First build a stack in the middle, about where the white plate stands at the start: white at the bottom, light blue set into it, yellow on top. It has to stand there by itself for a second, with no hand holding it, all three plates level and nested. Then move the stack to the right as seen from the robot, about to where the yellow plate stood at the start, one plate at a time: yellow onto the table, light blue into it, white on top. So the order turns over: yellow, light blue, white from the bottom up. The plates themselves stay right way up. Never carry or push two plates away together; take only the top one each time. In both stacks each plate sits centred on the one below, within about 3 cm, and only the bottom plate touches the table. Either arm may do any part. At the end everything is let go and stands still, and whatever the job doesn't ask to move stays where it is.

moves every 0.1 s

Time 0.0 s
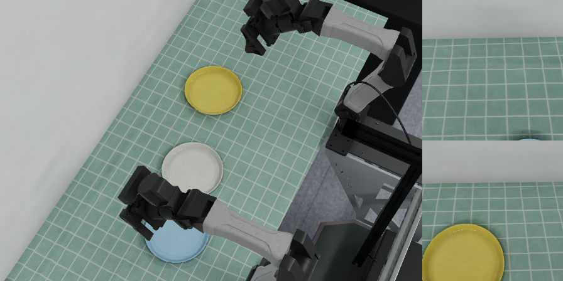C561 R528861531434567534546500589074 L457865397435570531545503589074

R500506501494502500494 L505506496503498495494
R501513501488505499494 L510512492506495490494
R501525503478509498487 L520522485512491482488
R501537503468513497493 L530533479517488473491
R502548500461514495484 L541545476520487466485
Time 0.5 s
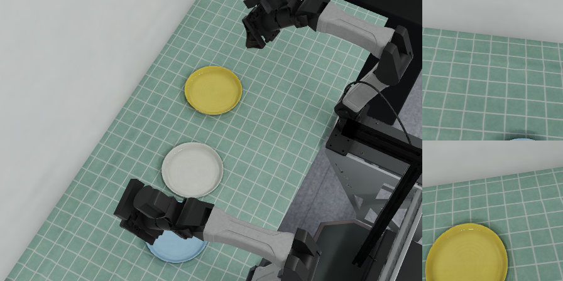C561 R528865535436571530555515582053 L457866392438571533536488593052

R503551495457514495495 L549554478521487460493
R503551489454514495483 L553557484523488458484
R503551486453514495495 L553554488525489458495
R502554485455513495489 L550553492524490460491
R502555484458513495500 L548553495523490462500
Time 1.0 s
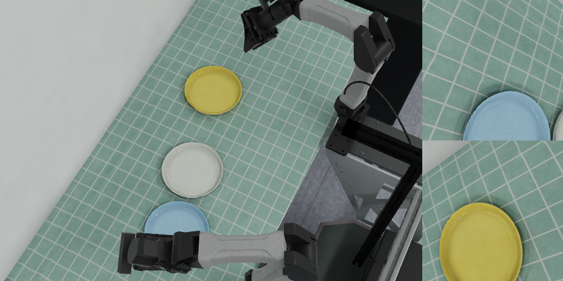C561 R527881537441580506569546556032 L469882381460581543507456590032

R500560482461511495500 L546556500521492465500
R497564484464511496500 L545557501520492467500
R494556487471509497500 L538548503517493473500
R494547490476509498500 L529539504515494478500
R496529492484506500500 L517523505510497487500
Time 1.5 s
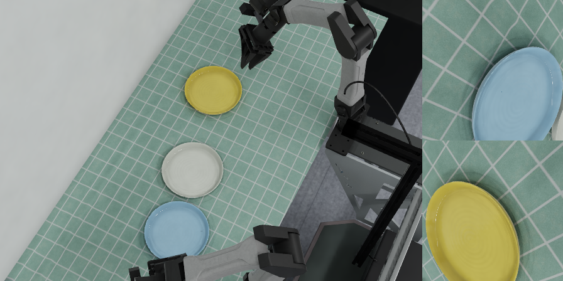C561 R525900534443581485575558530031 L481899380482581555481442579032

R499518493489504500500 L509514504507498493500
R503513493492503499500 L507508504505499496500
R505514493492503498500 L508508503504499496500
R507515492492502497500 L509509503503499495500
R508515492492502497500 L510509502503499494500
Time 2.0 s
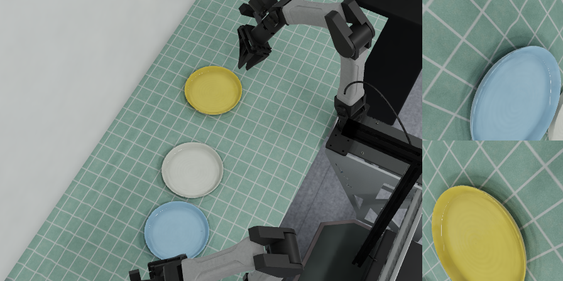C561 R524901534441579484574561527031 L481900380482580558480440577032

R508514493493502497500 L508508502502499495500
R505510495495501497500 L505505501502500496500
R502504497 L503502501
hold
hold
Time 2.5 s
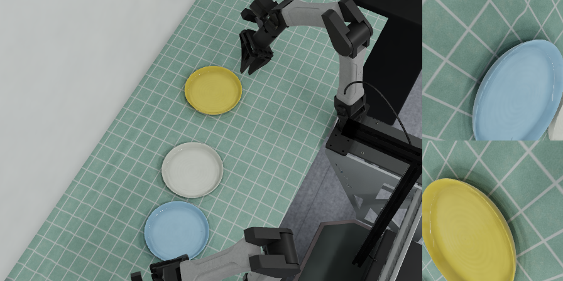C561 R525904532443580480576560522031 L482902381485579559478439576032

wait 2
R499510501 L500511502
R497521501 L498522504
R496529502 L497529506
R495530501 L495528506
R494525502 L491523506499500504500
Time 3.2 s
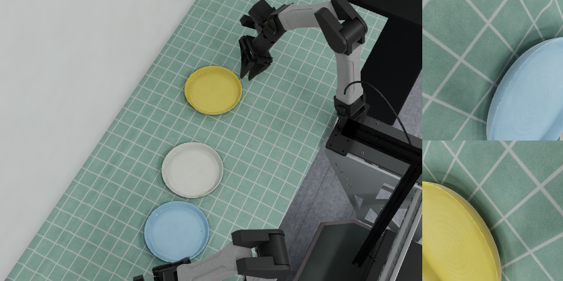C561 R526912532444580478578559521031 L484910382488579560475439575032

R492517504503500503500 L489517506499500505500
R492513503504500503500 L489514506499499504500
R492511502503499502500 L490511506499499503500
R493508501 L492508506
R492508500 L494507506
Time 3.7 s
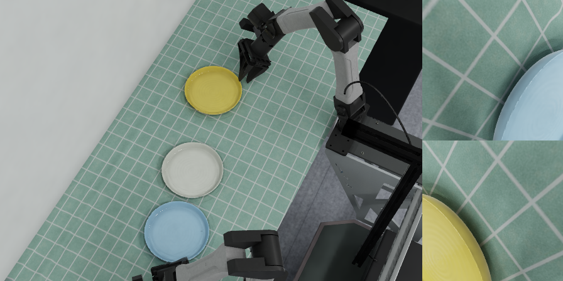C561 R524916533443580480577560521031 L482914383486579560476439575032

R491507499 L495507507
R492505499 L496506506
R492506499 L497506506
R491506499 L496507507
R492506499 L497506506
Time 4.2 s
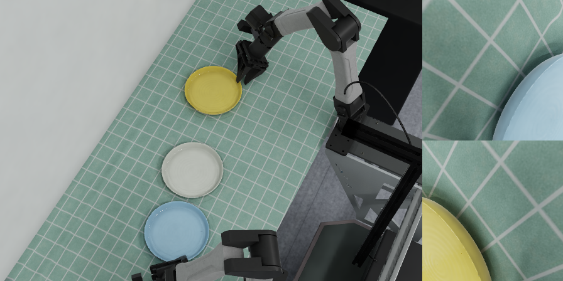C561 R523918533443579480577561521031 L481916385485579560477438575032

R494505499 L497505504
R495503501 L497503502
R496502501 L498502502
R497503501 L499502502
R497503501 L499502502
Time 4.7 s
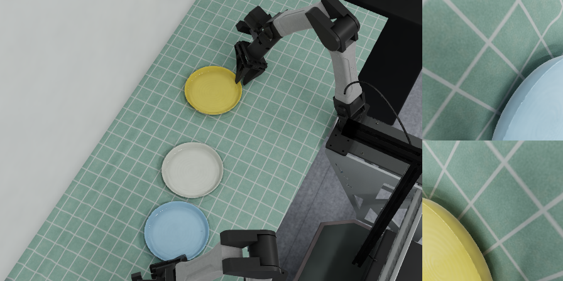C561 R522918533442579480576561521031 L481917386485578560477438575032

R497502500 L499502501
R498502501 L499502499
R499501501 L500502498
R501501502 L500502498
R501501502 L500502498
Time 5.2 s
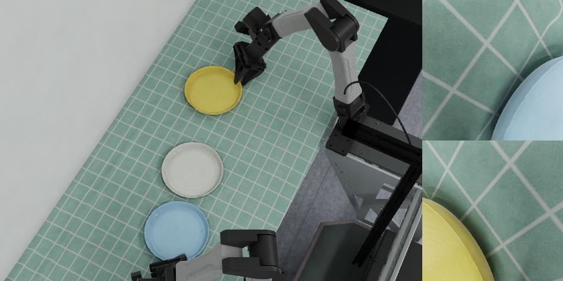C561 R521919532443579480576561522031 L481917386485579560477438575032

hold
hold
R500502501 L500502500
R500504501 L500504500
R500503501 L500503500
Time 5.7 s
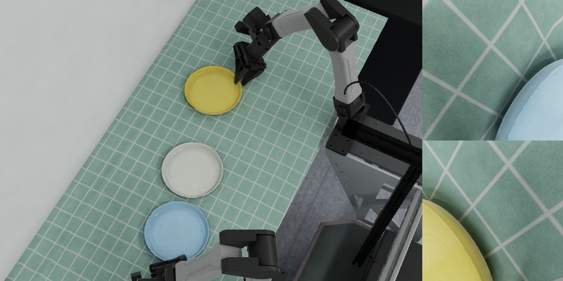C561 R521919533443580481576560523031 L481918386485579559476439576032

R500503501 L500502500
R500503501
R500503501
R500503501
R500503500
R500503501
R500503501
R500501500500501500492 L500500500500501501488
R500500501500501500492 L500500500500501501488
R501499500500500500495 L500500500500501501476
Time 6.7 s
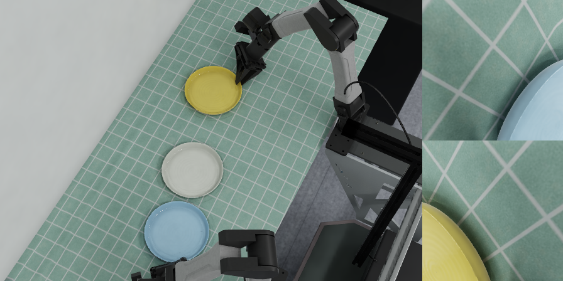C561 R521920533443580481576560522021 L481918386485579559476439576013

R501498499 L500500500500501501483
R502498499 L500500500500501500490
R502498499
R502497499
R502498498
R501498498 L500491501
R501498498 L500482501
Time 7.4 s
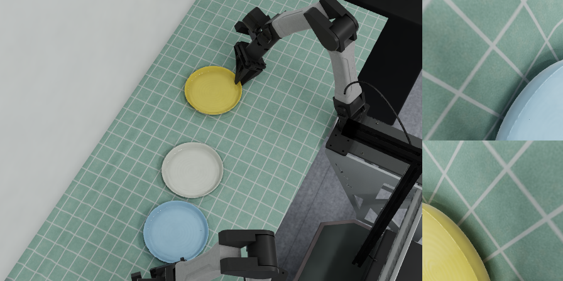C561 R521920533443580481576560522023 L481918386485580559477439576003

R502498498 L500462501
R502498499 L500443501
R502498498 L498431514501503502497
R501498498 L502431527501505501497
R501498498 L510451550501511497497
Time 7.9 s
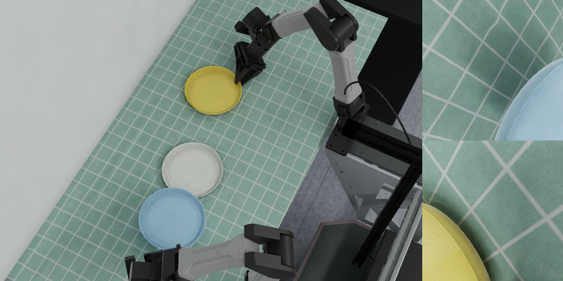C561 R521920533443580481576560522023 L478900391485579559486439578003

R501498498 L513469565501513494497
R501498499 L511482573501514493497
R501498499 L505488575500513494497
R501498499 L497490573500511497497
R501498499 L491488575502511500497
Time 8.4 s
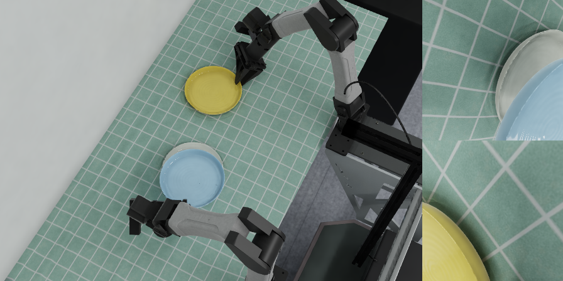C561 R521920533443580481577560522023 L485897420508581558504442581003

R501498499 L487486562503508502497
R500498500 L487486549503505503497
R499498500 L489487527503501502497
R498498501 L491489513503498502497
R498498501 L492490506502497501497
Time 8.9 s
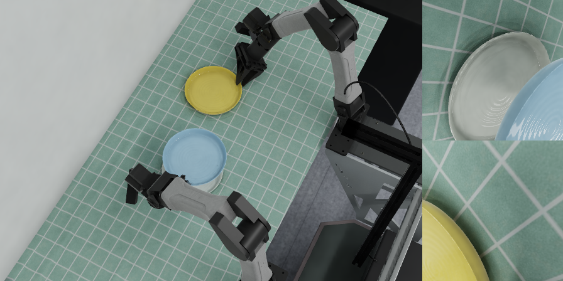C561 R522920532444580480577560522023 L484896434513581557512441580003

R498498502 L493490505502497501497
R498498502 L493490505503497501497
R498499501 L492490505503497501497
R498500501 L493490505503498501497
R498500501 L495491505503499501497
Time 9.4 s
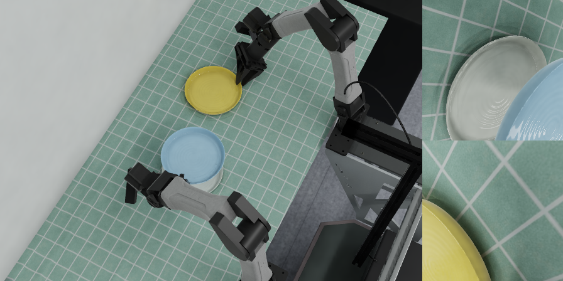C561 R522919532444580480577560522023 L483895434511581558511441580003

R499500502 L497494503
R498500501 L499497501
R498500501 L500498500
L500498500
R499500502 L500498500
R499500501 L500498500
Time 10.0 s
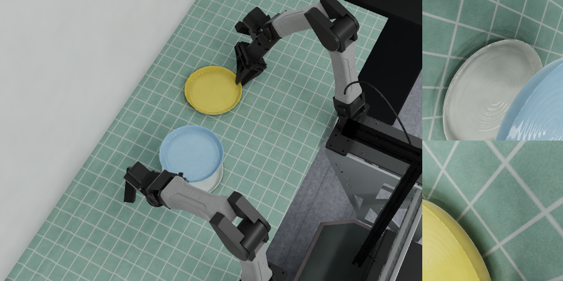C561 R521919533443580480577560522023 L482895435511580558511441580003

hold
hold
hold
hold
hold
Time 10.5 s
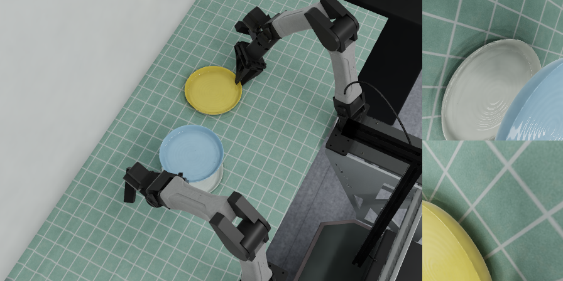C561 R521919533443580481577560522023 L482894435511580559510440579003

hold
hold
L500511499499500501497
L500523497
L500533496498500501497
L503541493496500500497
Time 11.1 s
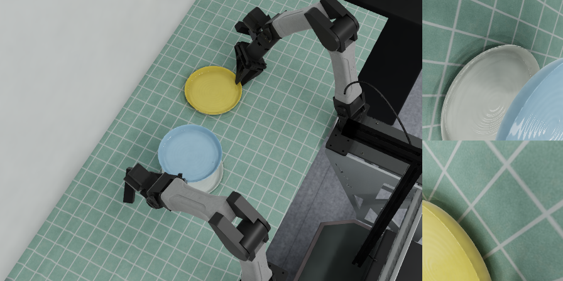C561 R521919533443580481577560522023 L481897436509579561512439578003

L504540493495500499497
L503537494495500499497
L502533494495500500497
L502531494495500500497
L504529493495500500497
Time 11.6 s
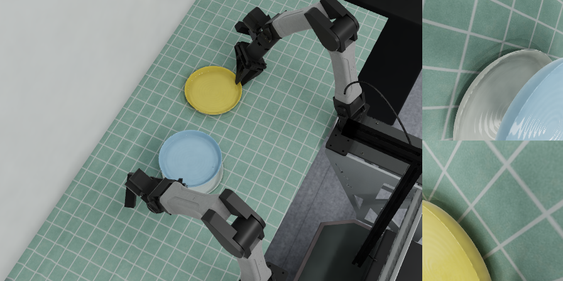C561 R521919533443580481577560522023 L481904436509579561512439578003

L504526492494500500497
L505525492494500499497
L505526492494500499497
L506528491494500499497
L507529491493500499497
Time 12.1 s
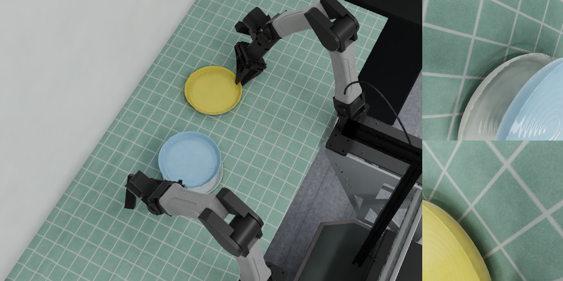C561 R521919533443580481577560522023 L481907436509579561512438578003

L507526491493500499497
L506523491494500499497
L506520491494500499497
L507520491493500499497
L507520491493500499497
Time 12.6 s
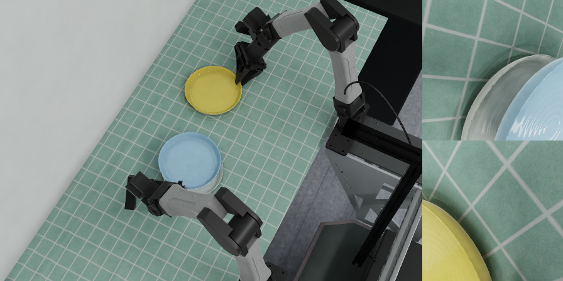C561 R521919533443580481577560522023 L481908436508579561512439578003

L507520491493500499497
L507517491494500499497
L504511494496500499497
L501504498
hold
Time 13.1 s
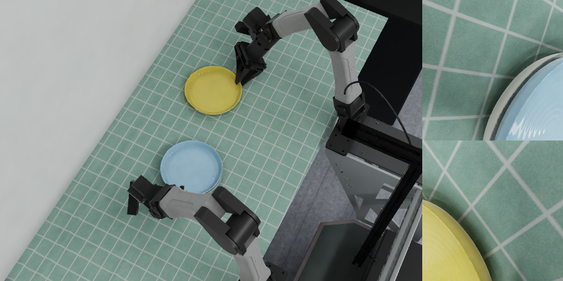C561 R521919533443580481577560522023 L482913433509582556511443581003

hold
hold
R500500500500500500477 L500499501500500500531
R500500500500500500477 L500499501500500500531
R500500500500500500491 L500499501500500500526
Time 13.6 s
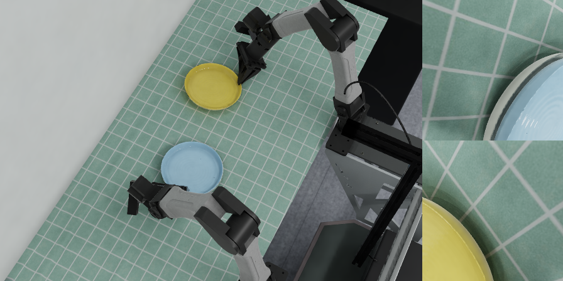C561 R521919532443579480576561523002 L482913433509582556511443581032

hold
hold
hold
hold
R500493501 L500490499
R500485501 L499481497
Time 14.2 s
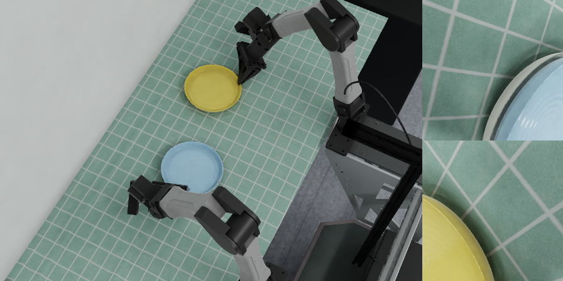C561 R521919532443580480576561523002 L482913433509582556511443581034

R500467501 L499471492
R499451501 L498462488
R495437499 L498455474
R492431496 L495452460
R488443474500494499498 L495458446
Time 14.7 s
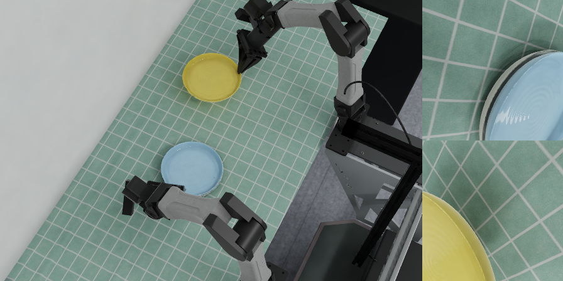C561 R520901532441578482574562525002 L479903427506583556512444582034

R484459453498488497498 L499465441
R481478436497483495498 L506473450501503497500
R480489431497482495498 L511478462502504496500
R479492433499483496498 L512480480503505497500
R475492438500485498498 L511481491503504498500
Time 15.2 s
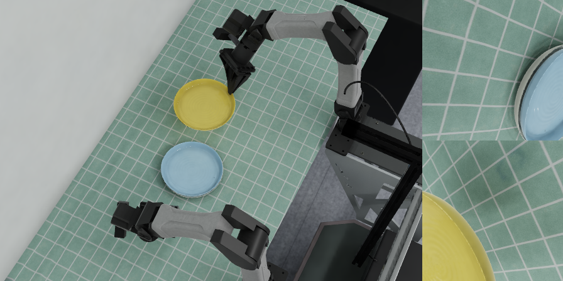C561 R512894505450579465566561543002 L477899411508584554510445583034

R471492440501485499498 L508482497504503499500
R469495441500485499498 L506483499504501500500
R469500442500486498498 L505484499504500500500
R472503443500486497498 L504484499504500500500
R477503456500490496498 L503486499503500500500
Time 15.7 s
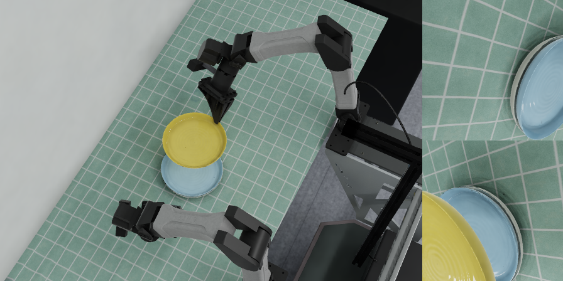C561 R501892478459578453551562559002 L478896411509583555512444582034

R481502469501494497498 L502491499
R488502487501499497498 L501496500
R492503499501502496498
R494505504501503496498
R494505504501502496498
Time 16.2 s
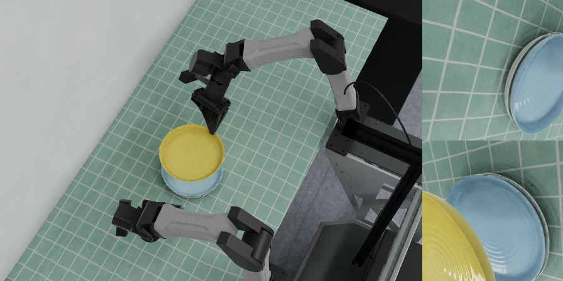C561 R499891471462579451548562562002 L479894411510582557512443581034

R494505503501502497498
R493504503501502497498
R495503503501502498498
R497502502
hold
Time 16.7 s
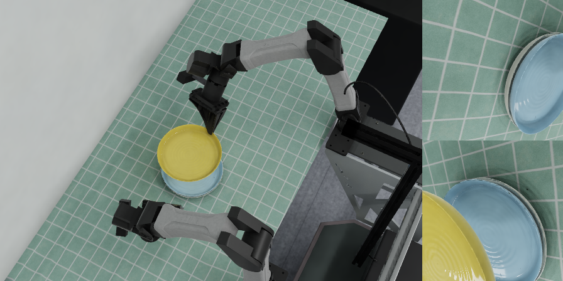C561 R498892472463580452550560562002 L479894411510582557512443581034

hold
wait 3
R501511500501500502498
R503523499502500503498
R504534499503500504498
R506538498503500504498
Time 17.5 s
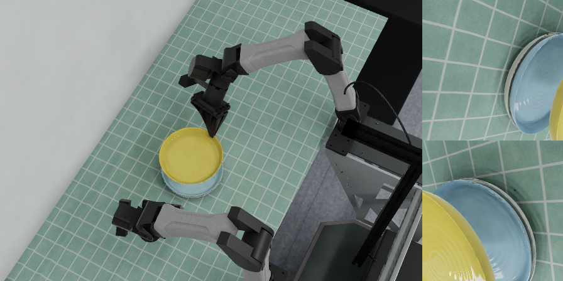C561 R500899472464581454552558563002 L479894411510582557512443581034

R501529498502499506498
R495522499502499507498
R493518498501499507498
R496519498501499505498
R500520498500499503498
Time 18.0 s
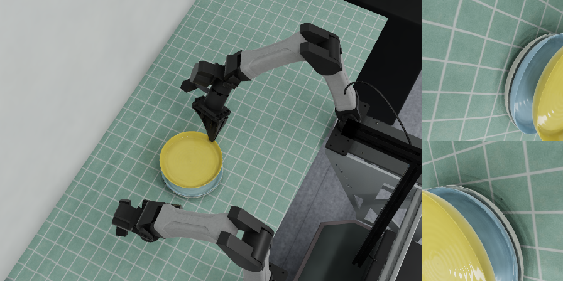C561 R499905473461580455550559563002 L479894411510582557512443581034

R502517498
R502515497
R502515497
R502513496
R503515497
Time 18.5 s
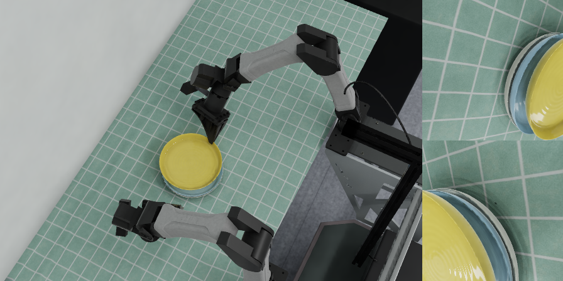C561 R498908473460580455549560563002 L479894411510582557512443581034

R504516496
R504514497
R505512496
R504509497
R504508496
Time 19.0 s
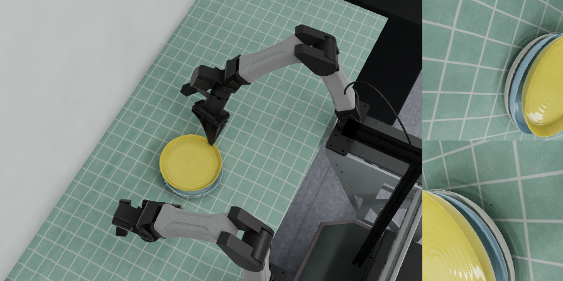C561 R498910473460580455549560563002 L479894411510582557512443581034

R504508497
R505508497
R504506497
R502503498
R500500498
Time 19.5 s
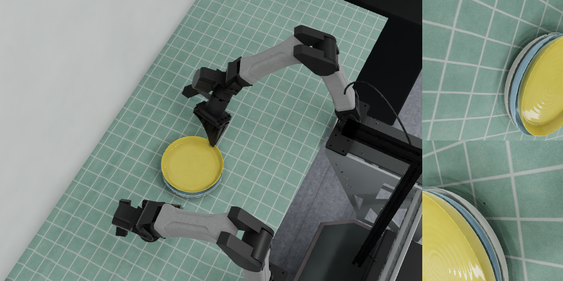C561 R499912473460580455549560563002 L479894411510582557512443581034

R500499498
R500499498
R501499498
hold
hold
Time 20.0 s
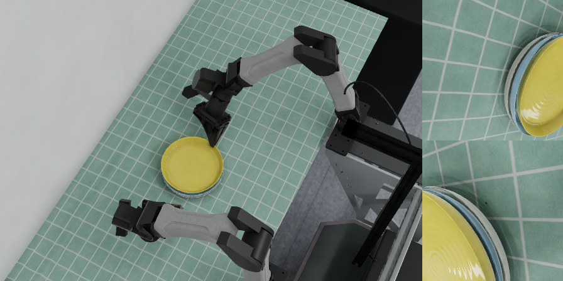C561 R499912472460580455549560564002 L479894411510582557512442581034

R500499500500500500532
R500499500500500500532
R500499500500500500526
hold
hold
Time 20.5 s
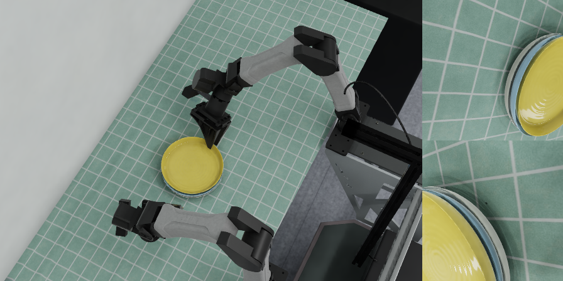C561 R499912472460580455548560564035 L479894411510582557512443581034

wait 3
R502490501
R503480503
R505473506501500498500
R505465509503500497500
R503462513506500494500
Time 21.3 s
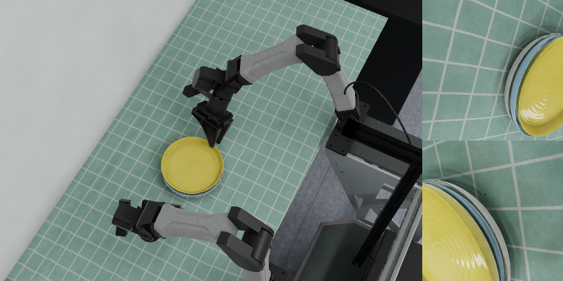C561 R501909472463581455551558564035 L479894411510582557512443581034

R504464516510500490500
R507473518511501489500
R512484518511501487500
R516497514509501488500
R514502511507500490500
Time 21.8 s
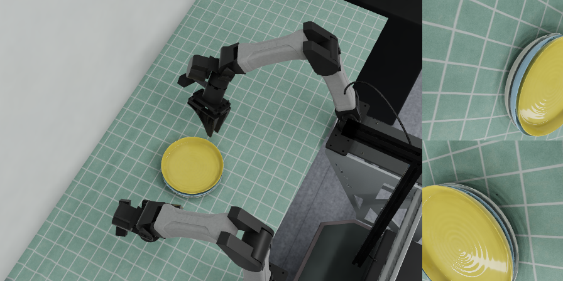C561 R500899475469587461554550568035 L479894411510582557512443581034

R510505509505500493500
R505503509504500495500
R502502508504500497500
R500502508504500497500
R500502507503500498500
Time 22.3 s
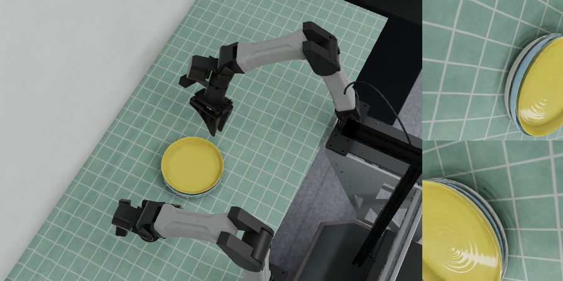C561 R502899477473589463556546569035 L479894411510582557512443581034

R500502505
R501502503
R500501502
R499500502
R498499501
R498499501
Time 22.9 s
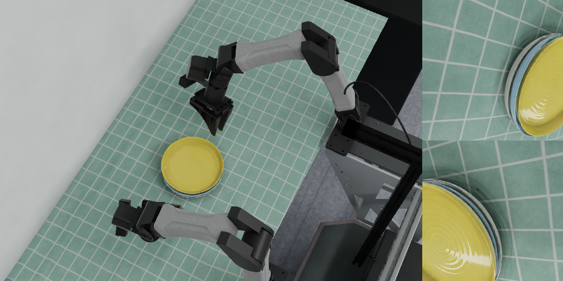C561 R503900478474590465557544570035 L479894411510582557512443581034

hold
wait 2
R497511499501500501500
R496521499502500502500
R496523499503501502500
R496527497503500502500
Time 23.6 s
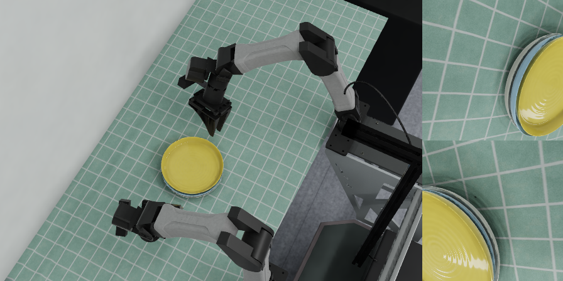C561 R502903478473590466556543570035 L479894411510582557512443581034

R497527495503500502500
R496526494503500502500
R498521494
R498517491
R498515490
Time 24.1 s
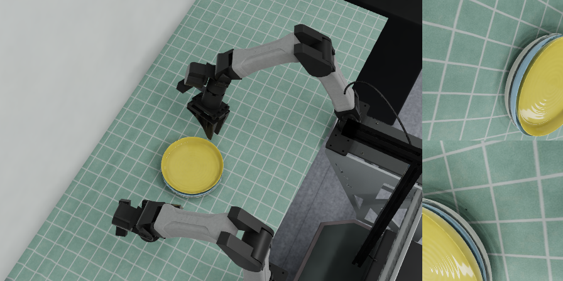C561 R500908479471591469555542572035 L479894411510582557512443581034

R499514490
R499515489
R499515488
R499514488
R500511489
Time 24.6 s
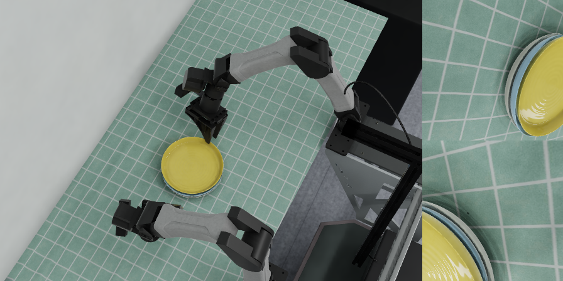C561 R499911477472591469555542572035 L479894411510582557512443581034

R500508492
R501507493
R501506494
R501507494
R501507494
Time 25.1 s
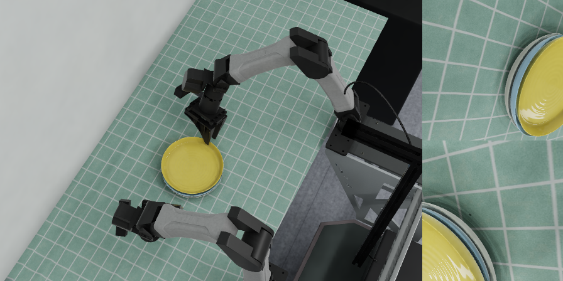C561 R498911476471591469555542572035 L479894411510582557512443581034

R502507494
R503506496
R502503498
hold
hold
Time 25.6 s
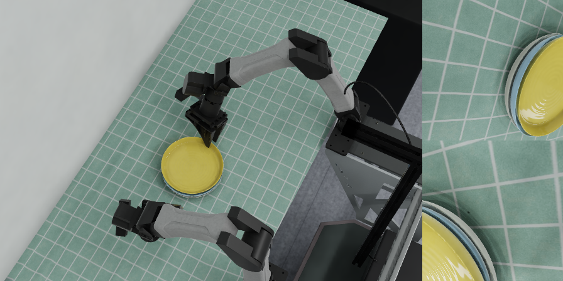C561 R498913475471591469556542571035 L479894411510582557512443581034

hold
hold
hold
R501500500500500500465
R501500500500500500465
R501499500500500500480
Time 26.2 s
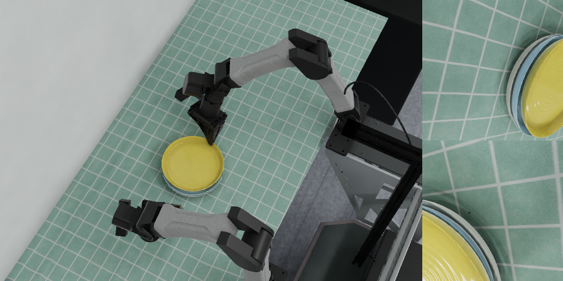C561 R498913475471591469556542571002 L479894411510582557512443581034

hold
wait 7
R500488500499500503498
R498477500499500506498
R497465499497500508498
R494452498496499511498
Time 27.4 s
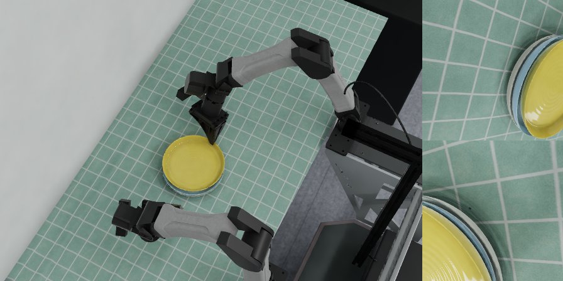C561 R499911475470590469555543571002 L479894411510582557512443581034

R496444502487497510498
R501440507478496507498
R508451527480504506498
R514460544486511507498
R519469553492515508498
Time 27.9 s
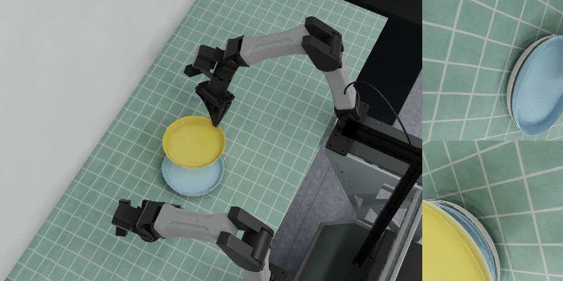C561 R503901486464584460561554558002 L479894411510582557512443581034

R522477556494516508498
R519484557496516508498 L501504508498500500500
R516487559498516508498 L503507517496500500500
R514487561499515510498 L503511527494499501500
R512486563501515511498 L504512535493499501500
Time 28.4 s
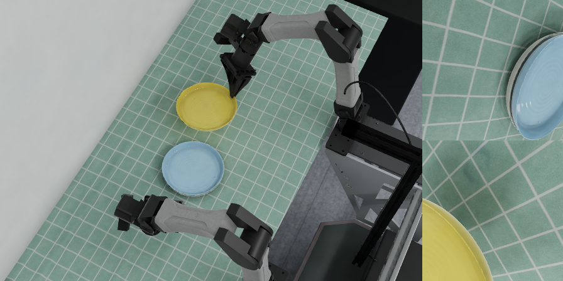C561 R516901511456584470577553536002 L480896415511584553513446583034

R512486562501514511498 L502512537492498502500
R511486560502514511498 L499512537491497502500
R505485546502509511498 L497511532492496502500
R501486533503506511498 L497509527493495502500
R495486516502501510498 L497506515496495501500
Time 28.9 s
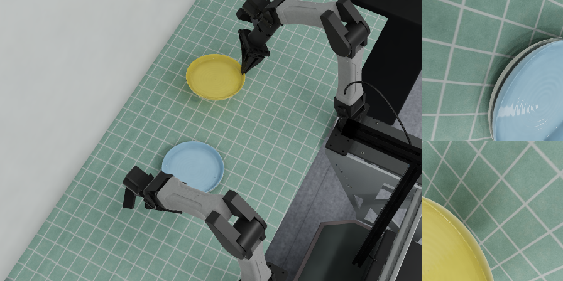C561 R524902531449584481582554520002 L482901428510589544515454588034

R491486508502498510498 L498503508497496501500
R490485504502497509498 L498501504499497501500
R490486504502497509498 L499500503
R490486504502497509498 L499500503
R490486504502497509498 L500500503
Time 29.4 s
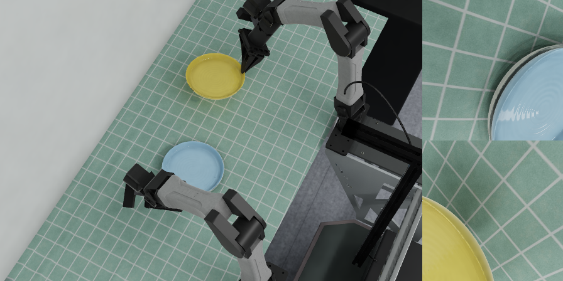C561 R523901531448583480581556520002 L481902428508590543513456589034

R491487504502498508498 L501500503
R493488504502499506498 L501500502
R495490504502499504498
R496492504502500503498
R497493504
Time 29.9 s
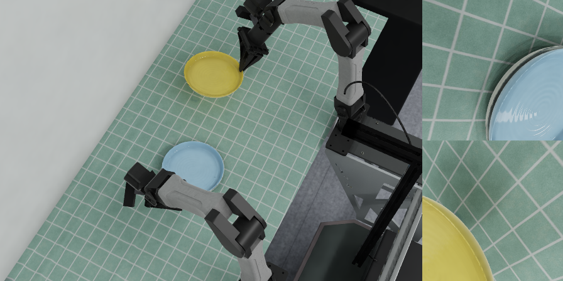C561 R522899532444580479577560522002 L481902429508590543512456589034

R498495504
R498496503
R499498502
hold
hold
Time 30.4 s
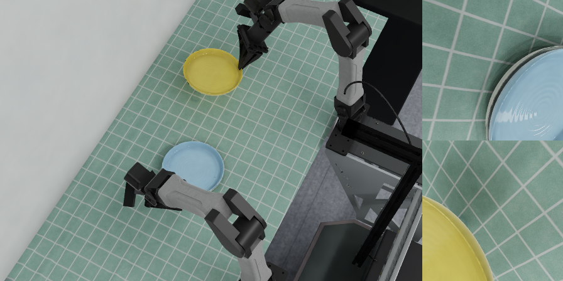C561 R521898533443580481576561523002 L481902429508590543512456589034

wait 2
R500513498501500498498 L502511501498500501500
R500525497502500497498 L503523503496500503500
R501537496504500495498 L504530504495500503500
R504547494503500492498 L505532503494500502500
R507548492502501490498 L503527501495499501500
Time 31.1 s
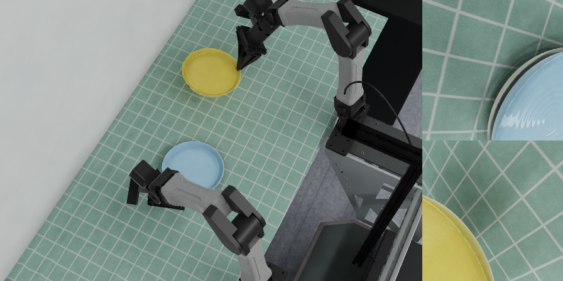C561 R520902534441580485575560526002 L482908431505591541515459590034

R506546493501501490498 L501519502497499501500
R507544494500501491498 L501515502
R507542494500501491498 L502513502
R508539492499501491498 L504513501
R509537491498501491498 L505513501498499498500
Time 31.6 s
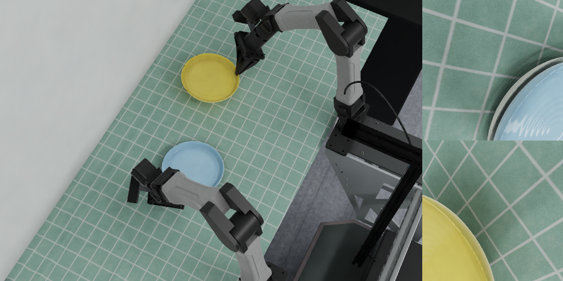C561 R519908534443581488576558529002 L481910433503591540516460590034

R509535490498501491498 L506513502498499498500
R510534490497501491498 L506513502498499498500
R511534490497501491498 L506512500498499497500
R511535489497501491498 L505510498498499497500
R511533489497501491498 L505509496498499497500
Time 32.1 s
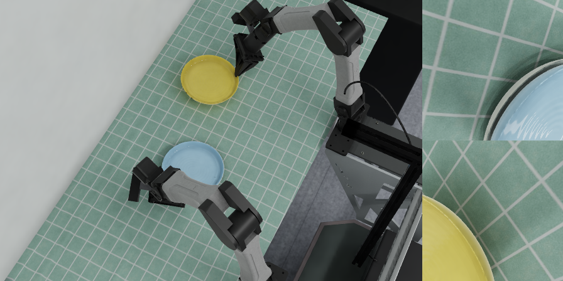C561 R519911535443582489577557529002 L482912435503591540516460590034

R511531488497501491498 L505508496498500498500
R511528489497501491498 L505508496
R511527489496501491498 L505508496498500498500
R512527488496501491498 L505508496498500498500
R512527488496501491498 L504506497
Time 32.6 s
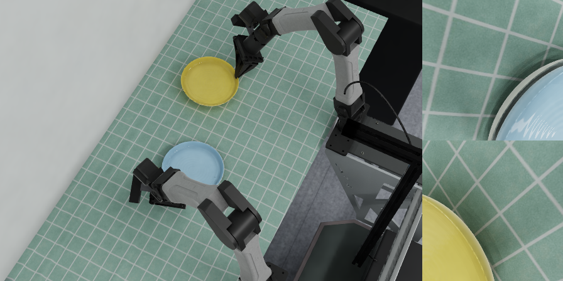C561 R519914534445583489578555529002 L482914434504592539515461591034

R511523489496501492498 L502503499
R507514493497501495498
R503504498
hold
hold
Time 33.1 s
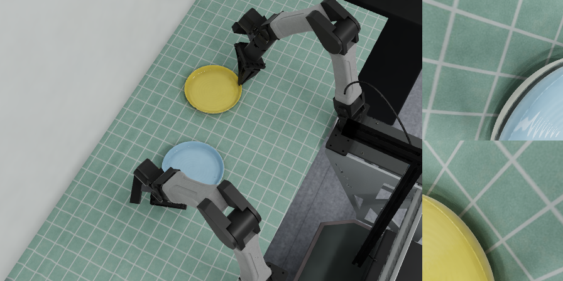C561 R522919532450586487581551527002 L483914434505592539515461591034

hold
R500499500500500500523 L500499500500500500465
R500499500500500500523 L500499500500500500465
R500499500500500500519 L500499500500500500480
hold
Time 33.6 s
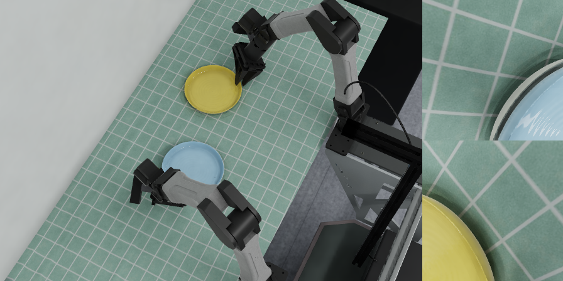C561 R522919532450586487581551527025 L483914434504592539515461591003

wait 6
R502489500 L498488502503500502497
R504479501 L497477504506500504497
R510468503 L496465505510500505497
R512458505 L495453506513500506497
R522449512 L499445507518501499497
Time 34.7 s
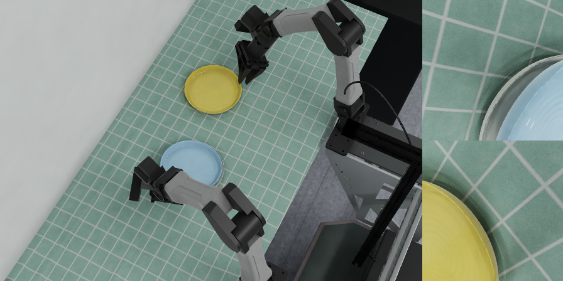C561 R525913531452586486583550526025 L482908435501590543516457589003

R533446518502499503500 L506444507521503490497
R545447518 L514454526519500488497
R550450515500497501500 L520460546515496490497
R542459507499495501500 L525466565512493494497
R533467502499494501500 L525470578511492497497
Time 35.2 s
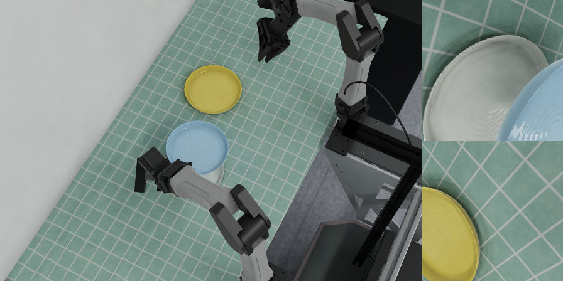C561 R540897540451586490583550523025 L489899446508584553509446584003

R519477496499494502500 L517476581509488499497
R510483495499494502500 L508484580507485500497
R503486497500495503500 L504488578505483501497
R500486500501496504500 L504488577505482502497
R499486502502497504500 L505486578505483502497
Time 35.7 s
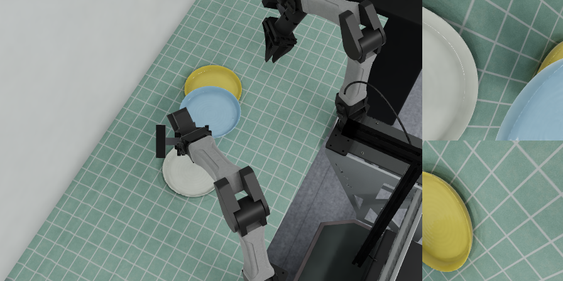C561 R544895538452587486583550525025 L499898475502583555500445583003

R498487503502498504500 L506485578506483502497
R498489504502499503500 L506486575505483501497
R499492502502499502500 L506488569504484501497
R500496501 L504491551502486500497
L501494534500488499497
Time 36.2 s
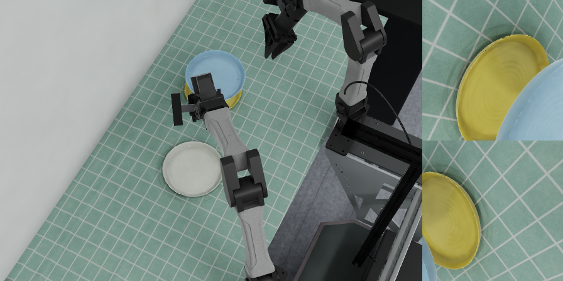C561 R543892539450585487581552527025 L506895503492580560490439579003

L497497513498491499497
L494498504498494499497
L494498499498496499497
L494497500
L495495501
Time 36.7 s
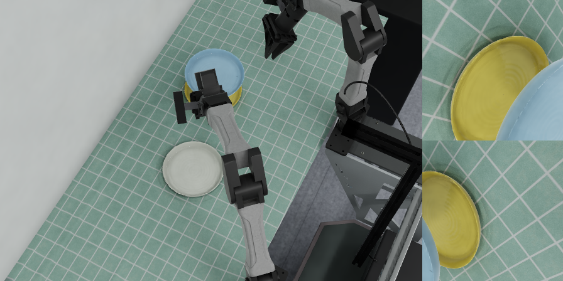C561 R544892538450585486581552527025 L506896505490581558486441580003

L495495502
L497495502
L498497501
hold
L498502499
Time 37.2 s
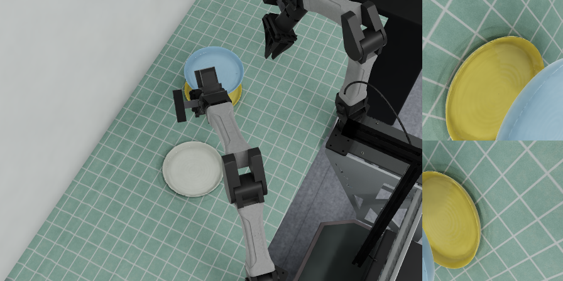C561 R544892538450585486581552528025 L506894505490581558485441579003

L498502499
hold
hold
hold
hold
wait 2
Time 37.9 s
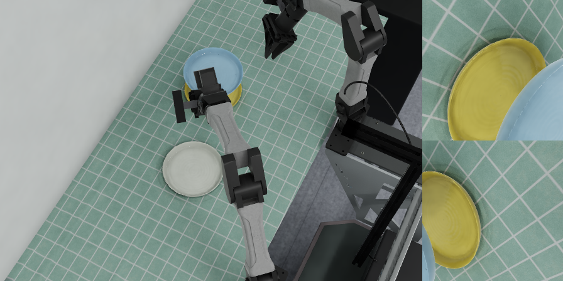C561 R544892538450585486581552528025 L505895505489581558485441580003

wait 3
L501510500
L501522500500500499497
L500532500
L500536501499500498497
L499531503
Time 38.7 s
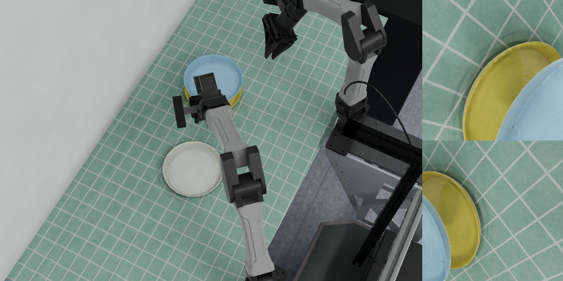C561 R544892538450585486581552528025 L505902504490583555484444581003

L499524505
L500518505
L500515505
L501513505
L501514504502500499497
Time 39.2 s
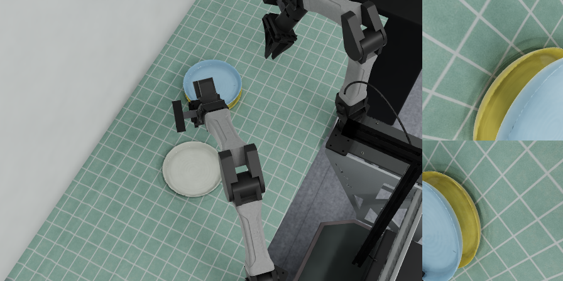C561 R544892538450585486581552528025 L505908504490583555484444581003

L501515504
L502515503
L502515502
L502513502
L502510502
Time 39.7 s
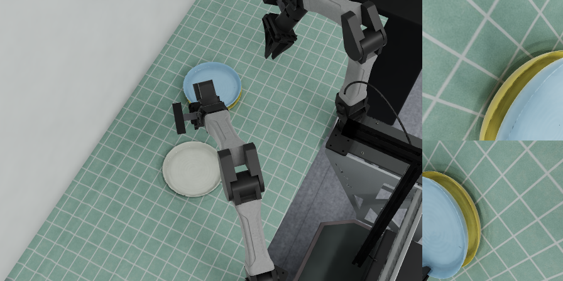C561 R544892538450585486581552528025 L505911504490583555483444581003

L502507502
L502506502
L502506502
L502506502
L502506501
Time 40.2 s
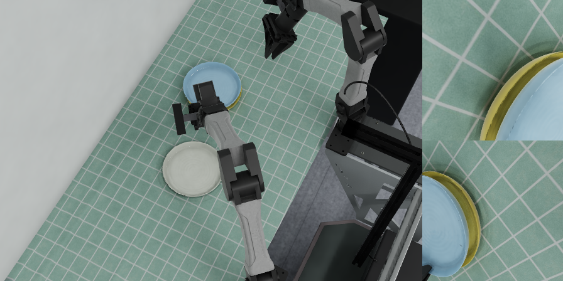C561 R544892538450585487581552528025 L505912505490583556483444581003

L502504501
L502502501
hold
L501499501
hold
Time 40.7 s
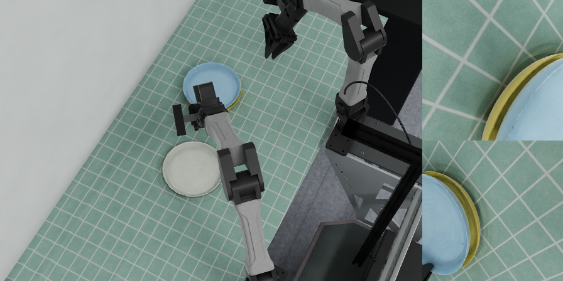C561 R544892539450586487581552528025 L505913505490582556483443580003

L502499499
hold
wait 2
L501500499499501499531
L501500499499501500531
L500500499499500500525
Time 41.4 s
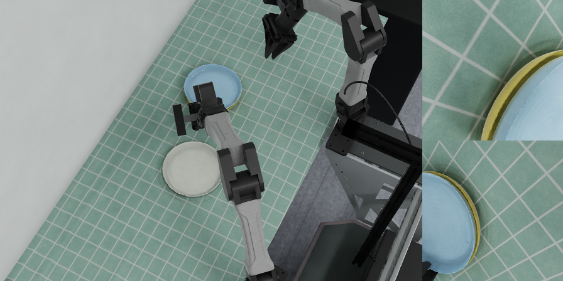C561 R544892539450586487581552528025 L505913505491582556483443580032

hold
hold
hold
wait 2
L499489498
L500478497
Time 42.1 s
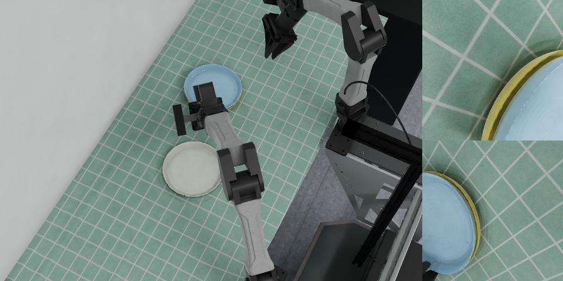C561 R544892539450586487581552528025 L505913505491582556483443581033

L501466490
L502456483
L497454461501503501500
L490452444503505502500
L481462429503509502500
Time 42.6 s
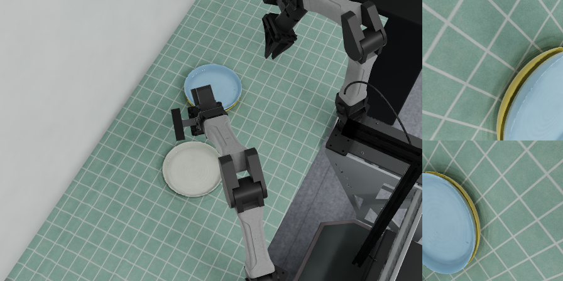C561 R544892539450586487581552528025 L504905493493584553483447583033

L475472429505511502500
L476482431506514503500
L480485433507516503500
L483483436508518504500
L483480438509519505500
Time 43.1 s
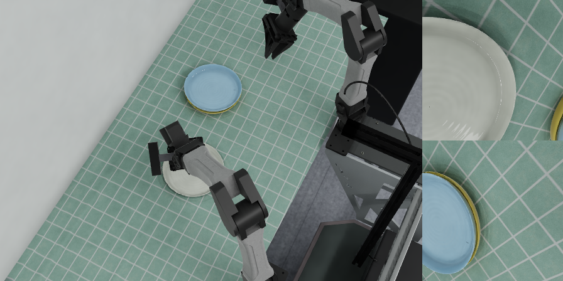C561 R544892539450586487581552528025 L491903463500585553488448584033

L484484437509519506500
L486491433508519505500
L491501431506518504500
L495507430504518503500
L501506443503517502500
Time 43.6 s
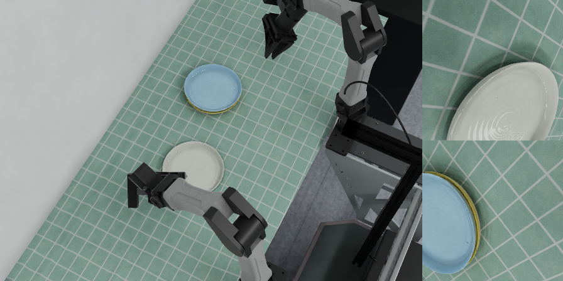C561 R544892539450586487581552528025 L480904437505582557500443582033

L505502456503515502500
L509496476504513503500
L513495487503510502500
L513494494502507501500
L512494495502505501500
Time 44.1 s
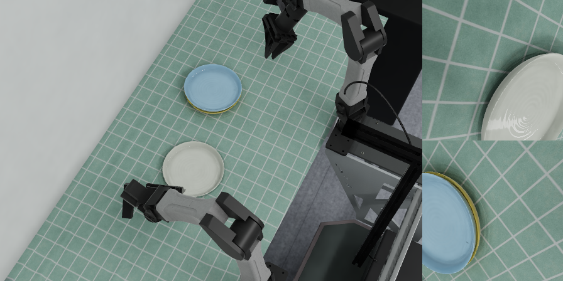C561 R544892539450586487581552528025 L480906429509581559508441580033

L510494496502504501500
L510494496501503501500
L507493497
L504494499
L502497500
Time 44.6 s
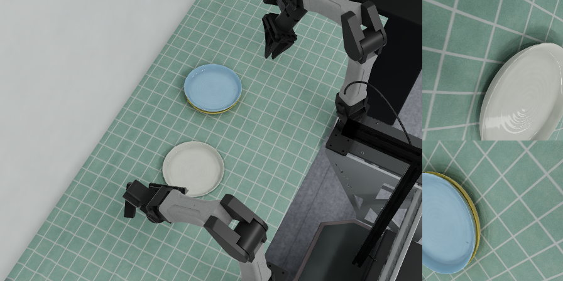C561 R544892539450586487581552528025 L481904428510580559511440579033

L502501500
L502502499
hold
hold
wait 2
L500513504500500500495
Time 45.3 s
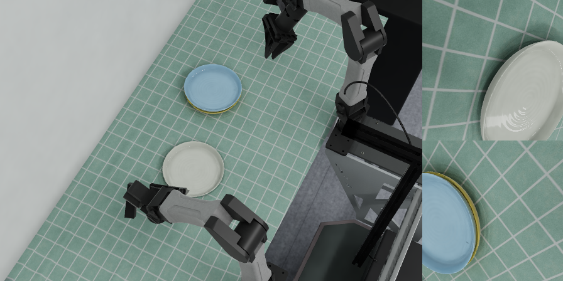C561 R544892539450586487581552528025 L482904428511580559511440579032

L500522506501500500495
L498524507
L495526511
L493525514502499502500
L493524514502499502500
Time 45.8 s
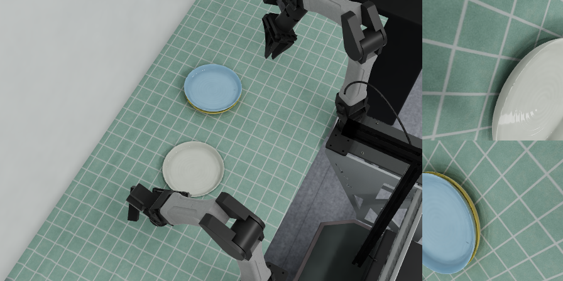C561 R544892539450586487581552528025 L484910428512580559511440579028

L494520513
L493517513
L493515514
L494515513
L495515513
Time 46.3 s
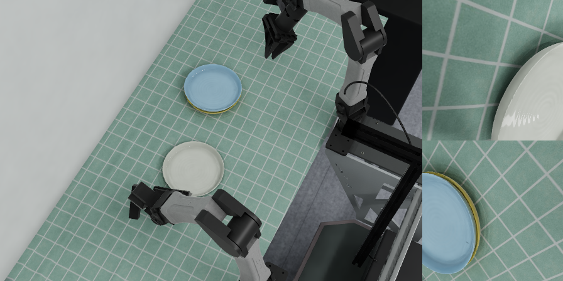C561 R544892539450586487581552528025 L484914431511579560512439578028

L495516512
L495515512
L495514510
L494512508
L494511506
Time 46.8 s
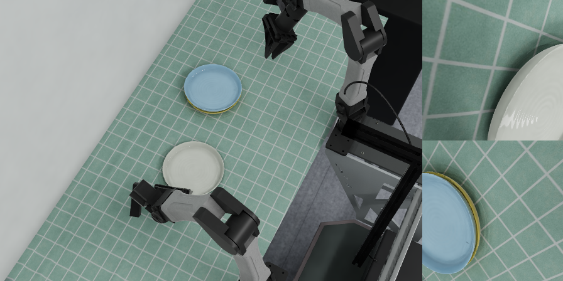C561 R544892539450586487581552528025 L484915433512579560512439578028

L494511505
L494511505
L494511505
L495510504
L495506502
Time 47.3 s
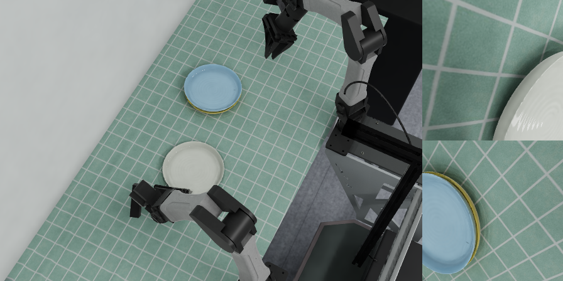C561 R544892539450586487581552528025 L484917434512579560511439578028

L495502501
L496501500
hold
hold
hold
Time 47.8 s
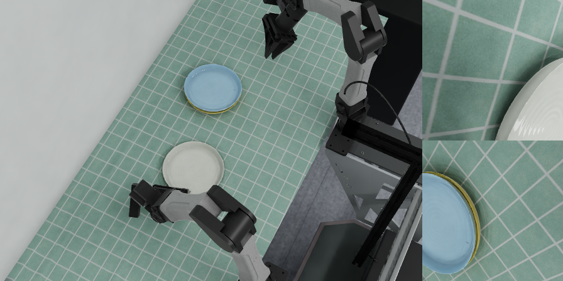C561 R544892539450586487581552528025 L483918434510579560511439579028

hold
L500500500500500500471
L500500500500500500471
L500500500500500500485
hold
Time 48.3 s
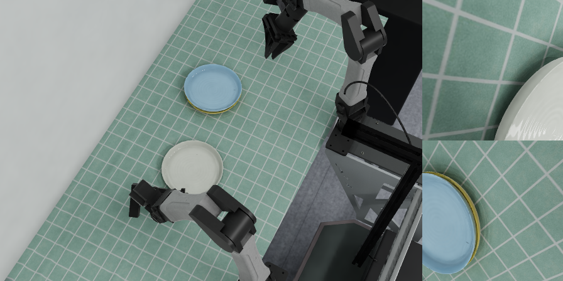C561 R544892539450586487581552528025 L483918434510579560511439579003

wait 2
L501492499
L501484499
L501467499
L501449499
L501431503
L502420508502501501497
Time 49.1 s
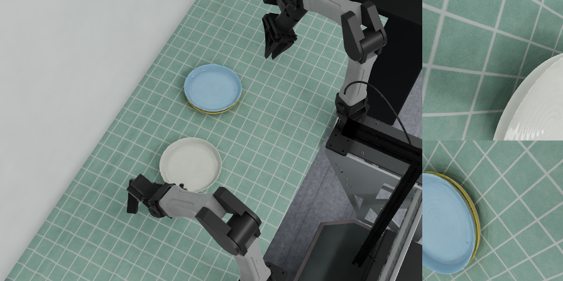C561 R544892539450586487581552528025 L481908435509580559510441580003

L510427525502499500497
L520441538500495498497
L529463552499492496497
L530475559499489496497
L523482564500486497497
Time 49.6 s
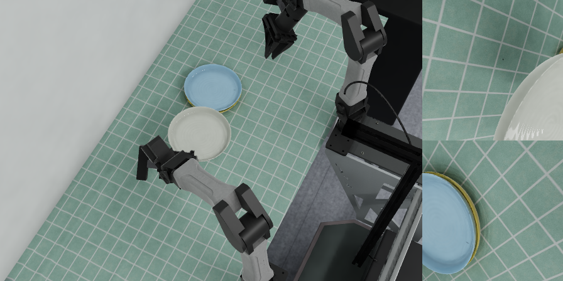C561 R544892539450586487581552528025 L490893453508581558510441580003

L514487570501483498497
L509490574502482499497
L508488577503482500497
L508485578505483501497
L508482579506483502497
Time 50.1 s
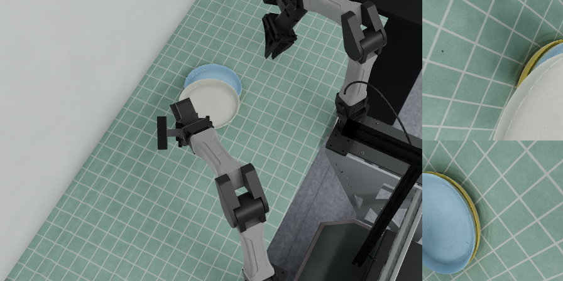C561 R544892539450586487581552528025 L499894480500583556497444583003

L509483575505484501497
L509485571504484501497
L507488552502486500497
L505492533500489498497
L500496512498492498497
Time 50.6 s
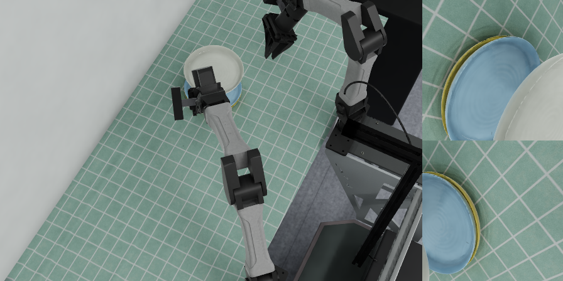C561 R544892539450586487581552528025 L505891506491579560489439578003

L498496502498494498497
L497496498498496499497
L498495498499497499497
L498494499
L498493500
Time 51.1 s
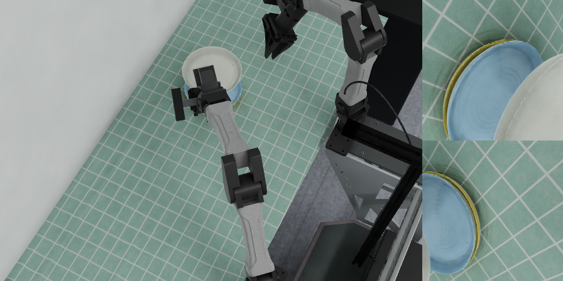C561 R544892539450586487581552528025 L505892505489581558485441579003

L499493500
L500494501
L500497500
hold
hold
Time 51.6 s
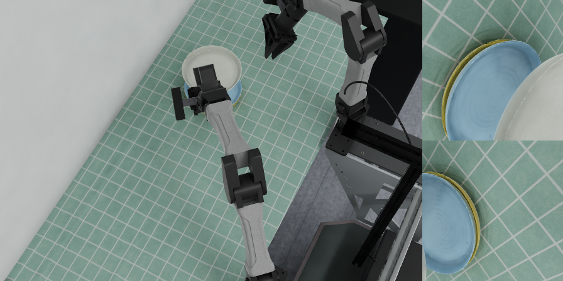C561 R544892539450586487581552528025 L505891505489581558484441579003

L500498500
L500498501
L500498501
L499498501
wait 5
L502511500
L504522500
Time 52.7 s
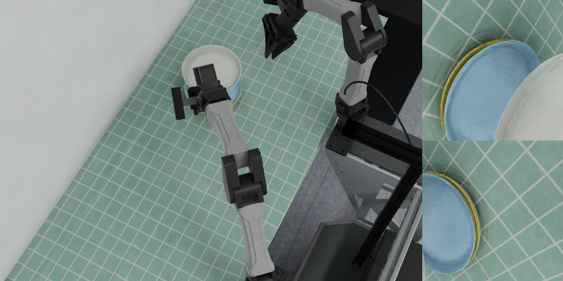C561 R544892539450586487581552528025 L504891506489581558484441579003

L505533500
L505537500
L503530503501500501497
L501523506
L501521507503500502497
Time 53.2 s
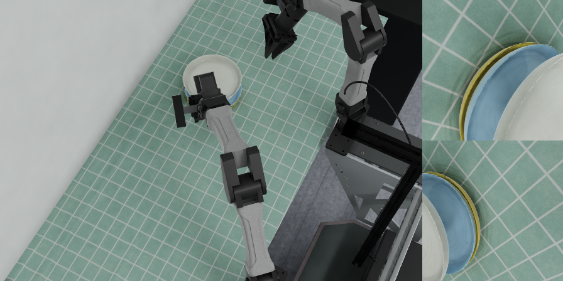C561 R544892539450586487581552528025 L505900504489582557484442580003

L502523505
L502524503
L502524502
L503524502
L503523502
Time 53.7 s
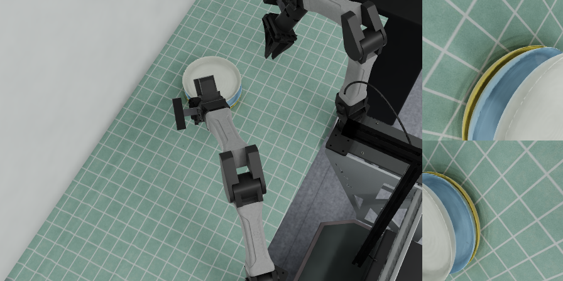C561 R544892539450586487581552528025 L505904505489581557484442580003

L503523501
L503520501
L503517501
L503514501
L503513501
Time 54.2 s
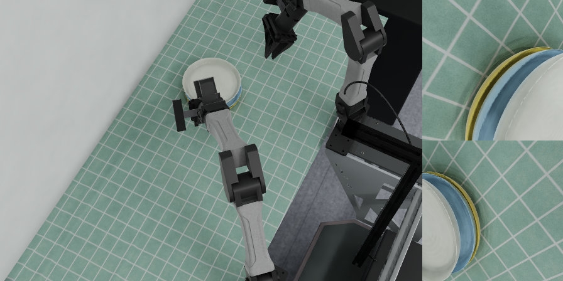C561 R544892539450586487581552528025 L505906505489581558484441579003

L503513500
L503513500
L503512500
L503509500
L503504501
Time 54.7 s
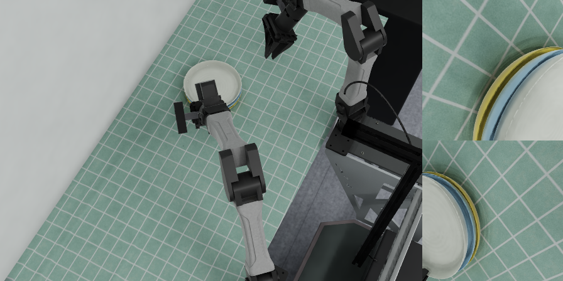C561 R544892539450586487581552528025 L505910505488581557485442580003

hold
L499498501
L499498500
hold
hold
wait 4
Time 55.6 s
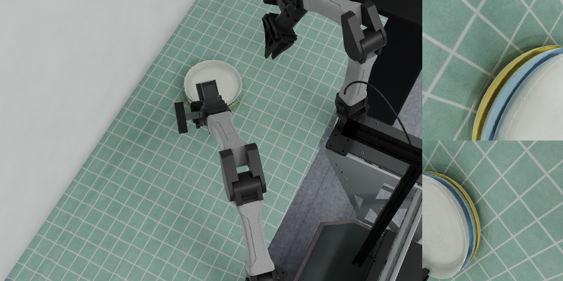C561 R544892539450586487581552528025 L506910505488581558485441579003

L500499499499499500531
L499499499499499500531
L499499499499500500525
hold
hold
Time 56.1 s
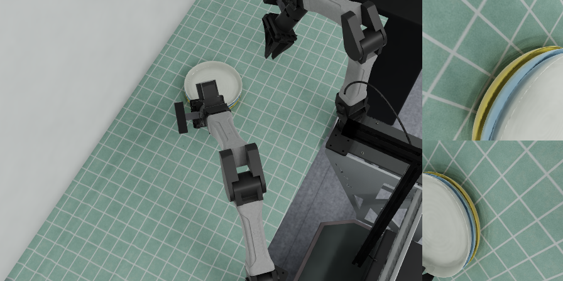C561 R544892539450586487581552528025 L505910505488581558484441579033

hold
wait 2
L500488498
L501477497
L503466488
L505456479
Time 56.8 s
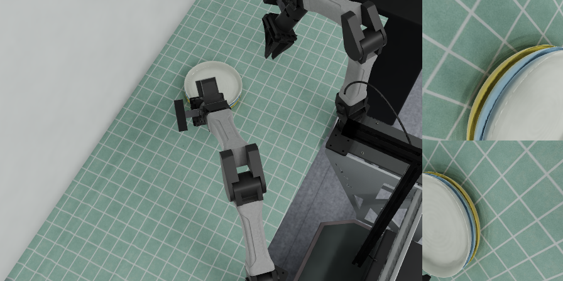C561 R544892539450586487581552528025 L506906505488582556484442580033

L508443463
L511432452
L512439452
L509453459
L506479472
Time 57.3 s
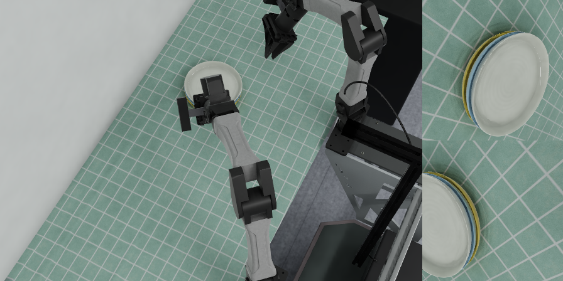C561 R544892539450586487581552528025 L509883493487579561485438577033

L504500479496500499500
L502510484495500498500
L502508486496500498500
L501504488
L501503489
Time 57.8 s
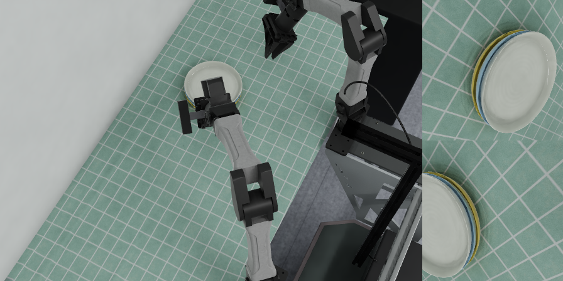C561 R544892539450586487581552528025 L509885490488581558484441579033

L500500491
L500493495
L500490498
L501492500
L501497500
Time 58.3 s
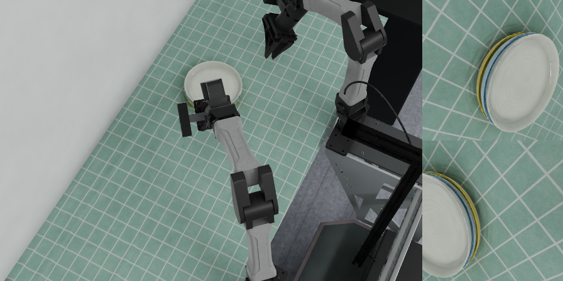C561 R544892539450586487581552528025 L509883489487581558484441579033

L500502501
L500504501
L500504501
L500504501
L500504501
L500504501
L501504501
L501504501
L501504501
L501503501
L501503501
L501503501
L501503501
L500503501
L500503501
L500503501
L500502501
hold
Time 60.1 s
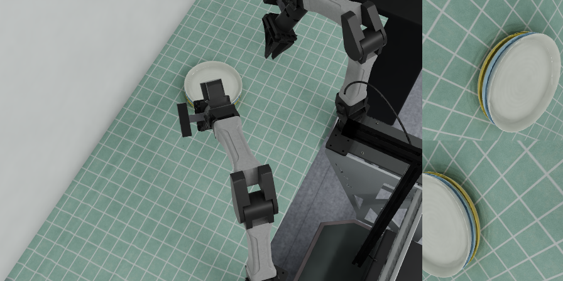C561 R544892539450586487581552528025 L509884489488581557484442580033

hold
hold
hold
hold
hold
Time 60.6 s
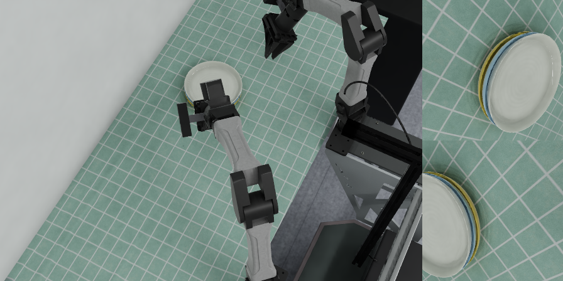C561 R544892539450586487581552528025 L509884489488581557484442580033

hold
hold
hold
hold
hold
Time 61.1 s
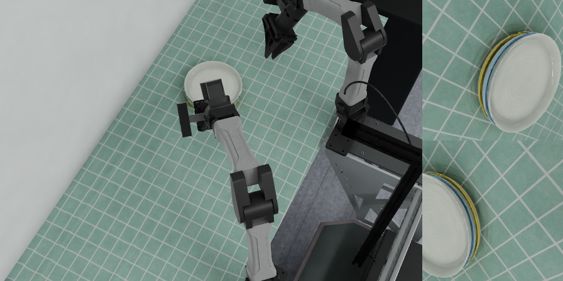C561 R544892539450586487581552528025 L509884489488581557484442580033

done
